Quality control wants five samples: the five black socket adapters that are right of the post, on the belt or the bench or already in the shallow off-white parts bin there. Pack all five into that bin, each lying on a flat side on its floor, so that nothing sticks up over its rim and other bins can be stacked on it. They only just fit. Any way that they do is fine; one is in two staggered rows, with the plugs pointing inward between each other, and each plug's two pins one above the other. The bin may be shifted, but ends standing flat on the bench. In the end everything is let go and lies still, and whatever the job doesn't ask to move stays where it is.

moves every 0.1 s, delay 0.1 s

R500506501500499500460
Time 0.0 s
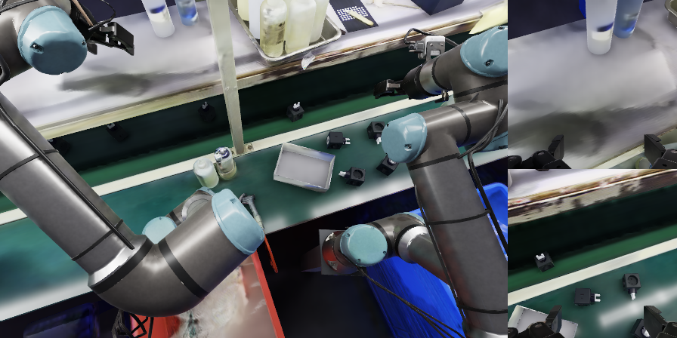C566 R597639370501588548600501496087 L418605378504588547600499494087

R500512502500498499460
R500527504501493496460
R499540505502488493490
R499557507503478487468
R499570508504470482484
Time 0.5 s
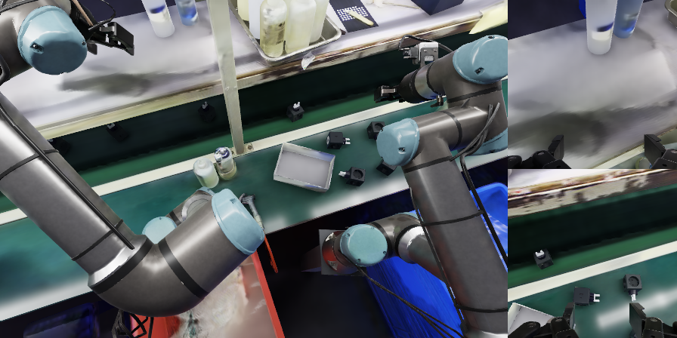C566 R597646371501587548600497503047 L418605378504588547600499494087

R498580508505463477500
R498585509506459474500
R498588508506456472500
R499589508506455470500
R499589509506454468500
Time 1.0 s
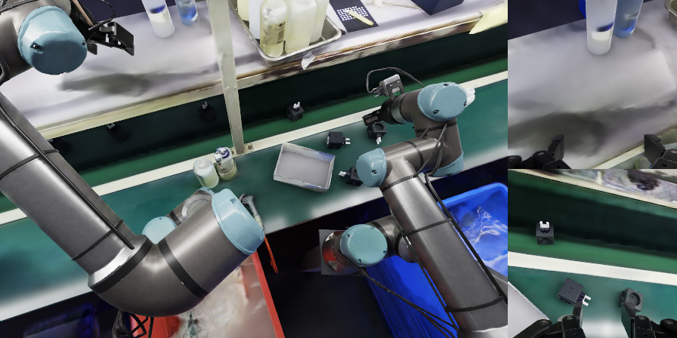C566 R596671374502584554587472541046 L418605378504588547600499494087

R499590509506454467500
R499591510505455467500
R499591511505456467500
R500592514505459468500
R500592516505461469500
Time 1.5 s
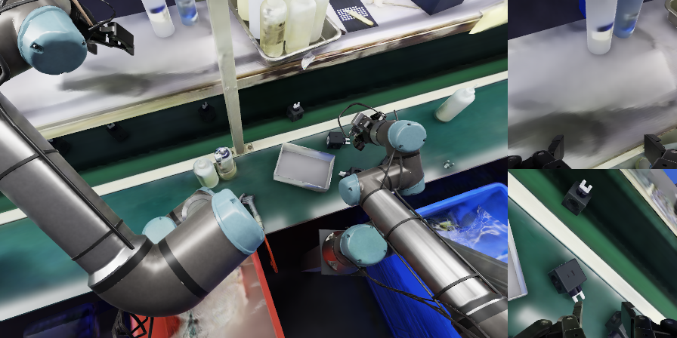C566 R596698378503580560545445571046 L418605378504588547600499494087

R501585518504468474500
R501578520503474478500
R502561517502482485500
R502547515501489490500
R502531510501494494500
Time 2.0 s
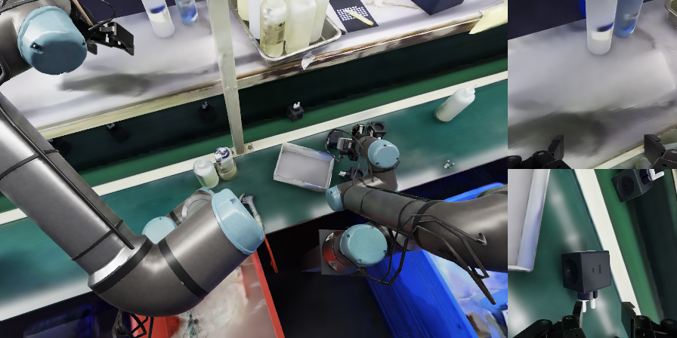C566 R596722383504577564509436577046 L418605378504588547600499494087

R501519507500497497500
R501510504
R501505502
R501502501
hold
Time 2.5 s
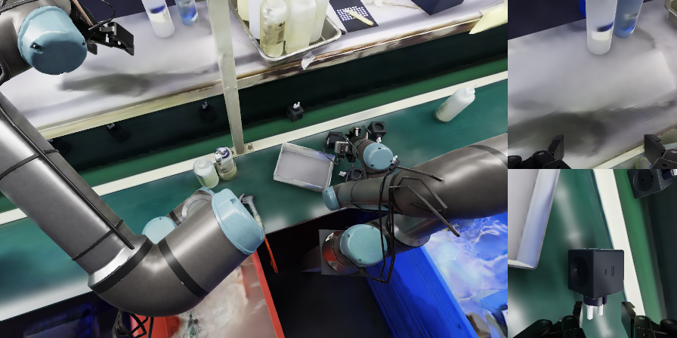C566 R596726385504577564505436577046 L418605378504588547600499494087

hold
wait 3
R500503502
R501506504
R501513508
R502520512501499500500
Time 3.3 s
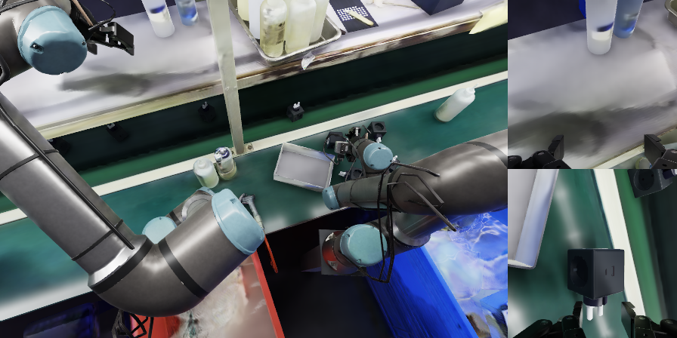C566 R596727386504577564505436577046 L418605378504588547600499494087

R502523514
R502524514
R501520512
R501516509
R501510506
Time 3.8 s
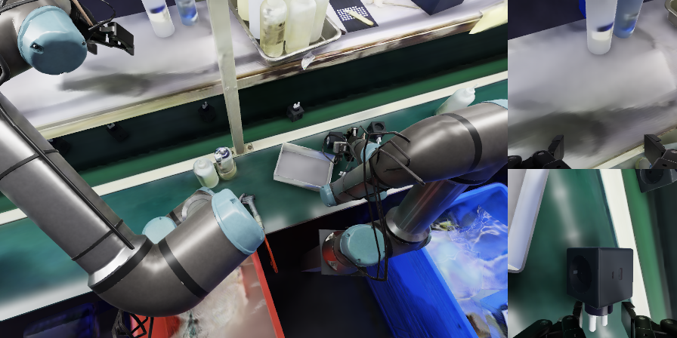C566 R597734390503576565505435576046 L418605378504588547600499494087

R500507503
R500503502500500500460
R500502501500500500460
R500501500500500500460
hold
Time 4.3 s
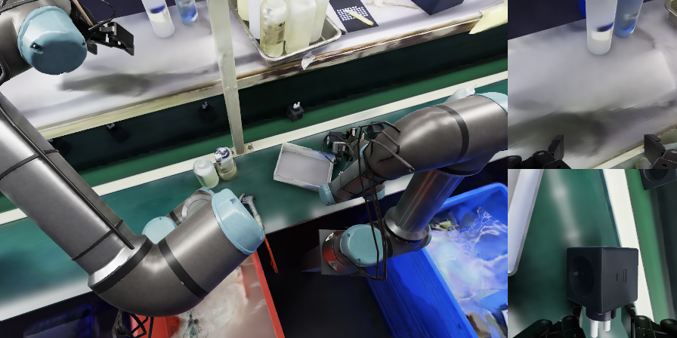C566 R597735390503576565505435576036 L418605378504588547600499494087

R500500500500500500464
R500500500500500500467
R500500500500500500467
R500494500500500500467
R500487500
R496473498499502504490
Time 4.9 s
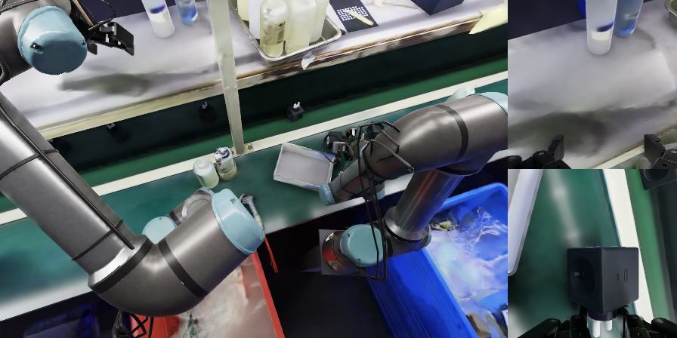C566 R597735390503576564505435576033 L418605378504588547600499494087

R492461497498504507490
R480454492496510518490
R468450487493516527490
R455454480489523538490
R445459475486529545490
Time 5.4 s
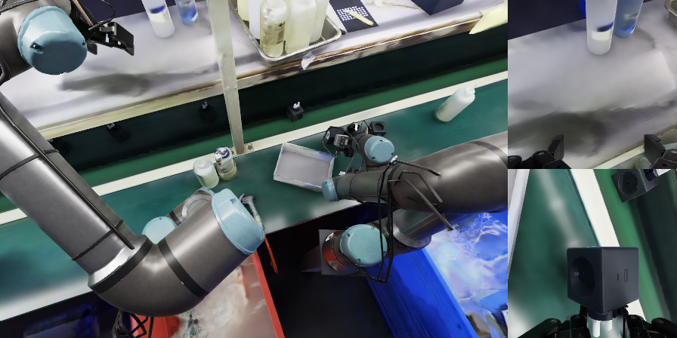C566 R591723388497579561522441577033 L418605378504588547600499494087

R438467472482533550490
R434473470478536552490
R432478469475537553490
R430482469472538553490
R430485469469538551490
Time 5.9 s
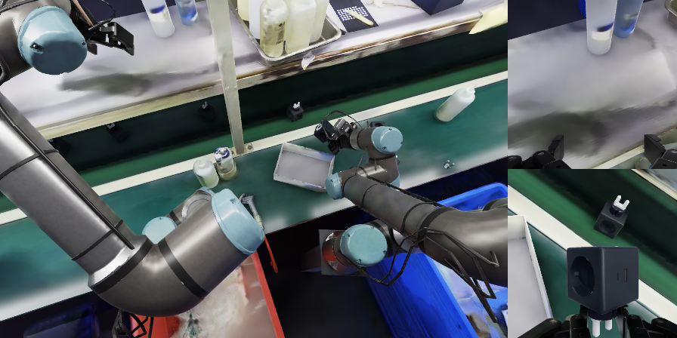C566 R572714380473582550571482568033 L418605378504588547600499494087

R429487469466537550490
R429490468463537549490
R429492468460536547490
R430496468458535545490
R431500468455533543490
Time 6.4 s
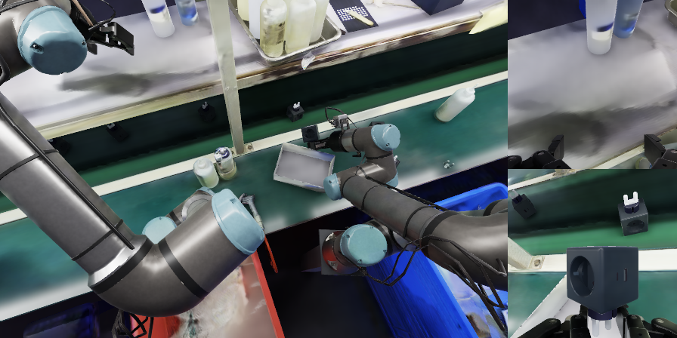C566 R551711371447577536584544531033 L418605378504588547600499494087

R438506471458529538490
R444510474461525533490
R459514480470518525490
R471517486478513517490
R483514491486507510490
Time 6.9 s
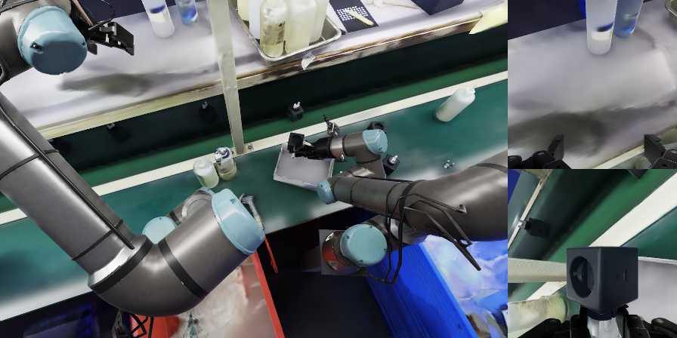C566 R535714364429566524565574486033 L418605378504588547600499494087

R490510495492504506490
R495506497496502503490
R497503498
R499501499
hold
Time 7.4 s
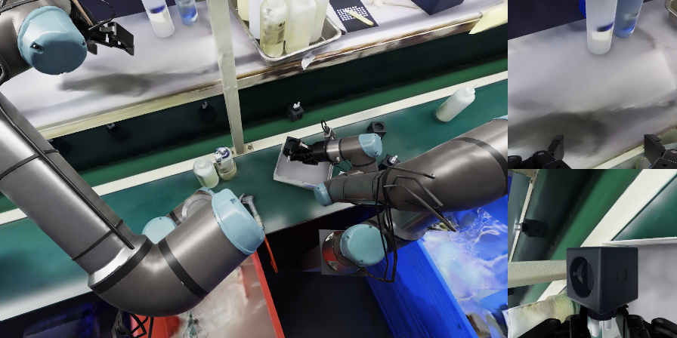C566 R532716363427565522561576479033 L418605378504588547600499494087

hold
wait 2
R500502500
R500505500
R500514501
R500522501
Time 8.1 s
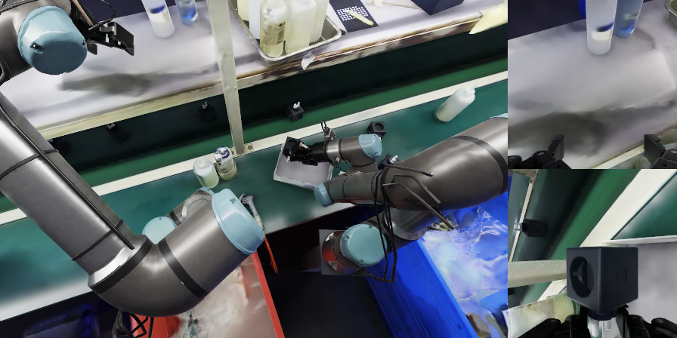C566 R532717363427564522561577479033 L418605378504588547600499494087

R500530501
R499535501
R499535501
R499534501
R499530501
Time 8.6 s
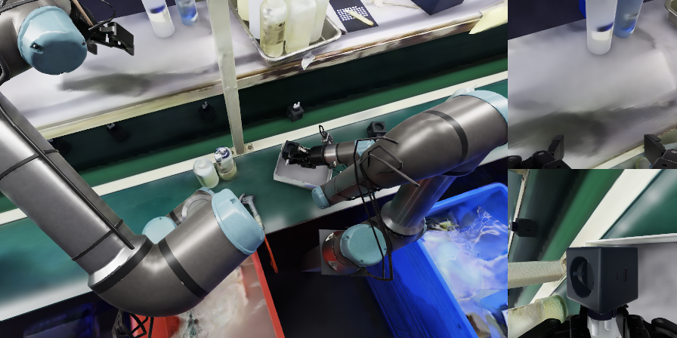C566 R532726363427564522561577479033 L418605378504588547600499494087

R499526502
R499520502
R499515502
R499509502
R500505501
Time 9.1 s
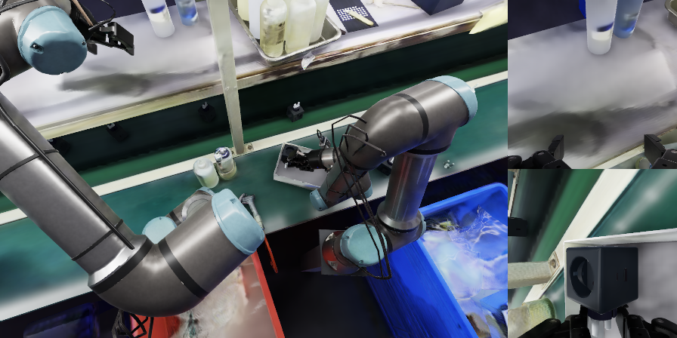C566 R532733363427564522561576479033 L418605378504588547600499494087

R500503501
hold
hold
hold
hold
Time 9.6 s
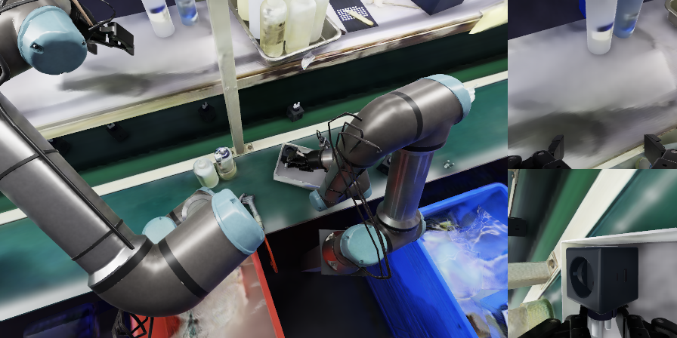C566 R532733363427564522561577479033 L418605378504588547600499494087

hold
R500501501500500500514
R500501501500500500506
R501501501500500500506
R501501501500500499506
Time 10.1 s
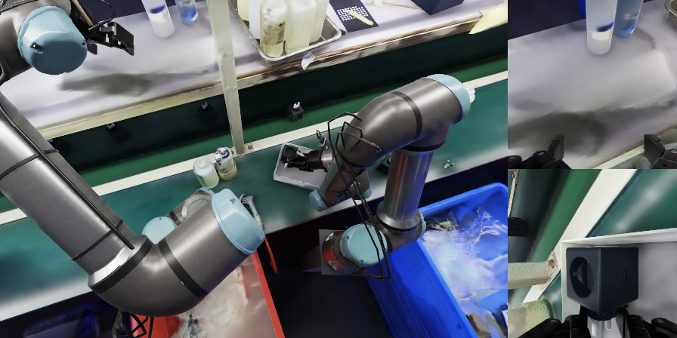C566 R531733363426564522561577479033 L418605378504588547600499494087

R504495499500500499506
R508490498
R518476494
R528465491
R539456493500500498540
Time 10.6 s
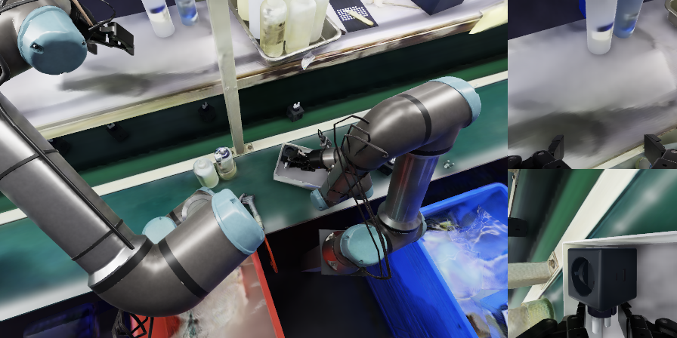C566 R534730363427565522561576479039 L418605378504588547600499494087

R548451496501499495540
R561452507501498488540
R571454517501497482540
R581463528501496477531
R589471535500495474515
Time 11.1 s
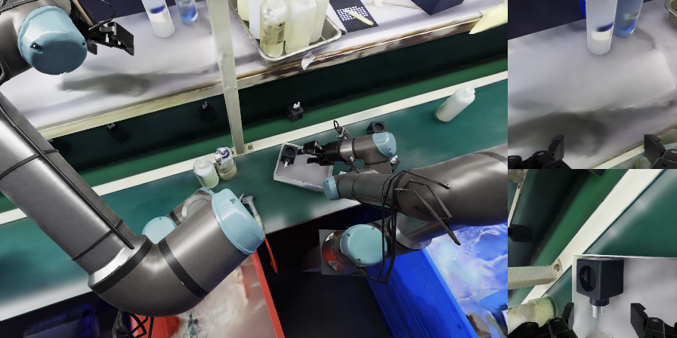C566 R551717365434572522569569480079 L418605378504588547600499494087

R594480540499494473500
R597487543498493473500
R599494544497492474500
R600498545496492474500
R601502546495492475500
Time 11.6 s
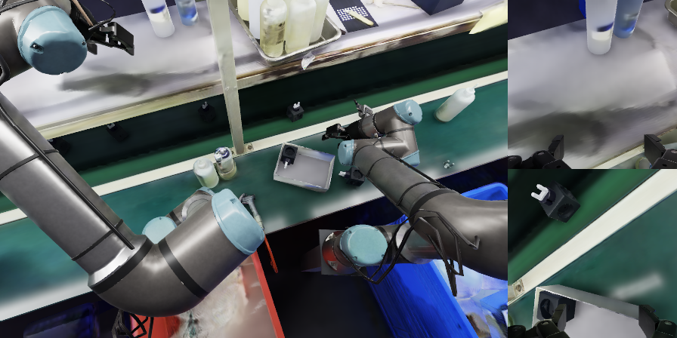C566 R579713378456588517587547485079 L418605378504588547600499494087

R601504546495492475500
R601505546494491476500
R601506545494491476500
R600508544493490476500
R598510543492490476500
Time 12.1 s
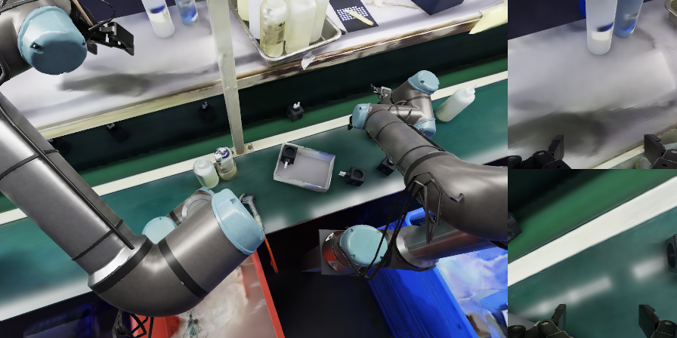C566 R609714392478597509597522491079 L418605378504588547600499494087

R586515537493491479500
R575519532493492481500
R554522523495495486500
R537523515497496491500
R521518509498498495500
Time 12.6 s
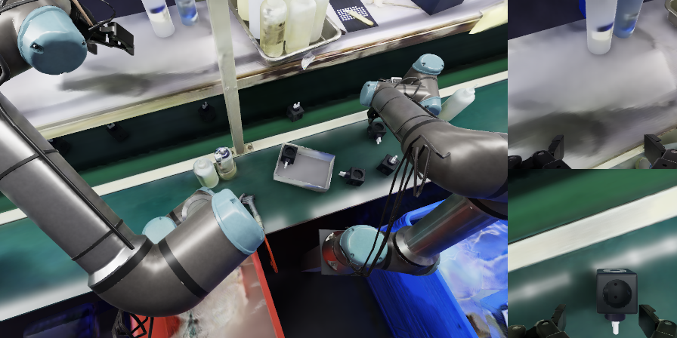C566 R631720402498600501600502499079 L418605378504588547600499494087

R512512505499499497500
R506506502
R503503501
hold
hold
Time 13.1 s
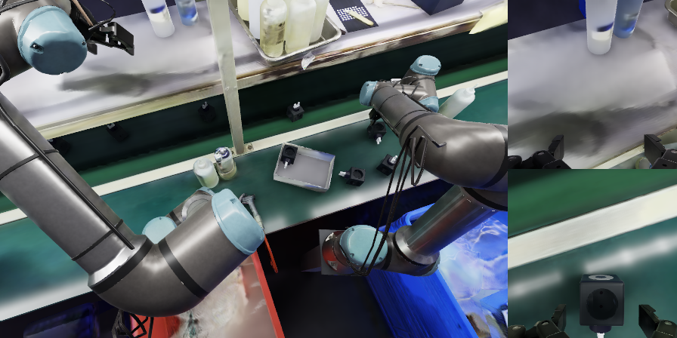C566 R634723403500600500600500499079 L418605378504588547600499494087

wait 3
R500503500
R500507500
R500516500
R500524499
R500528499
R500529498
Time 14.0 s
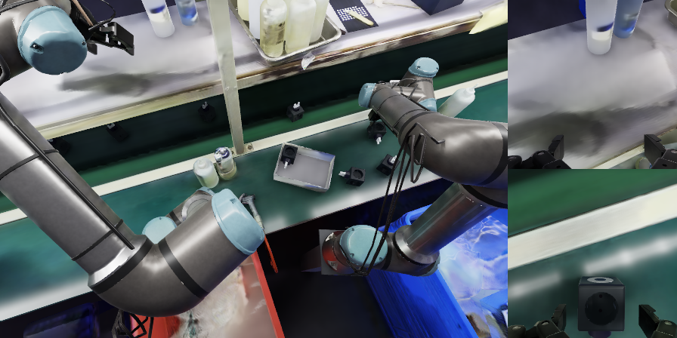C566 R634727404500600500600500499079 L418605378504588547600499494087

R500524498
R500519498
R500513499500499500460
R500508499500499500460
R500505499500499500460
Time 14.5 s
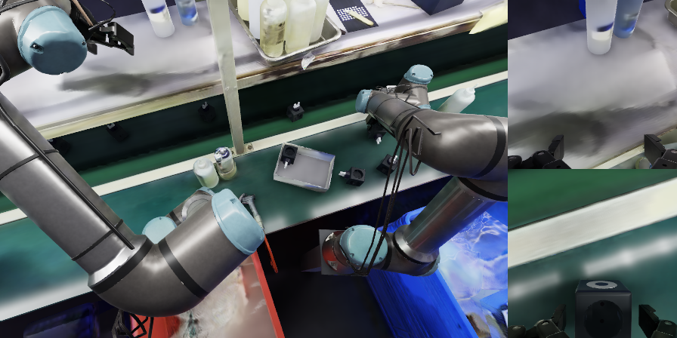C566 R634733404500600501600500500079 L418605378504588547600499494087

R500502499
R500501499500500500460
R500499498500500500460
R500499498500500500460
R500499498500500500460
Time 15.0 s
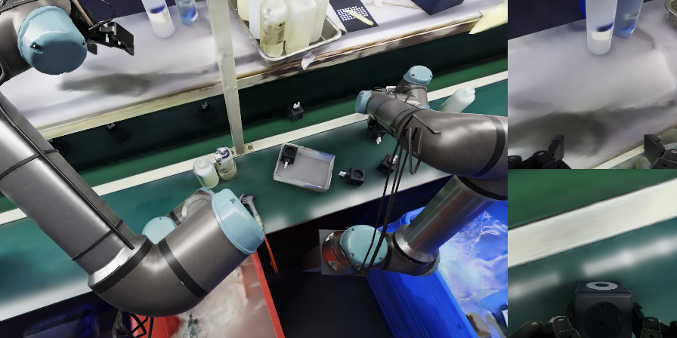C566 R634733404500600501600500500058 L418605378504588547600499494087

R500499498
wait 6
R500494501
R500487501
R495472498
R491458496500501500490
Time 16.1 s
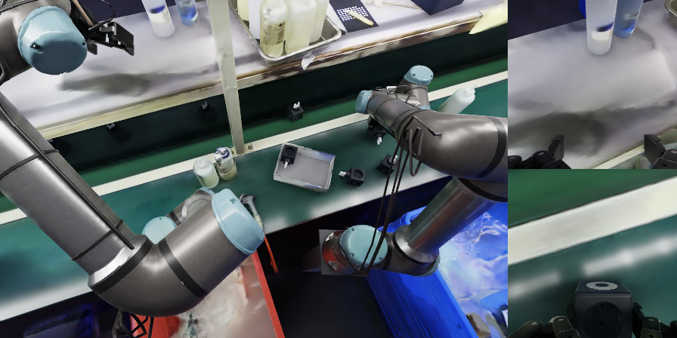C566 R634731403500600501600500500058 L418605378504588547600499494087

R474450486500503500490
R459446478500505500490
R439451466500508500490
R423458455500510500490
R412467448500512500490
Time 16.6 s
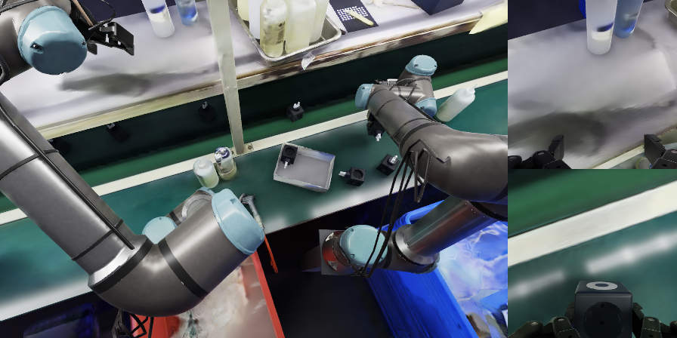C566 R623716397500600501600500495058 L418605378504588547600499494087

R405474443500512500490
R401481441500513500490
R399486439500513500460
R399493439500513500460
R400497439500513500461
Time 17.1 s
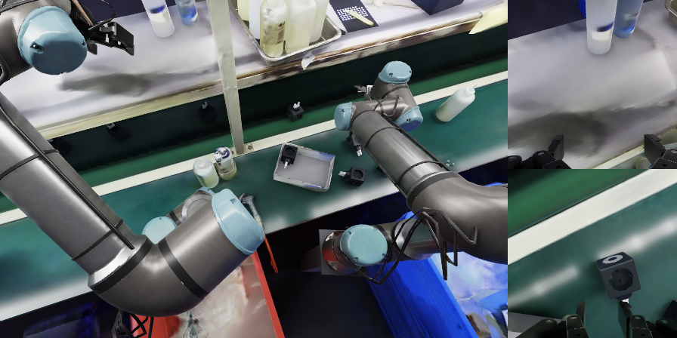C566 R593709380500600501598500482029 L418605378504588547600499494087

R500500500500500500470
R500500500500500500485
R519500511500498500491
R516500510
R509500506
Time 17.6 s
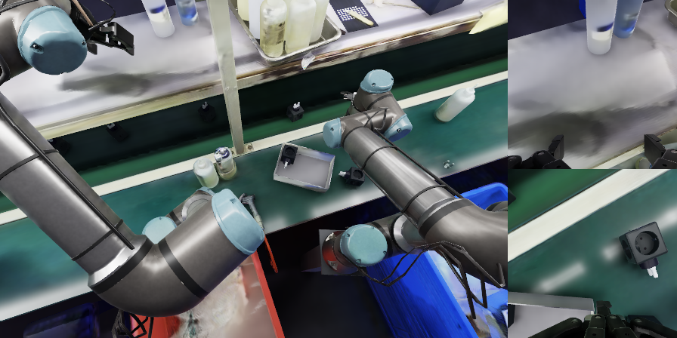C566 R586709376501600501598500479000 L418605378504588547600499494087

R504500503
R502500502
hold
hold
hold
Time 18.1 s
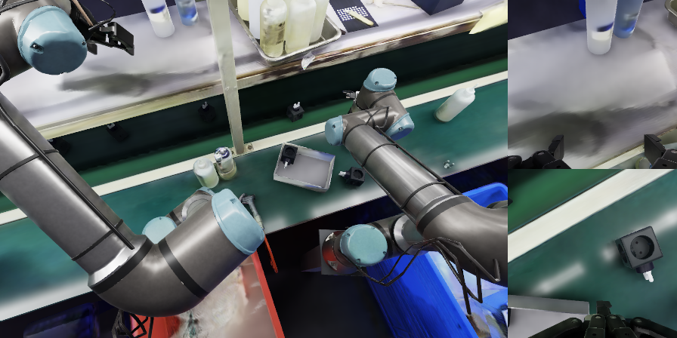C566 R587709376500600501598500479000 L418605378504588547600499494087

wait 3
R504502503500498500540
R509504506500497500540
R523508515500491500540
R535510523500485500540
R550515533500477500540
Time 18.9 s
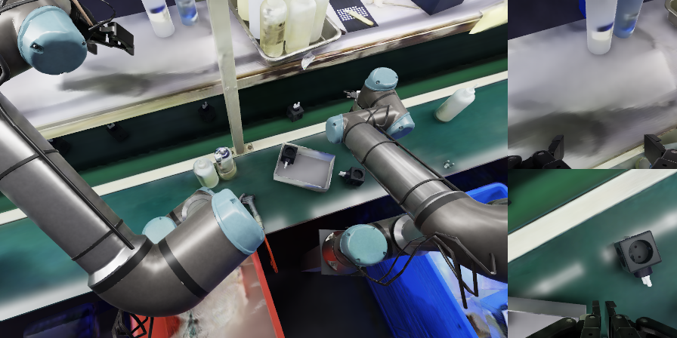C566 R591710379500600501599500483025 L418605378504588547600499494087

R562519540500470500540
R560527538500470500540
R555533535499472500540
R540534525499480500534
R526533516499487500522
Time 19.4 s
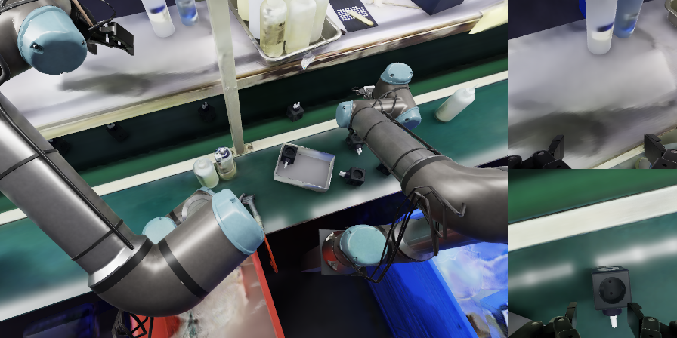C566 R607717390500600501599500512073 L418605378504588547600499494087

R515524509500492500506
R508516504500496501500
R504509502
R502505500
R501503499
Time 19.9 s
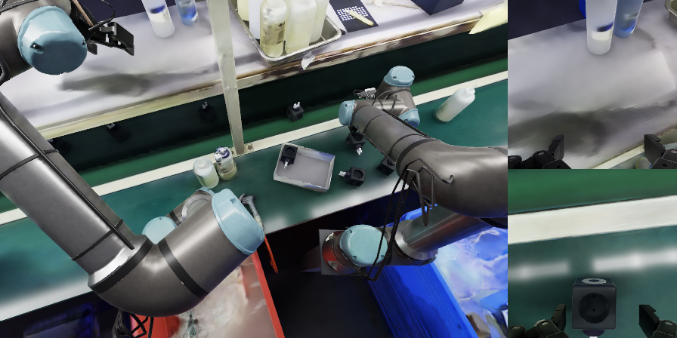C566 R611722392500600501598500518079 L418605378504588547600499494087

hold
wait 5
R498503499
R497506498
R495515497
R494523496500501499500
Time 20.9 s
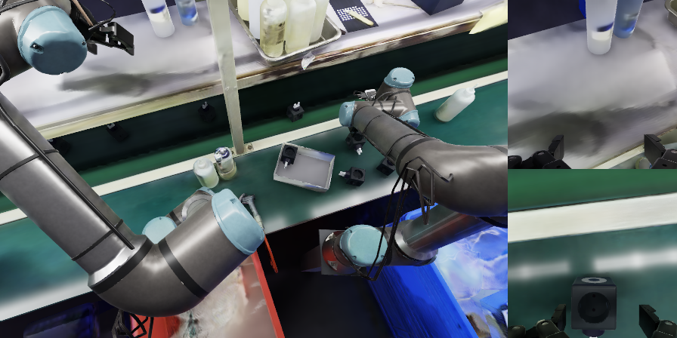C566 R610724391499600500598501518079 L418605378504588547600499494087

R495527497
R496528498
R498524499
R499519499
R499513500500500500460
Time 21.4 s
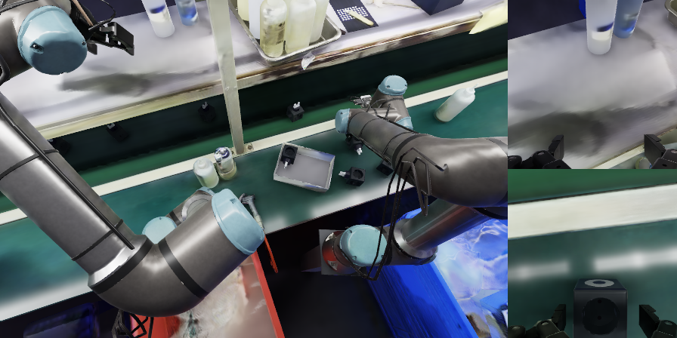C566 R609732390500600500598500518079 L418605378504588547600499494087

R500508500500500500460
R500504500500500500460
hold
R500501500500500500460
R500500500500500500460
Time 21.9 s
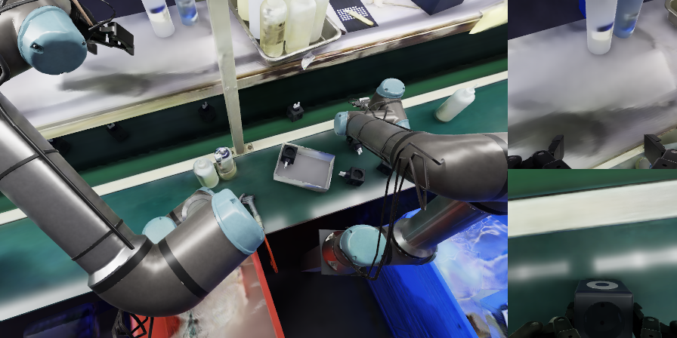C566 R609733390500600500598500518058 L418605378504588547600499494087

R500500500500500500460
R500500500500500500460
R500495500
R500490500
R497475499
R495461498500501500490
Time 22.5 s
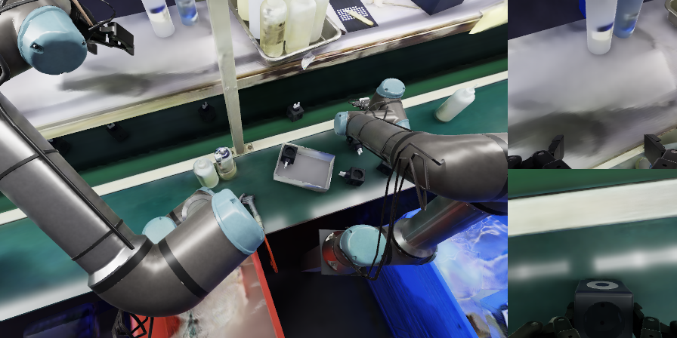C566 R609732390500600500598500518058 L418605378504588547600499494087

R485452492500504500490
R476447486501507500490
R459450476501513500490
R445454466501518500490
R432463457500522500490
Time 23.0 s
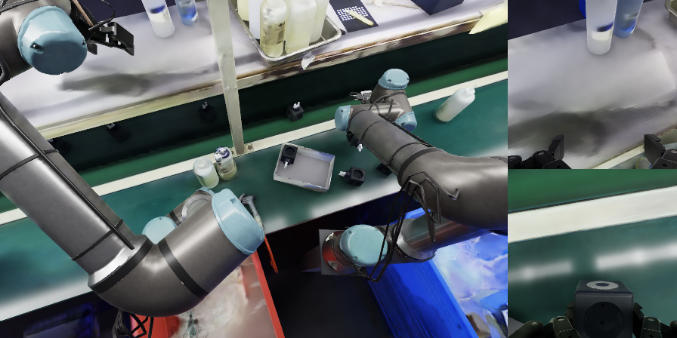C566 R602718386500600500599500510058 L418605378504588547600499494087

R424472451500525500490
R420481448500526500490
R419488447500526500490
R427497452500523500490
R436503458500521500490
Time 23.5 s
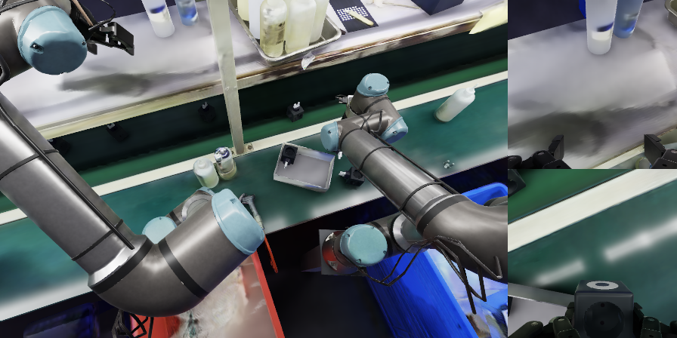C566 R579712372500600500599500484058 L418605378504588547600499494087

R453509469500515500490
R467512478500511500490
R480510487500506500490
R489507493500503500490
R494504496
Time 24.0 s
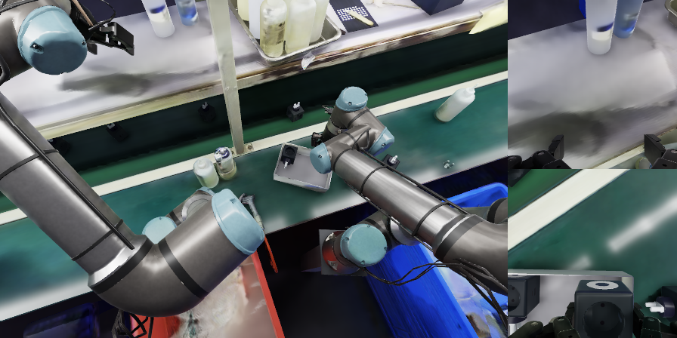C566 R567715364500600500596500471058 L418605378504588547600499494087

R497501498
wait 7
R500503500
R499505500501500500490
R499513500
R499520500
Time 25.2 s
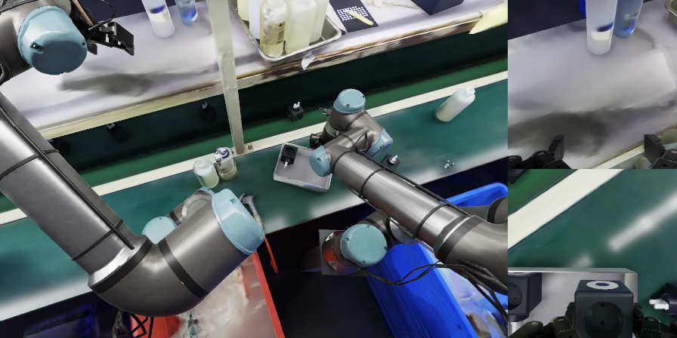C566 R566715363500600500596500471058 L418605378504588547600499494087

R499529500
R500535501
R500536501
R501535501
R501531501
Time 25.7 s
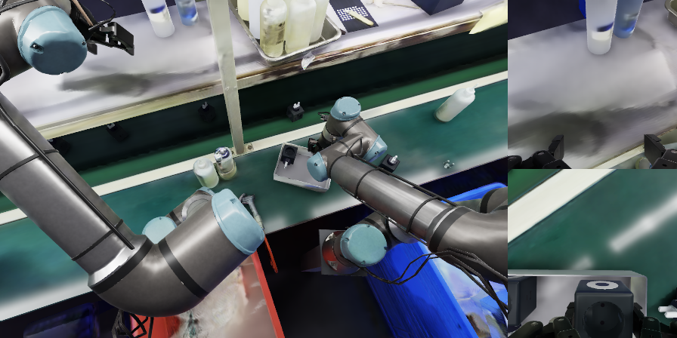C566 R566724364500600501596500471058 L418605378504588547600499494087

R501527501
R501520501
R501515501
R501510501
R501506501
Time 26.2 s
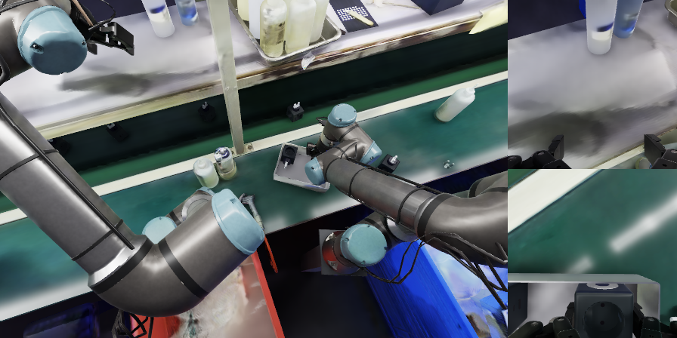C566 R566731364500600501596500471058 L418605378504588547600499494087

R501504501
R501502501
hold
hold
hold
R501501500500500500514
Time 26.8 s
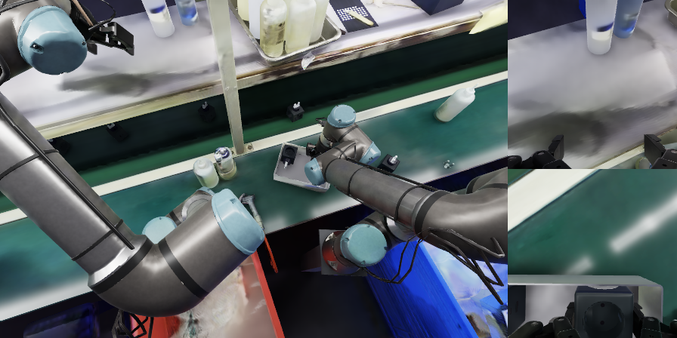C566 R566732364500600501596500471058 L418605378504588547600499494087

R500500500500500500505
R500500500500500500505
R500500500500500500505
R500493500500500500505
R499486500
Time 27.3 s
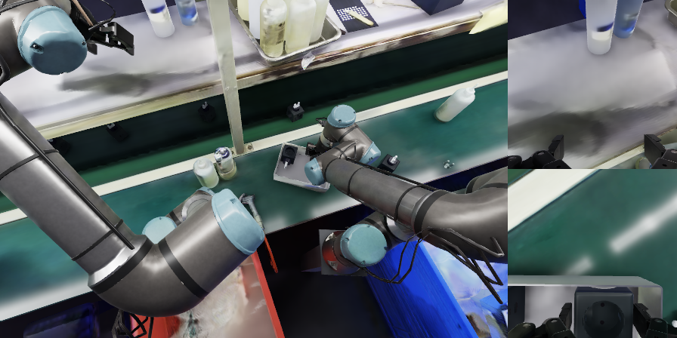C566 R566732364500600501596500471063 L418605378504588547600499494087

R499470500
R498456500
R505452501499501502516
R511453501497501503516
R529462504492503507516
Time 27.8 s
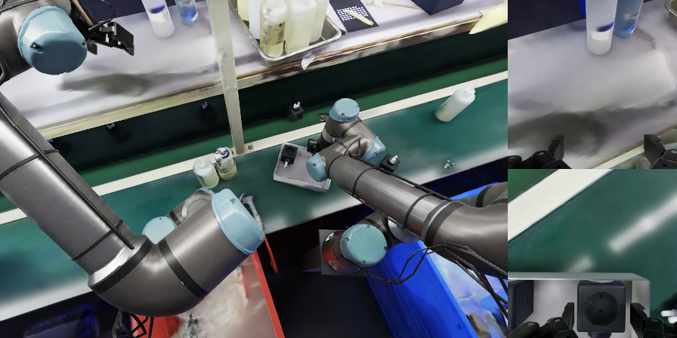C566 R567722364500600500596500471063 L418605378504588547600499494087

R545471507487504510516
R564480511482506514507
R579486514479507517500
R590489517476509518500
R597491518475511519500
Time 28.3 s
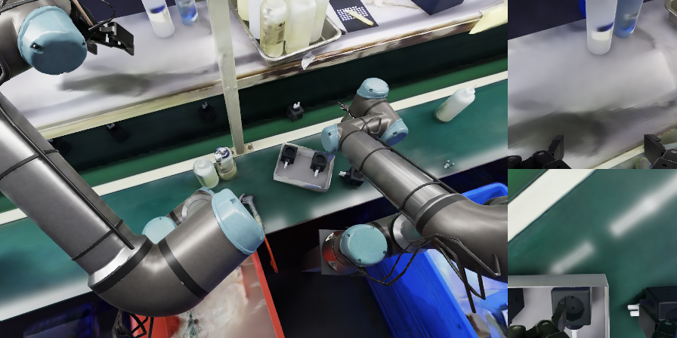C566 R584715367488598484594506465079 L418605378504588547600499494087

R600492519474512518500
R602492518473513517500
R602495516472513516500
R602498514471513515500
R601505510469513514500
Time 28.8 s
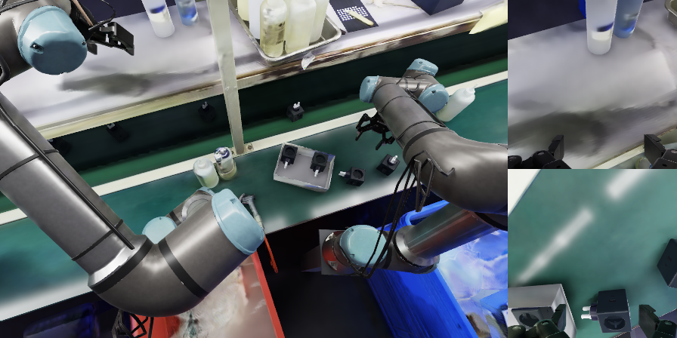C566 R614713373468586460587510451079 L418605378504588547600499494087

R599511507468512514500
R589518502470510512500
R579523498472509511500
R558524495478506508500
R541523493483504506500
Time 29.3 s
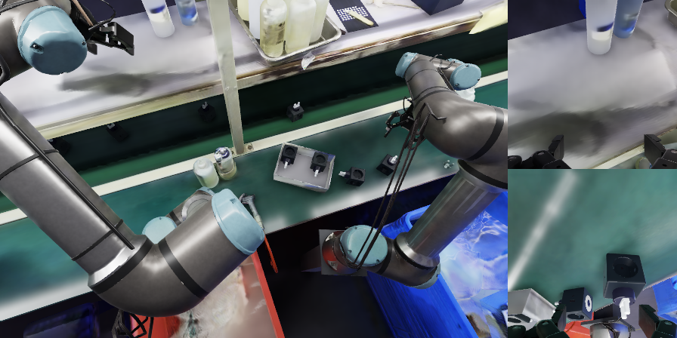C566 R641717374453565441580503440079 L418605378504588547600499494087

R525517494489503504500
R514511496494502502500
R507506498497501501500
R503502499
hold
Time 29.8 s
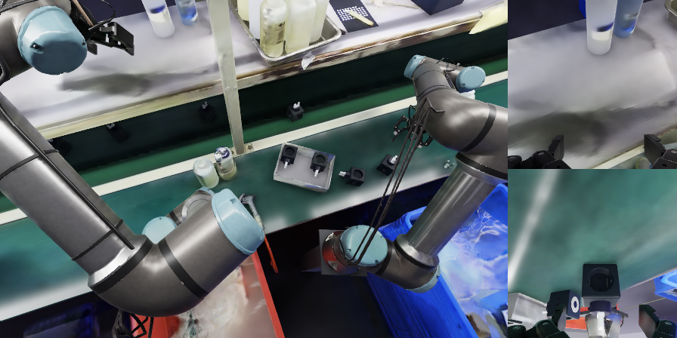C566 R647722373449558437578500438079 L418605378504588547600499494087

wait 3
R498503498
R496507496
R491516489
R486524482499501500500
R482529478
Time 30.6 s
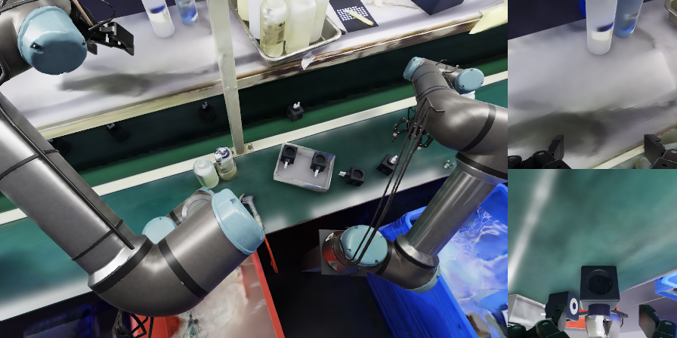C566 R646724371449558436578500438079 L418605378504588547600499494087

R480532475
R481530477
R482527479
R486521484
R489515488
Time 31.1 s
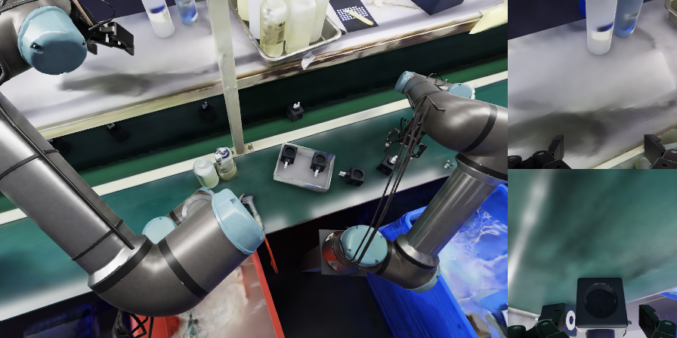C566 R641733364449557436578499437079 L418605378504588547600499494087

R492509492500500500460
R495505495500500500460
R497502498500500500460
R498501499
R499500500501500500460
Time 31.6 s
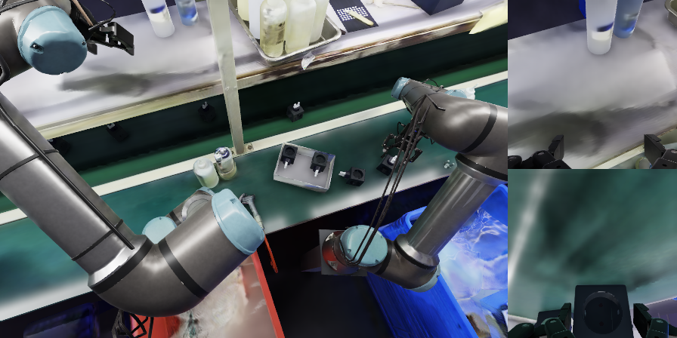C566 R639736362449557436578499437058 L418605378504588547600499494087

R499500500501500500460
R499500500501500500460
R499500501500500500460
hold
hold
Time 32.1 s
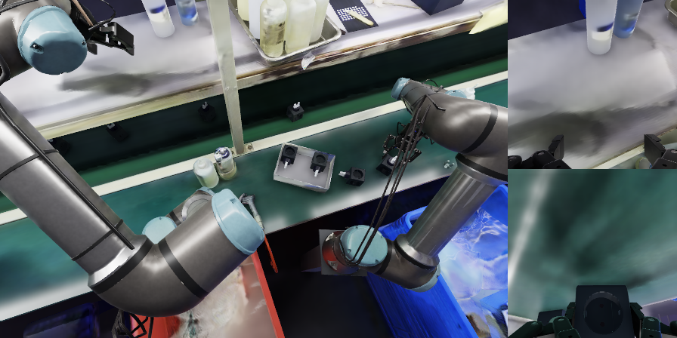C566 R639736362449557436578499437058 L418605378504588547600499494087

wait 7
R501494499
R501487499
R496476500503499499490
R491465502505499498490
R476460505512498494490
R462458508519498491490
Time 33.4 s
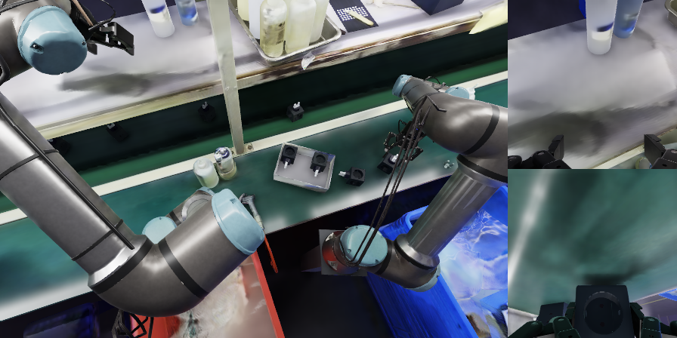C566 R638730362450559437578500437058 L418605378504588547600499494087

R447461511527497488490
R436465513532495485490
R428469513536494483490
R423473513538493482490
R421476511539493482490
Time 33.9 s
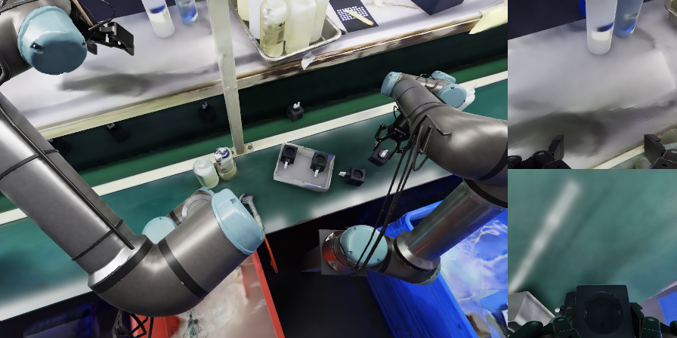C566 R620719366463582456581506442058 L418605378504588547600499494087

R419478510540492481490
R419480508540491481490
R418481507540491480490
R418482506539491480490
R417483505539491480490
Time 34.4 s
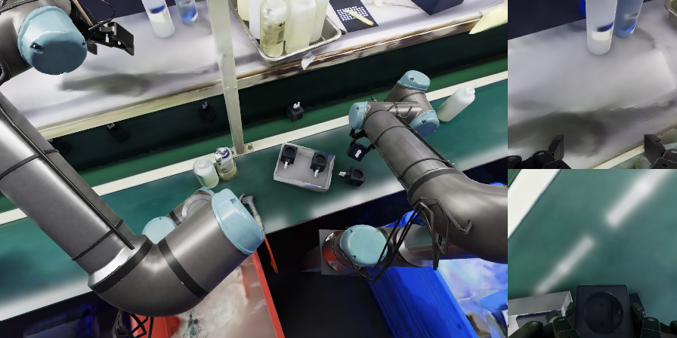C566 R596713369486599491588509454058 L418605378504588547600499494087

R416485504539491480490
R415486503538491481490
R414491501538492481490
R414494500537492481490
R421502499534493484490
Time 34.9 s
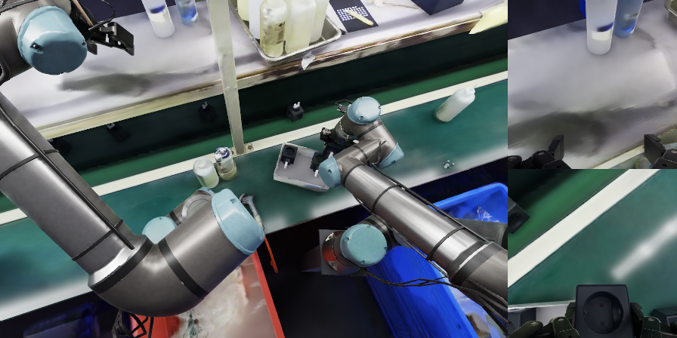C566 R570709370507595529594504465058 L418605378504588547600499494087

R427507499530494486490
R445512499523496490490
R460515499516497493490
R476513499510498496490
R486509499506499498490
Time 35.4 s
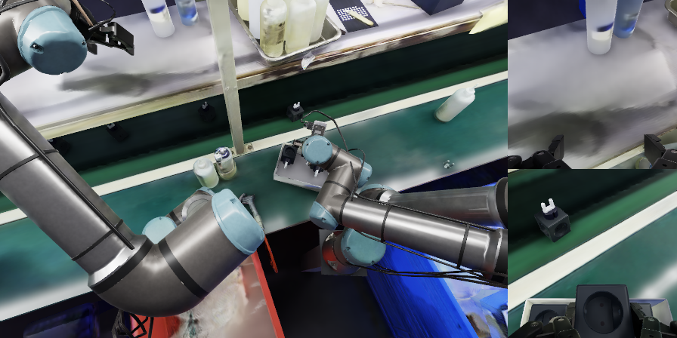C566 R553712370517583553595500470058 L418605378504588547600499494087

R493506500503499499490
R497503500
hold
hold
hold
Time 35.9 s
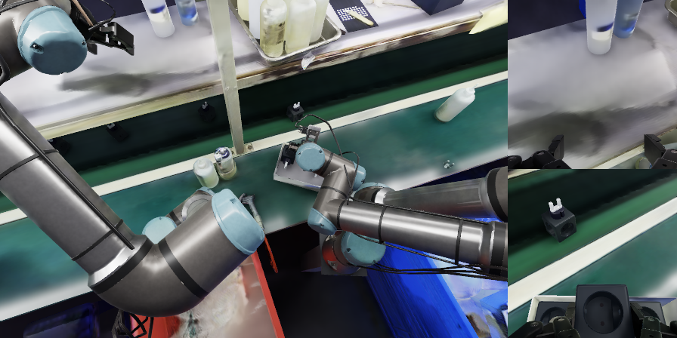C566 R551713370517582555596500471058 L418605378504588547600499494087

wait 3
R500502499
R500505498501501500490
R500514499
R500523499
R501526499
R502526499
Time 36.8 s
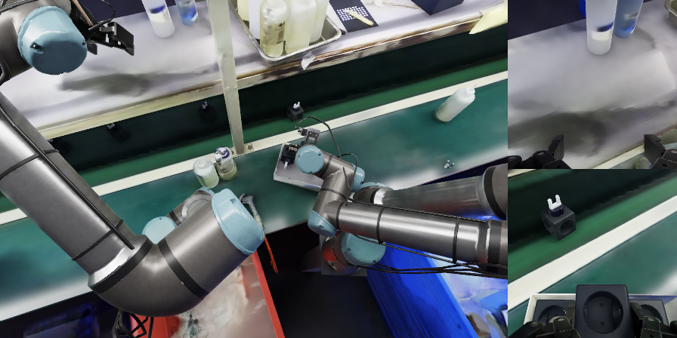C566 R551717370517581555595500470058 L418605378504588547600499494087

R508520497
R514514496
R518508494
R521504494
R518502495
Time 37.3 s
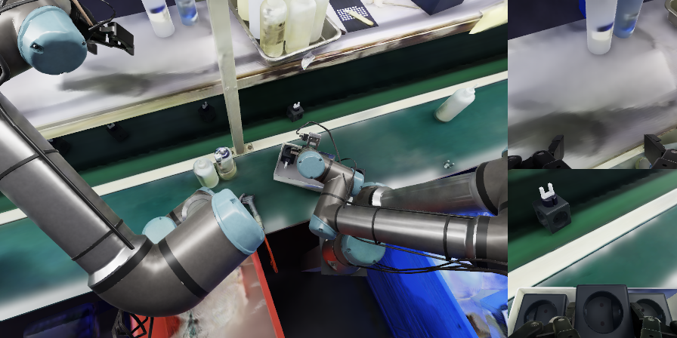C566 R554722368517581556595500470058 L418605378504588547600499494087

R515501495
R507501498
R500501500
R493500502
R488500504
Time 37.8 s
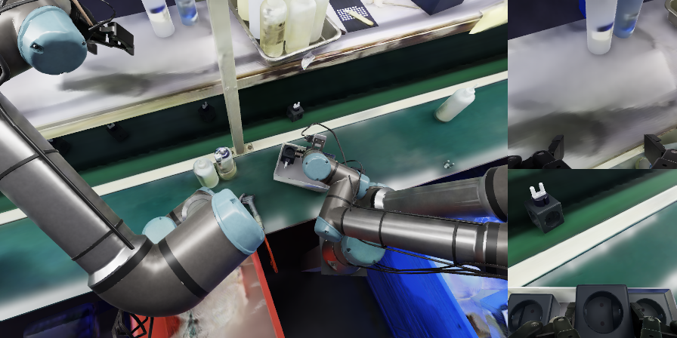C566 R557722368518581556595500470058 L418605378504588547600499494087

R487499504
R488500504
R491503502
R494506502
R497513501
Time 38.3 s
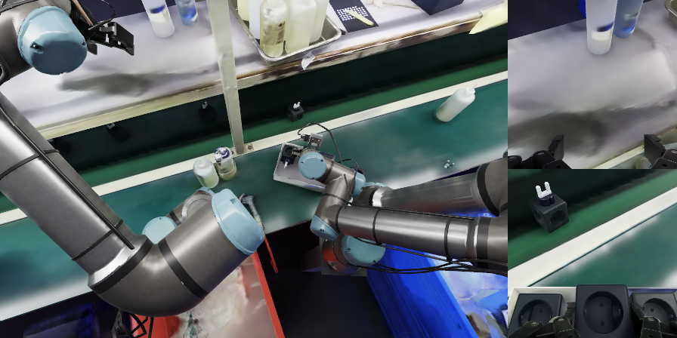C566 R554723369517581555595500470058 L418605378504588547600499494087

R499518501
R500521501
R501522501
R501518501
R501514501
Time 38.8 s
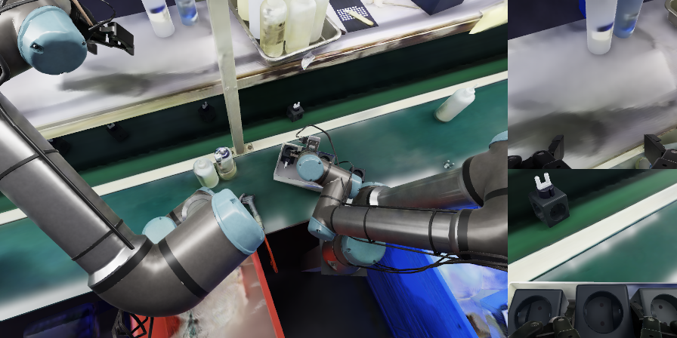C566 R554728369517581556595500470058 L418605378504588547600499494087

R501509501
R500506500
R500503500
hold
hold
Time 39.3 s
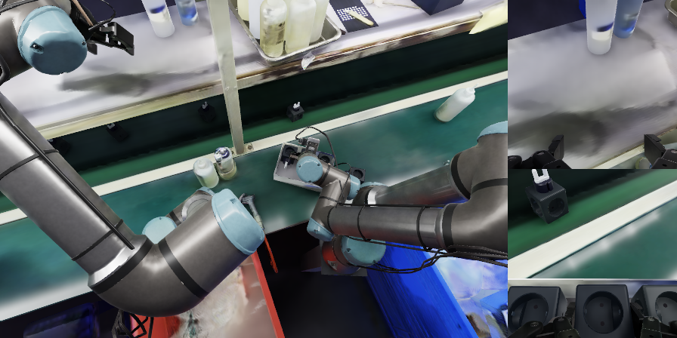C566 R554730369517581556595500470058 L418605378504588547600499494087

hold
R500501500500500500514
R500501500500500500505
R500501500500500500505
R500501499500500500505
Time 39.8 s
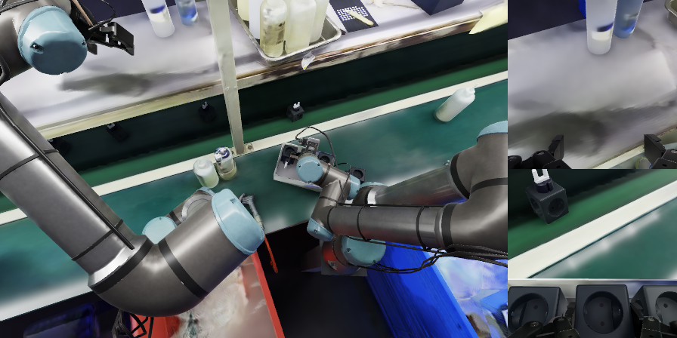C566 R554730369517581556595500470058 L418605378504588547600499494087

R500495499500500500505
R500488500
R500472500
R499456501
R500449505499498501516
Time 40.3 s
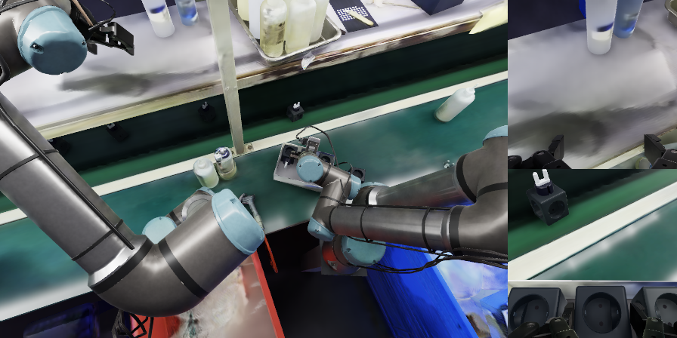C566 R554727369517581556595500470063 L418605378504588547600499494087

R500446509498497501516
R501457518496492501516
R501468526495489502516
R501490540494483502508
R501508551494478502500
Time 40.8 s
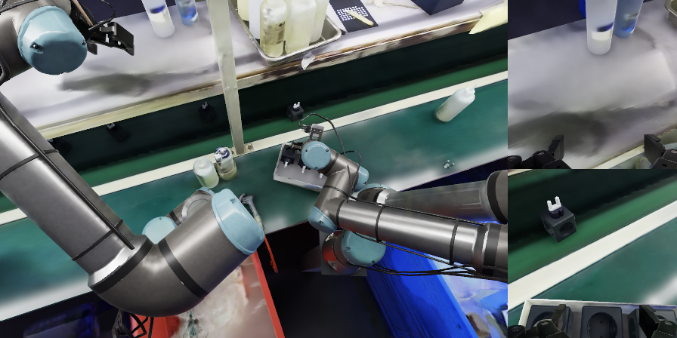C566 R554714374513583554597500477079 L418605378504588547600499494087

R501529562495473501500
R502543570496469501500
R501546574497467500500
R501544576499467500500
R499528573500468500500
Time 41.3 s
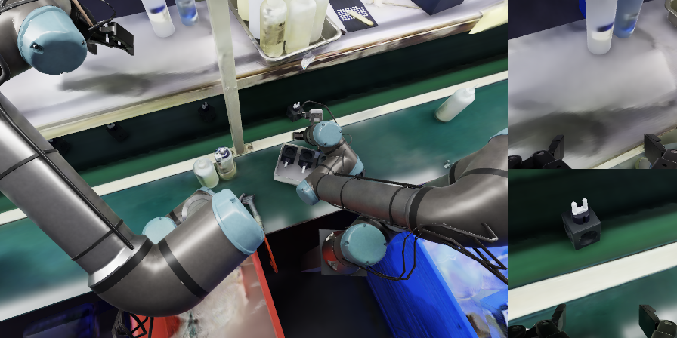C566 R553724393496586550600501506079 L418605378504588547600499494087

R497512570500470500500
R493490566501472500500
R490472562500474500500
R489467554500478500500
R488468546500483500500
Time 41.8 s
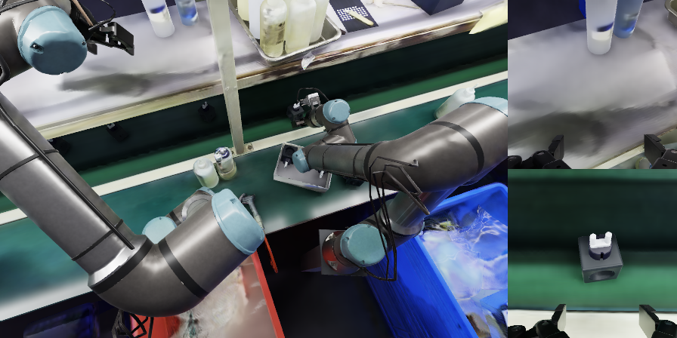C566 R551723413482586547593500536079 L418605378504588547600499494087

R490480535500488500500
R491491526500492500500
R494498517500496500500
R496501510
R498501506
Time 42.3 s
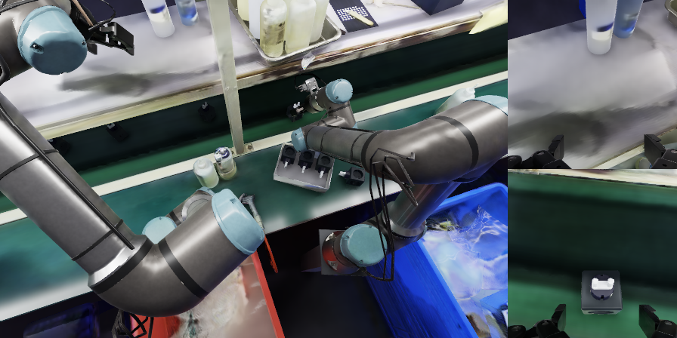C566 R548719422477586545589500545079 L418605378504588547600499494087

R499501503
hold
hold
hold
hold
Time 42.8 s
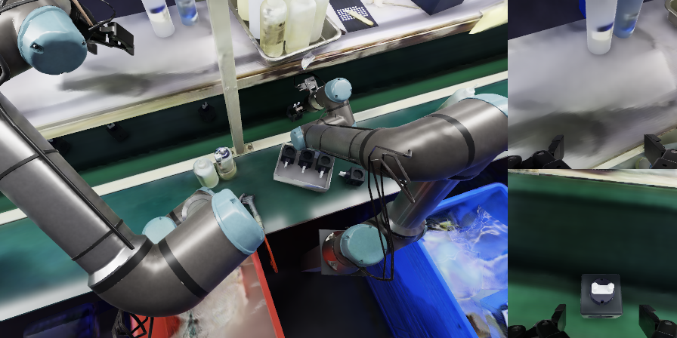C566 R548719422477586545589500545079 L418605378504588547600499494087

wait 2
R500505502
R499509504
R497521509
R495530514
R493534515
R493535516
R494529513
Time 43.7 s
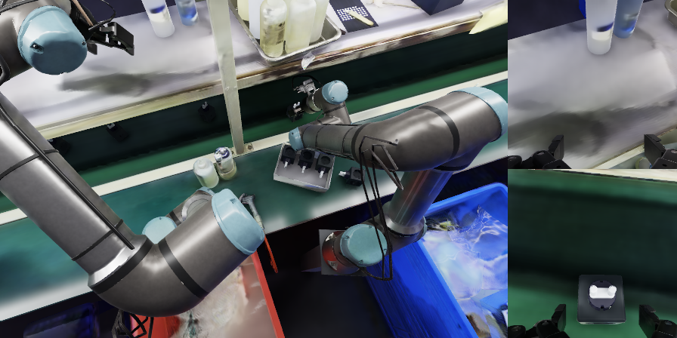C566 R547727426477587545589501545079 L418605378504588547600499494087

R495523510
R497515506500500500460
R498509504500500500460
R499505502500500500460
R499502501
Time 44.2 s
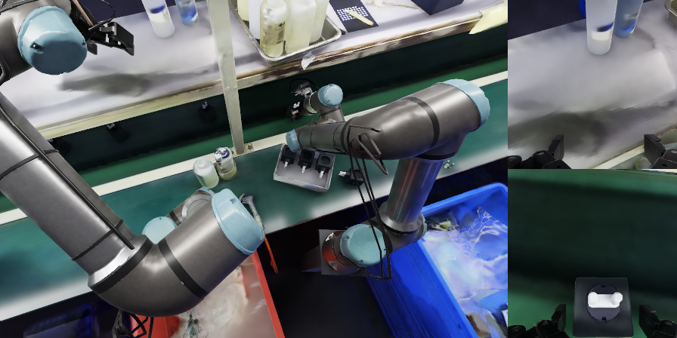C566 R546732428477587544589501545070 L418605378504588547600499494087

R499501501500500500460
R499500500500500500460
R499500500500500500460
R500500500500500500460
hold
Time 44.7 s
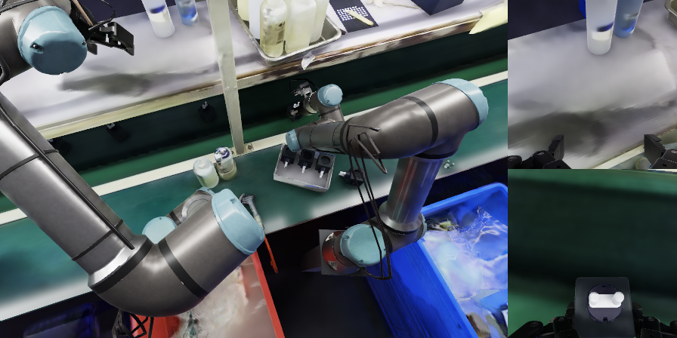C566 R546732428477587544589501545058 L418605378504588547600499494087

R500494500
R500488500
R504474498
R507460496500501500490
R519457487500502500490
R531457480500503500490
R550467466500505500490
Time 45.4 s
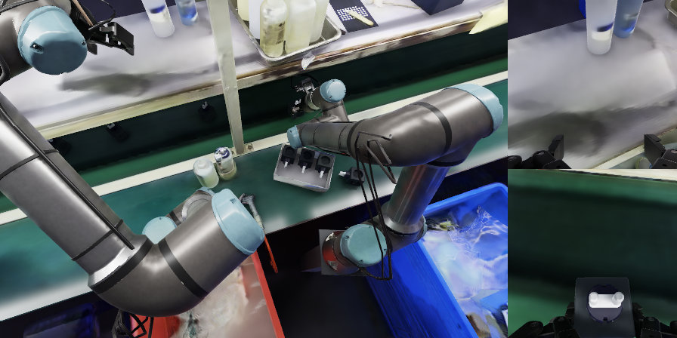C566 R548724427477587544590501544058 L418605378504588547600499494087

R566478455500507500490
R580491446500508500490
R588502439500509500490
R592512437501509500490
R593519436501509500490
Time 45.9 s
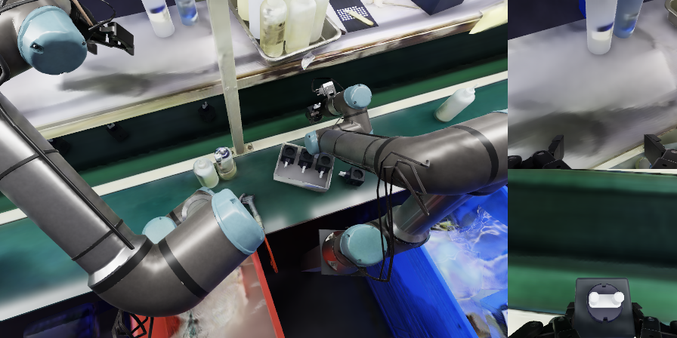C566 R570720412481587546593500537058 L418605378504588547600499494087

R583524442501508500490
R574527448500507500490
R555526461500505500490
R538525472500503500490
R523518482
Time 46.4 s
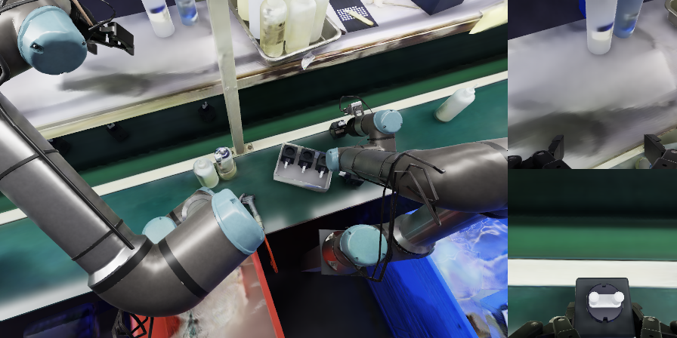C566 R592727397485587547595500530058 L418605378504588547600499494087

R513512490
R507507494
R503503497
R502502498
hold
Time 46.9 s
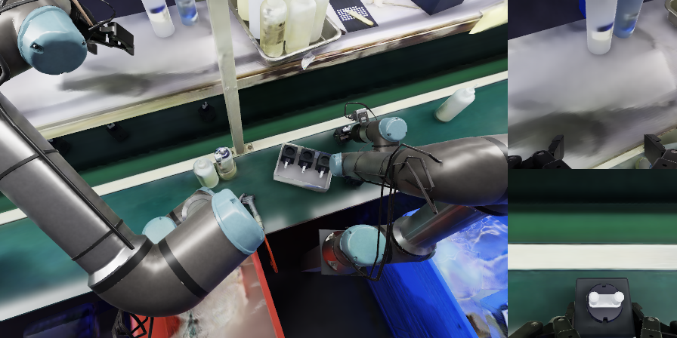C566 R595730394485587548595500530058 L418605378504588547600499494087

hold
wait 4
R500502500
R500506500
R500509500
R500511500499501500490
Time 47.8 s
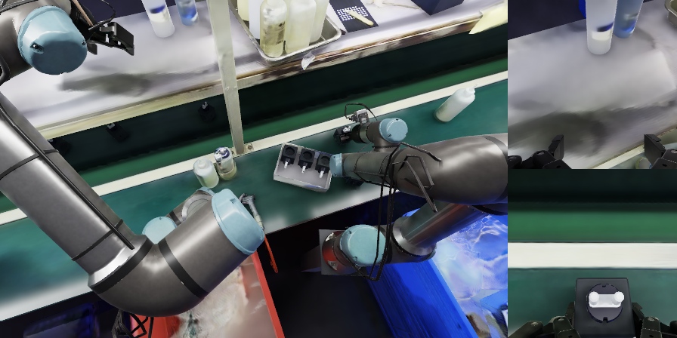C566 R595731394485587548595500530058 L418605378504588547600499494087

R500509500
R500506500
R500504501
R499502501
hold
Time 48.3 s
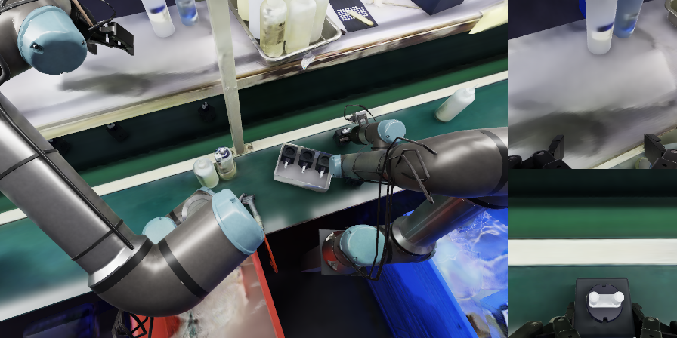C566 R596733394485587547596501529058 L418605378504588547600499494087

hold
hold
R500501500500500500515
R500501500500500500515
R500501500500500500515
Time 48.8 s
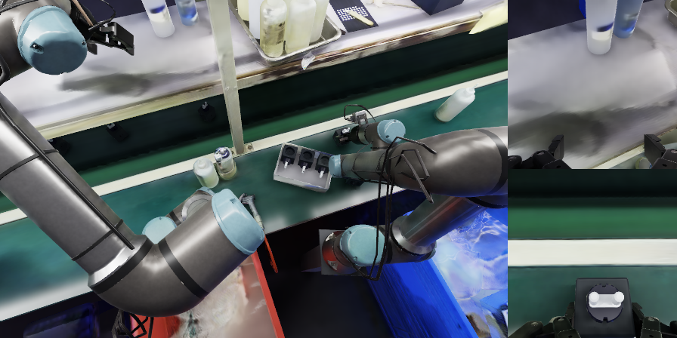C566 R595733394485587547596501529058 L418605378504588547600499494087

R500501500500500500515
R501495497500500500515
R502488494
R504475490500501500500
R505465486499502500500
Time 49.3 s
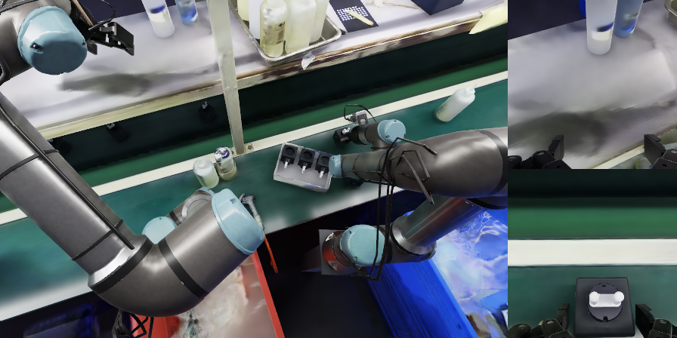C566 R596732394485587547596500529073 L418605378504588547600499494087

R506464486497510499506
R506467488496517499506
R502475493494531497506
R498483498493542495506
R489487500495553493500
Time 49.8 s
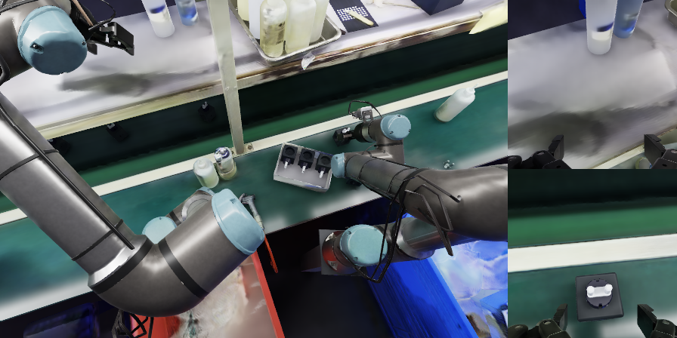C566 R597723390495589545599500511079 L418605378504588547600499494087

R481489501498559490500
R472485499502562488500
R465481498506562487500
R459475496512562485500
R455470495516563484500
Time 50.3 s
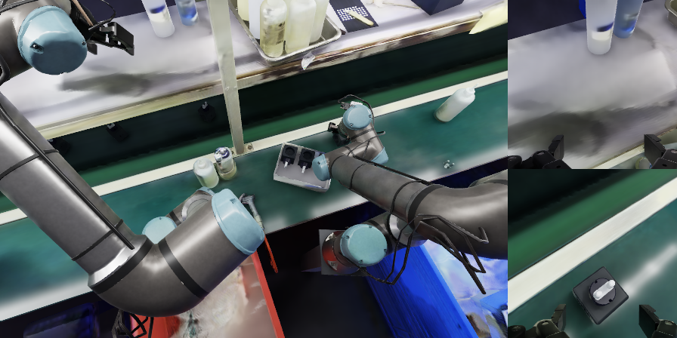C566 R591720390528589535589490455079 L418605378504588547600499494087

R456470495520562483500
R457470495524561483500
R467478498524555484500
R476487500525549485500
R487496502521538487500
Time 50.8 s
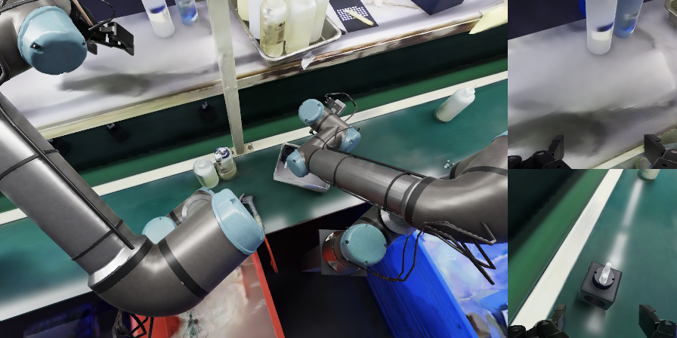C566 R581715389556579525552491415079 L418605378504588547600499494087

R496505504516527491500
R500506504510516494500
R502505503506508497500
R501503502503504498500
hold
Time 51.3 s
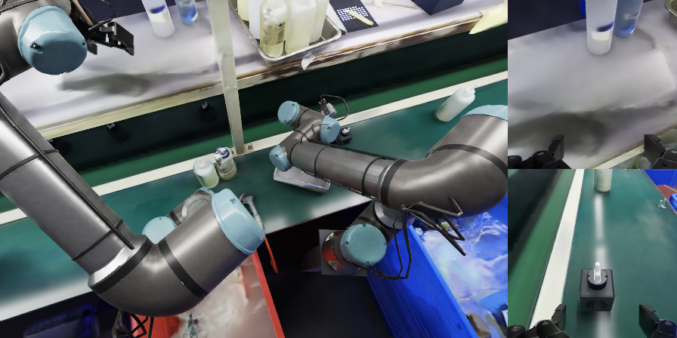C566 R580716389568571521530500405079 L418605378504588547600499494087

hold
hold
hold
hold
hold
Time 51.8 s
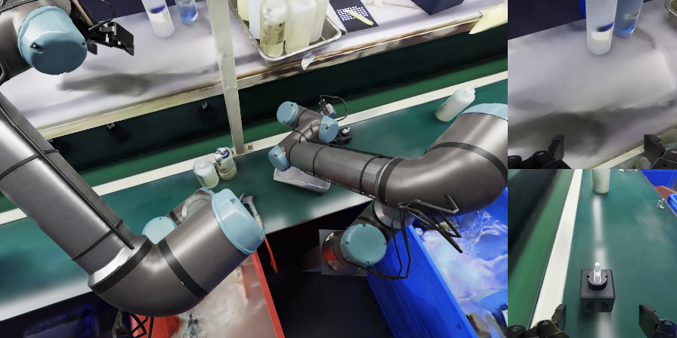C566 R580716390568570521530500404079 L418605378504588547600499494087

R502503501
R504506502
R510516504
R516525506
R522534508
R527540509
R528541509
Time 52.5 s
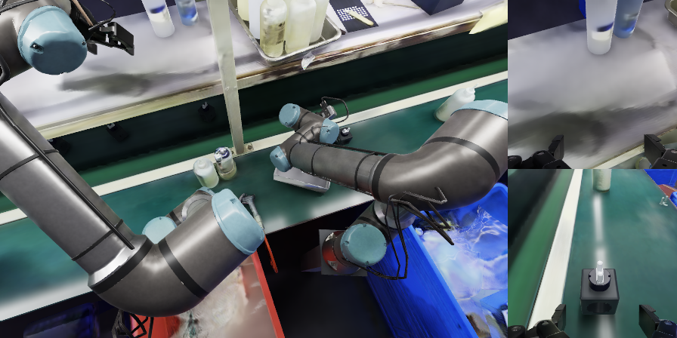C566 R584722392568570521530500405079 L418605378504588547600499494087

R528540508
R525534507
R522529505
R517522504
R513517503
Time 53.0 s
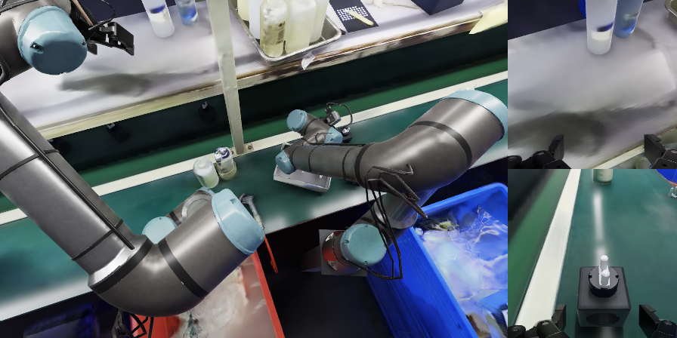C566 R591732394568570521530500405079 L418605378504588547600499494087

R509511501500500501460
R506507500500500501460
R503504500500500500460
R502502499
R501501499500500500460
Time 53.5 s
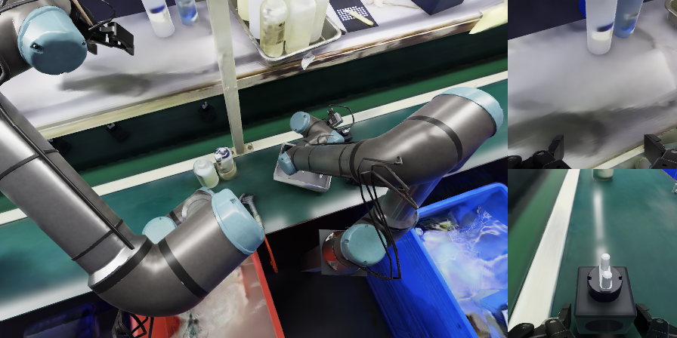C566 R593735395568570521530500405058 L418605378504588547600499494087

R501501499500500500460
R501500499500500500460
R501500499500500500460
hold
hold
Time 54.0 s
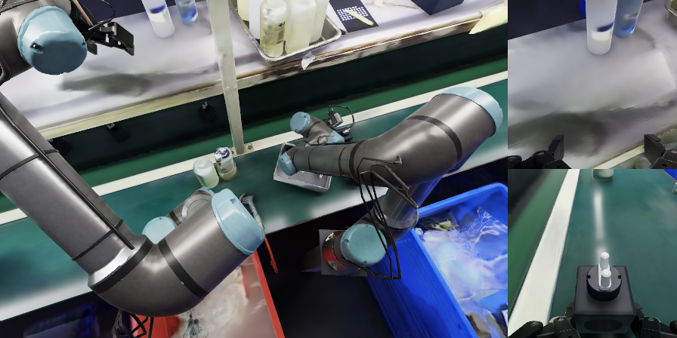C566 R593735394568570522530501405058 L418605378504588547600499494087

R500494500
R500488500
R498474497497499501490
R495462495495498503490
R488453484487496508490
R481447475480493512490
R473448464472490517490
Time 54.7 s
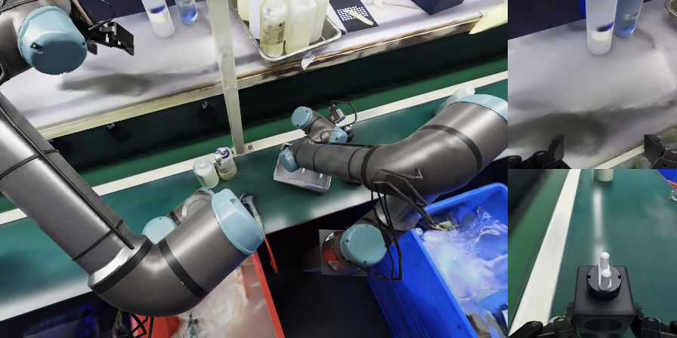C566 R592726392565574518532495405058 L418605378504588547600499494087

R467450456466486522490
R463455451462483526490
R460459448460480529490
R458464447460478532490
R457468447460477535490
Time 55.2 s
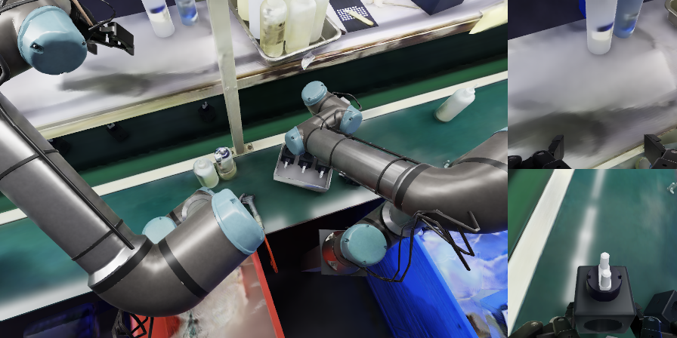C566 R582714378544590495551471419058 L418605378504588547600499494087

R456472447462477537490
R456475447463477539490
R456481447465478541490
R456485447466478543490
R457493447467480543490
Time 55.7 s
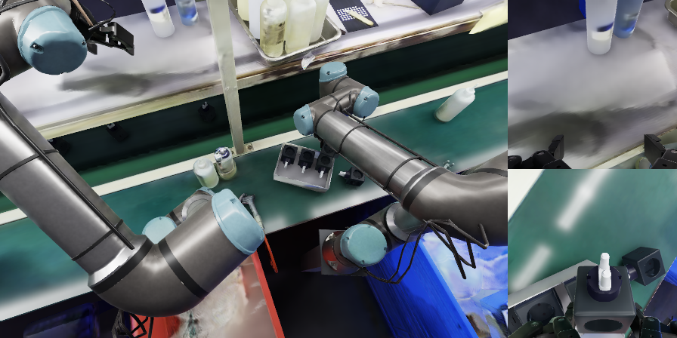C566 R569707362512592464580469448058 L418605378504588547600499494087

R457499447468482544490
R462507452472486539490
R467514456476489535490
R476518467483493526490
R483520477488496518490
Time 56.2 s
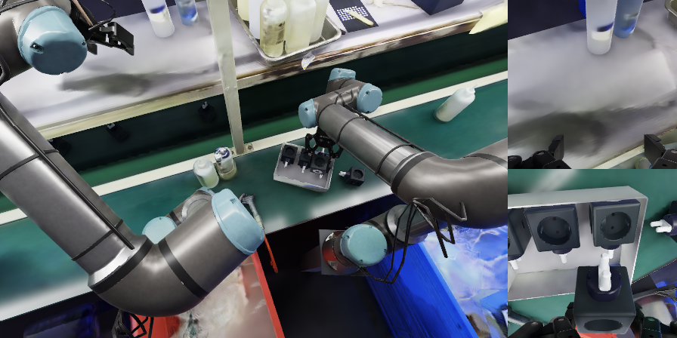C566 R558710347485576437595493468058 L418605378504588547600499494087

R490515486493498511490
R494510493496499506490
R497505496498500503490
R498502498
hold
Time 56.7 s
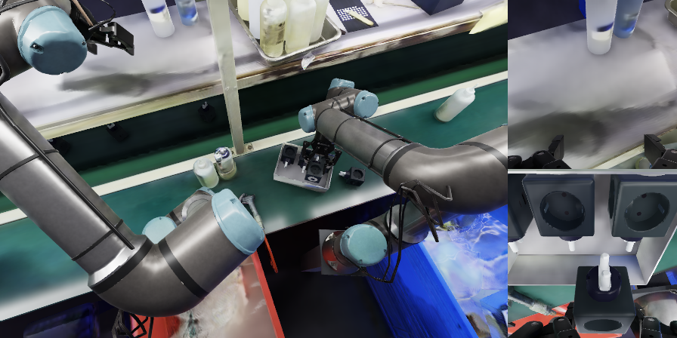C566 R555713343479571433595500470058 L418605378504588547600499494087

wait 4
R501502501
R502505502
R502513502
R502521502
R502529502
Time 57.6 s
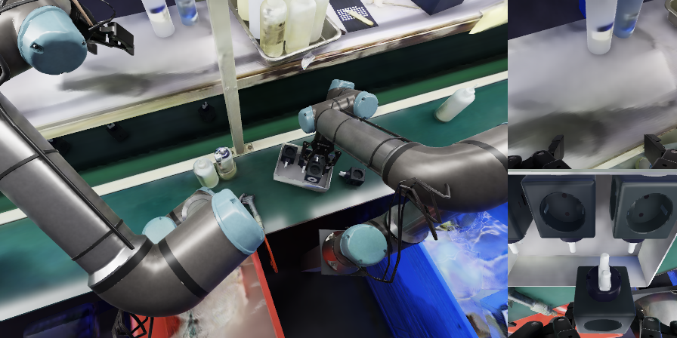C566 R555715344478571433595500470058 L418605378504588547600499494087

R501535501
R501536500
R501535500
R501531499
R502526499
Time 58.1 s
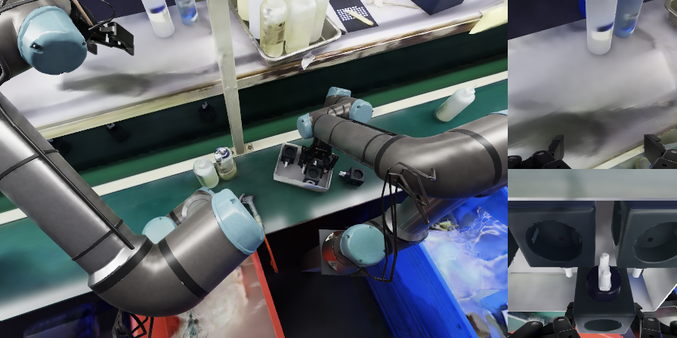C566 R555725344478571433595500470058 L418605378504588547600499494087

R502520499
R502515499
R501510499
R501506499
R501503500
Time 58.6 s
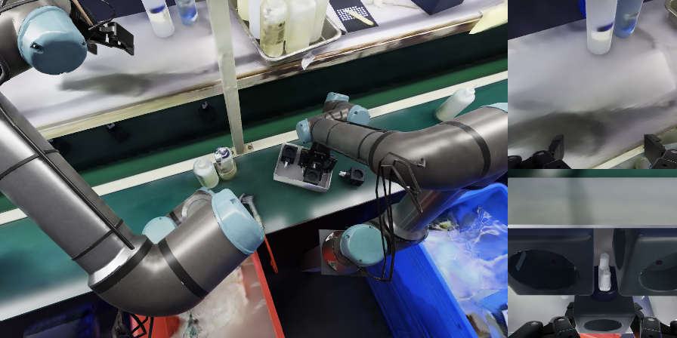C566 R556730344478571433595500470058 L418605378504588547600499494087

hold
hold
hold
R501501500501500500514
R501501500501500500505
R501501500501500500505
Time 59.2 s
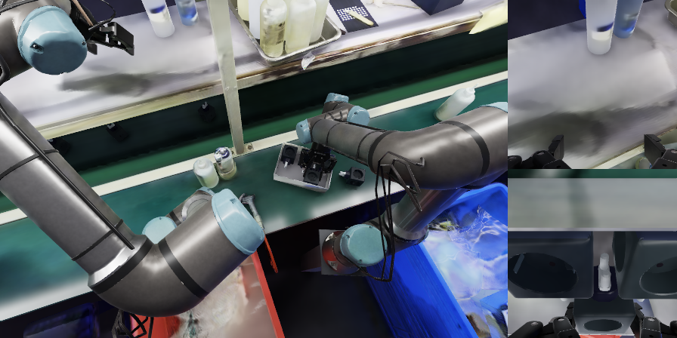C566 R556730343478571433595501470058 L418605378504588547600499494087

R500500500500499500505
R500494501500499500505
R500487500
R500470501
R499455501
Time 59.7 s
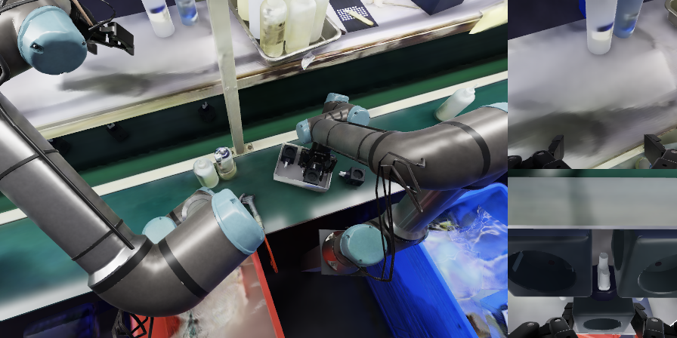C566 R556729343479571432596500470063 L418605378504588547600499494087

R503446501503498502516
R507442501505495503516
R517446502512487508516
R527451502518480513516
R539462503526470518508
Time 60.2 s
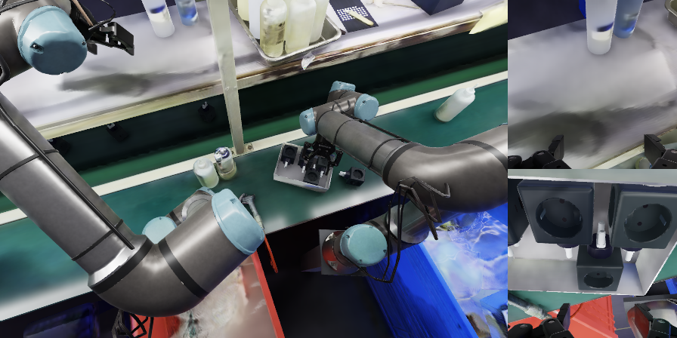C566 R558713344480574435597506477079 L418605378504588547600499494087

R548471504531462521500
R554481504534455521500
R558489505536451520500
R560496505536447517500
R561502505535445515500
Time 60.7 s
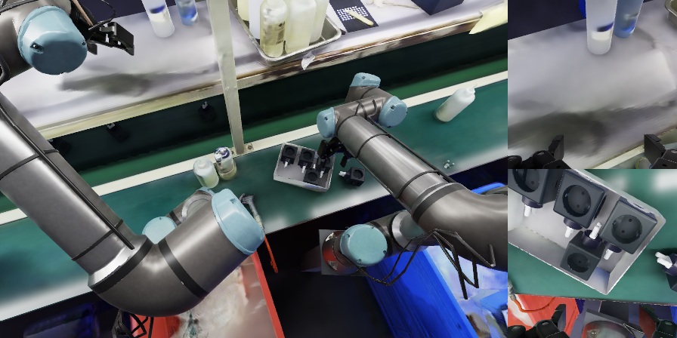C566 R573706345486589456593527525079 L418605378504588547600499494087

R561507505534443511500
R561512505533442508500
R560519505531443505500
R558525505529444502500
R549533504524452499500
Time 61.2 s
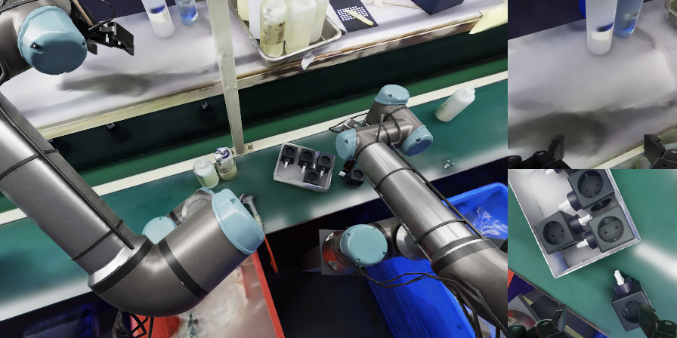C566 R591710346494598484557517580079 L418605378504588547600499494087

R541539503520460498500
R529537502514472497500
R519534501509482498500
R511524500505490499500
R505515500503495499500
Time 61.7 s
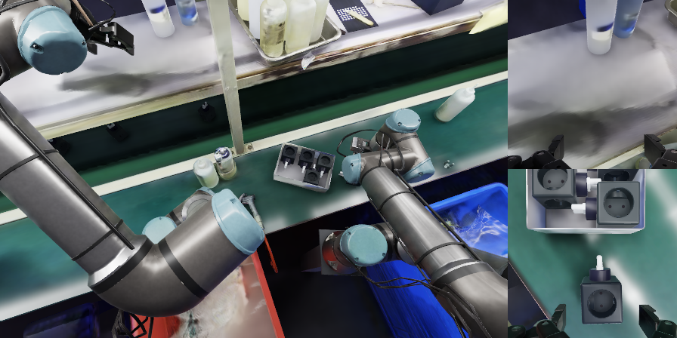C566 R601720347499600499527501596079 L418605378504588547600499494087

R503508500501497500500
R501504500
hold
hold
hold
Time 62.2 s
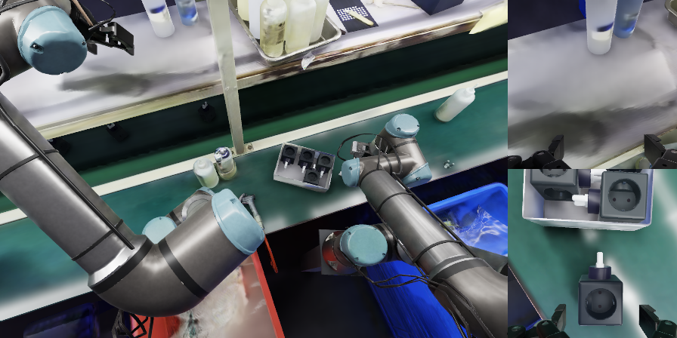C566 R602723347499600500525500597079 L418605378504588547600499494087

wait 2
R500503500
R500507500
R500516500
R500524500500501499500
R500528500
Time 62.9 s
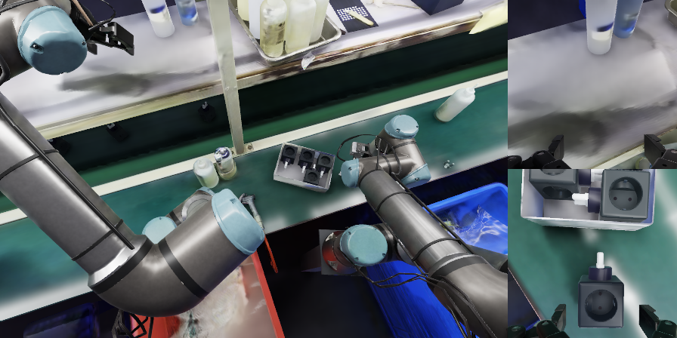C566 R602725347499600500525500597079 L418605378504588547600499494087

R500529500
R500524500
R500518500
R501512500500500500460
R501507500500500500460
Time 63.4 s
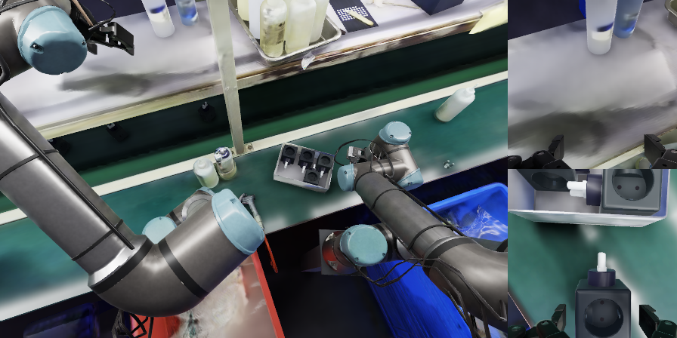C566 R602732347499600500526500597079 L418605378504588547600499494087

R501504500500500500460
R500502500
R500501500500500500460
R500500500500500500460
R500500500500500500460
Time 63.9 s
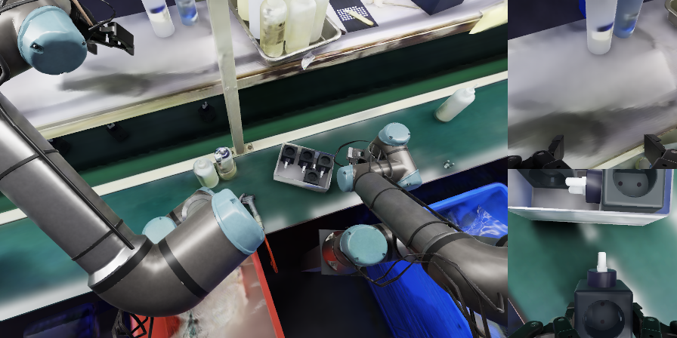C566 R602733347499600500526500597058 L418605378504588547600499494087

R500500500500500500460
R500494500
R500488500
R498472500500503500490
R495458502500506501490
R486448502500516502490
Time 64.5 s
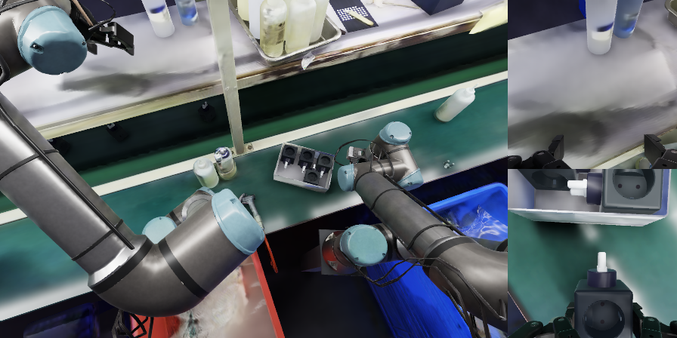C566 R602729347499600500527500596058 L418605378504588547600499494087

R477442502500524503490
R461446501500536503490
R448452501500545502490
R435464500500551501490
R426475500500555499490
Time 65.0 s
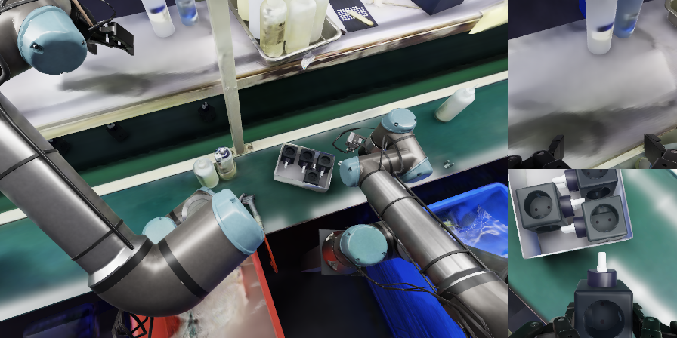C566 R591714348497600500557501582058 L418605378504588547600499494087

R419485500500556498490
R415491500500557497490
R411496501500558497490
R408498502500560497490
R407500503500561498490
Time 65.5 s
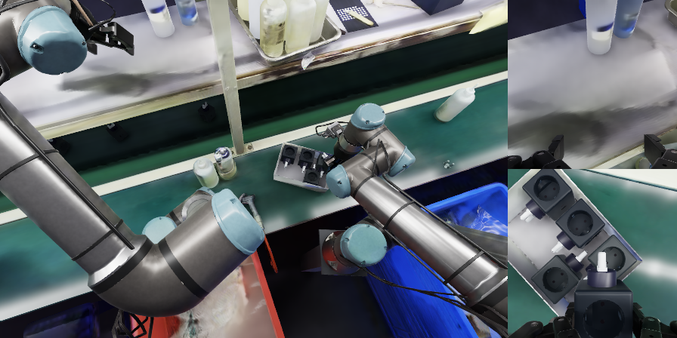C566 R569711348499600501591500541058 L418605378504588547600499494087

R406502505500561499490
R414504505500557499490
R423507506500552500490
R441510505500539500490
R459512504500528501490
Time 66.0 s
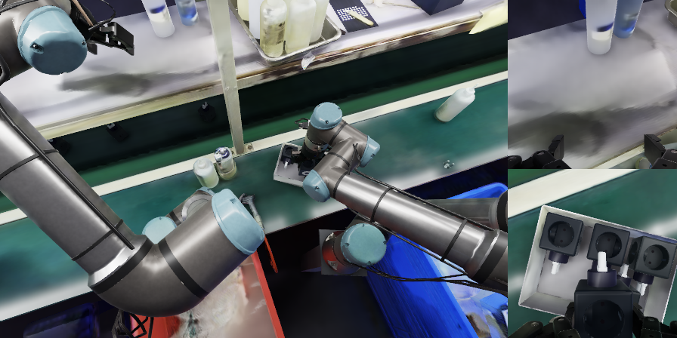C566 R544712350501600500599499485058 L418605378504588547600499494087

R475510502500517501490
R486507501500509501490
R492504501500504500490
R496502500
hold
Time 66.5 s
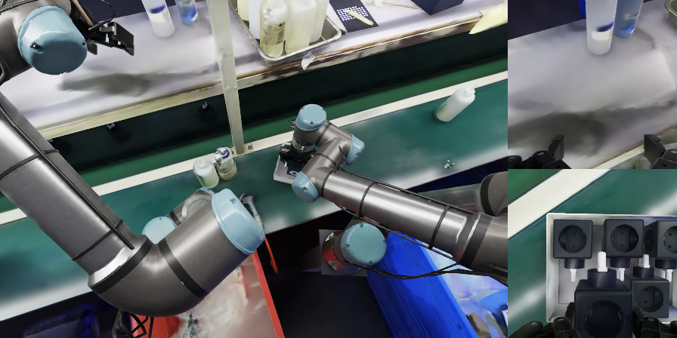C566 R538715351501600500596499471058 L418605378504588547600499494087

hold
hold
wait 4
R500502500500501501490
R500504501
R500512501501501501490
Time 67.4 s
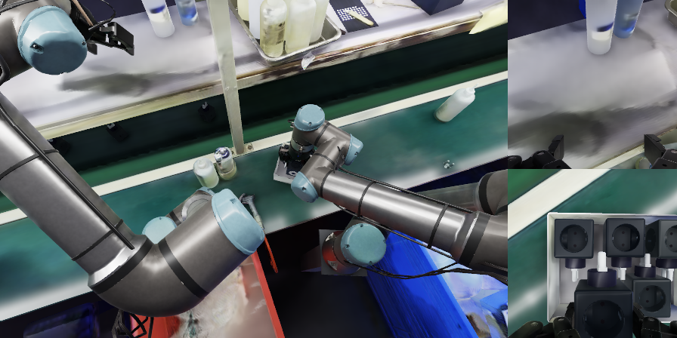C566 R538715351501600500596499471058 L418605378504588547600499494087

R500520500
R500529499
R500535499
R500536499
R501536499
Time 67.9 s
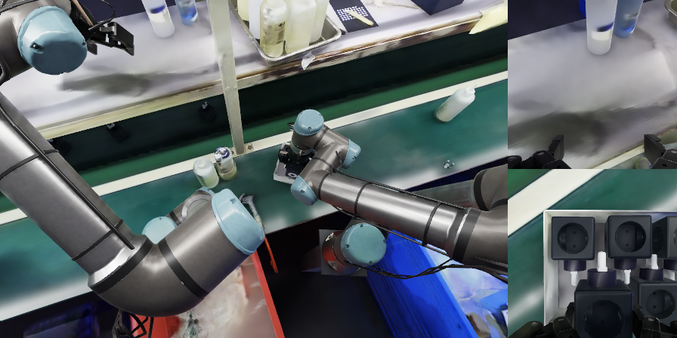C566 R538722351500600501595500470058 L418605378504588547600499494087

R501531499
R501527499
R501521499
R500516499
R500510499
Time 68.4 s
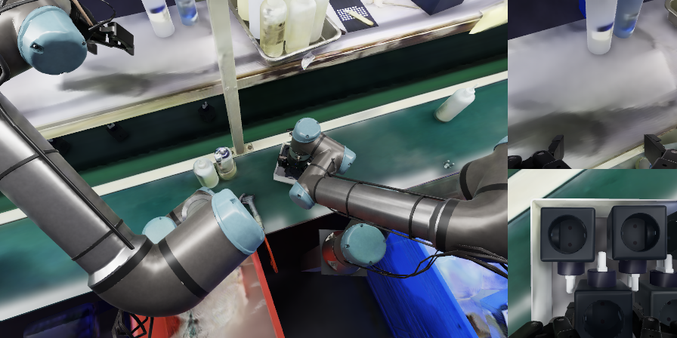C566 R538730351500600501595500470058 L418605378504588547600499494087

R500506499
R501504499
R501502499
R501502499
hold
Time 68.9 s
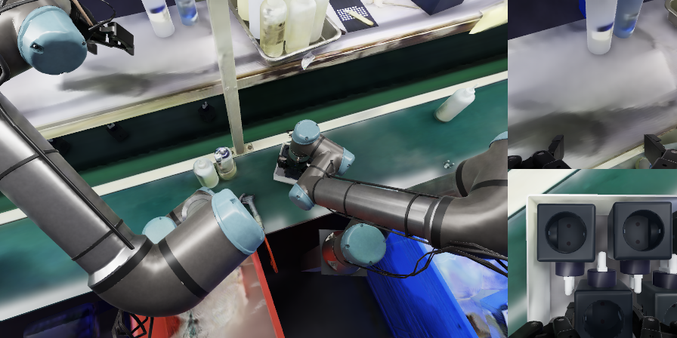C566 R538731351500600501595500470058 L418605378504588547600499494087

hold
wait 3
R500500500500500500514
R500500500500500500505
R500500500500500500505
R500500500500500500505
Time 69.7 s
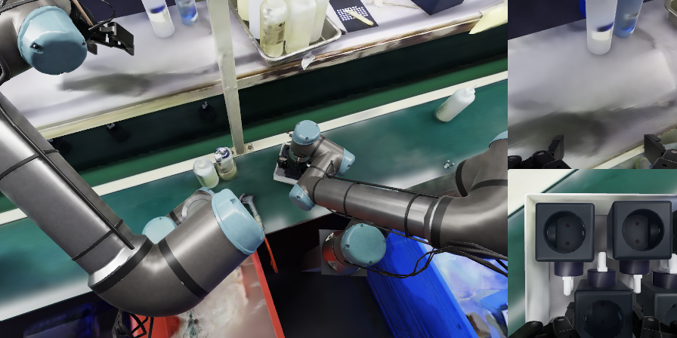C566 R538732350500600501595500470058 L418605378504588547600499494087

R500493500500500500505
R499487500
R499469500
R499452501
R499439501500500500524
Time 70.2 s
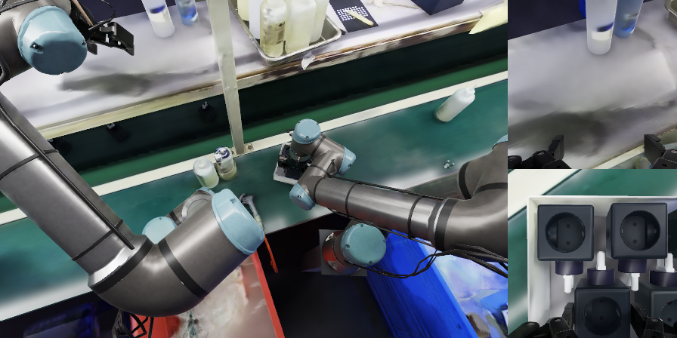C566 R538728350500600501595500470063 L418605378504588547600499494087

R500431501500500500524
R500438500500500500524
R500448500500500500524
R501465500500500500514
R500478500
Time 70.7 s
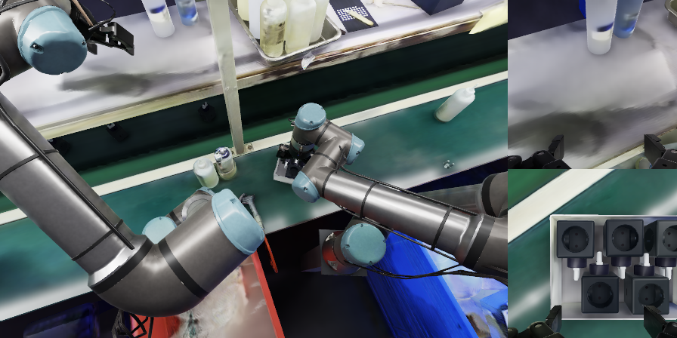C566 R538710351500600501595500470087 L418605378504588547600499494087

R500488500
R500494500
R500496500
R500498500
hold
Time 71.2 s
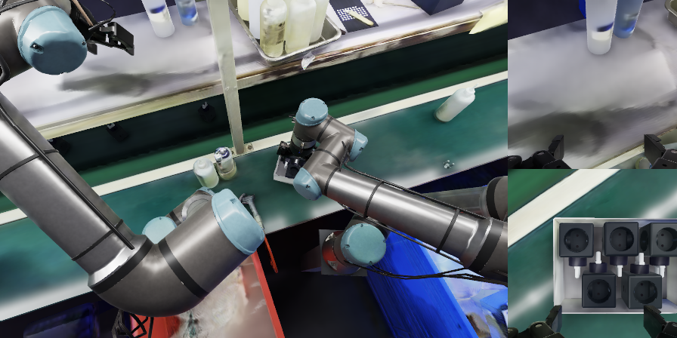C566 R538707350500600501595500470087 L418605378504588547600499494087

hold
hold
hold
hold
hold
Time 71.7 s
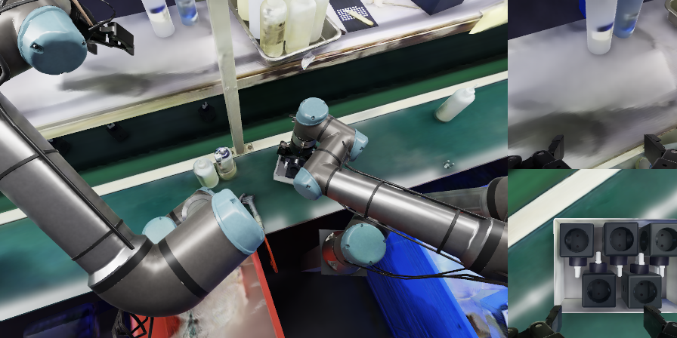C566 R538707350500600501595500470087 L418605378504588547600499494087

hold
hold
hold
hold
hold
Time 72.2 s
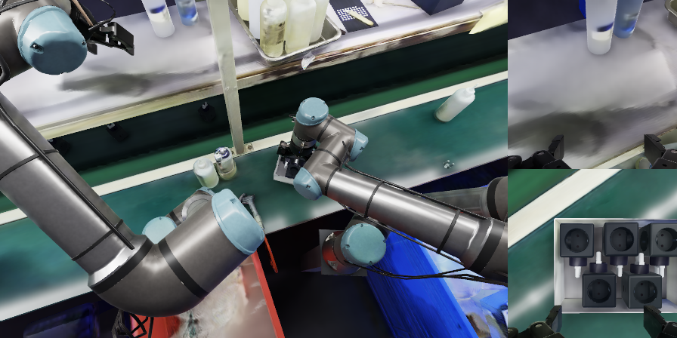C566 R538707351500600501595500470087 L418605378504588547600499494087

hold
hold
hold
hold
hold
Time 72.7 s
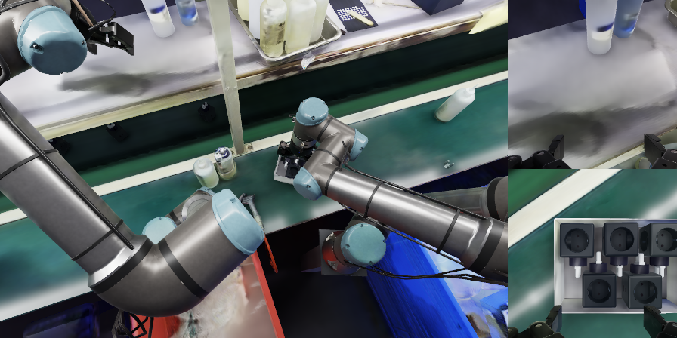C566 R538707351500600501595500470087 L418605378504588547600499494087

done
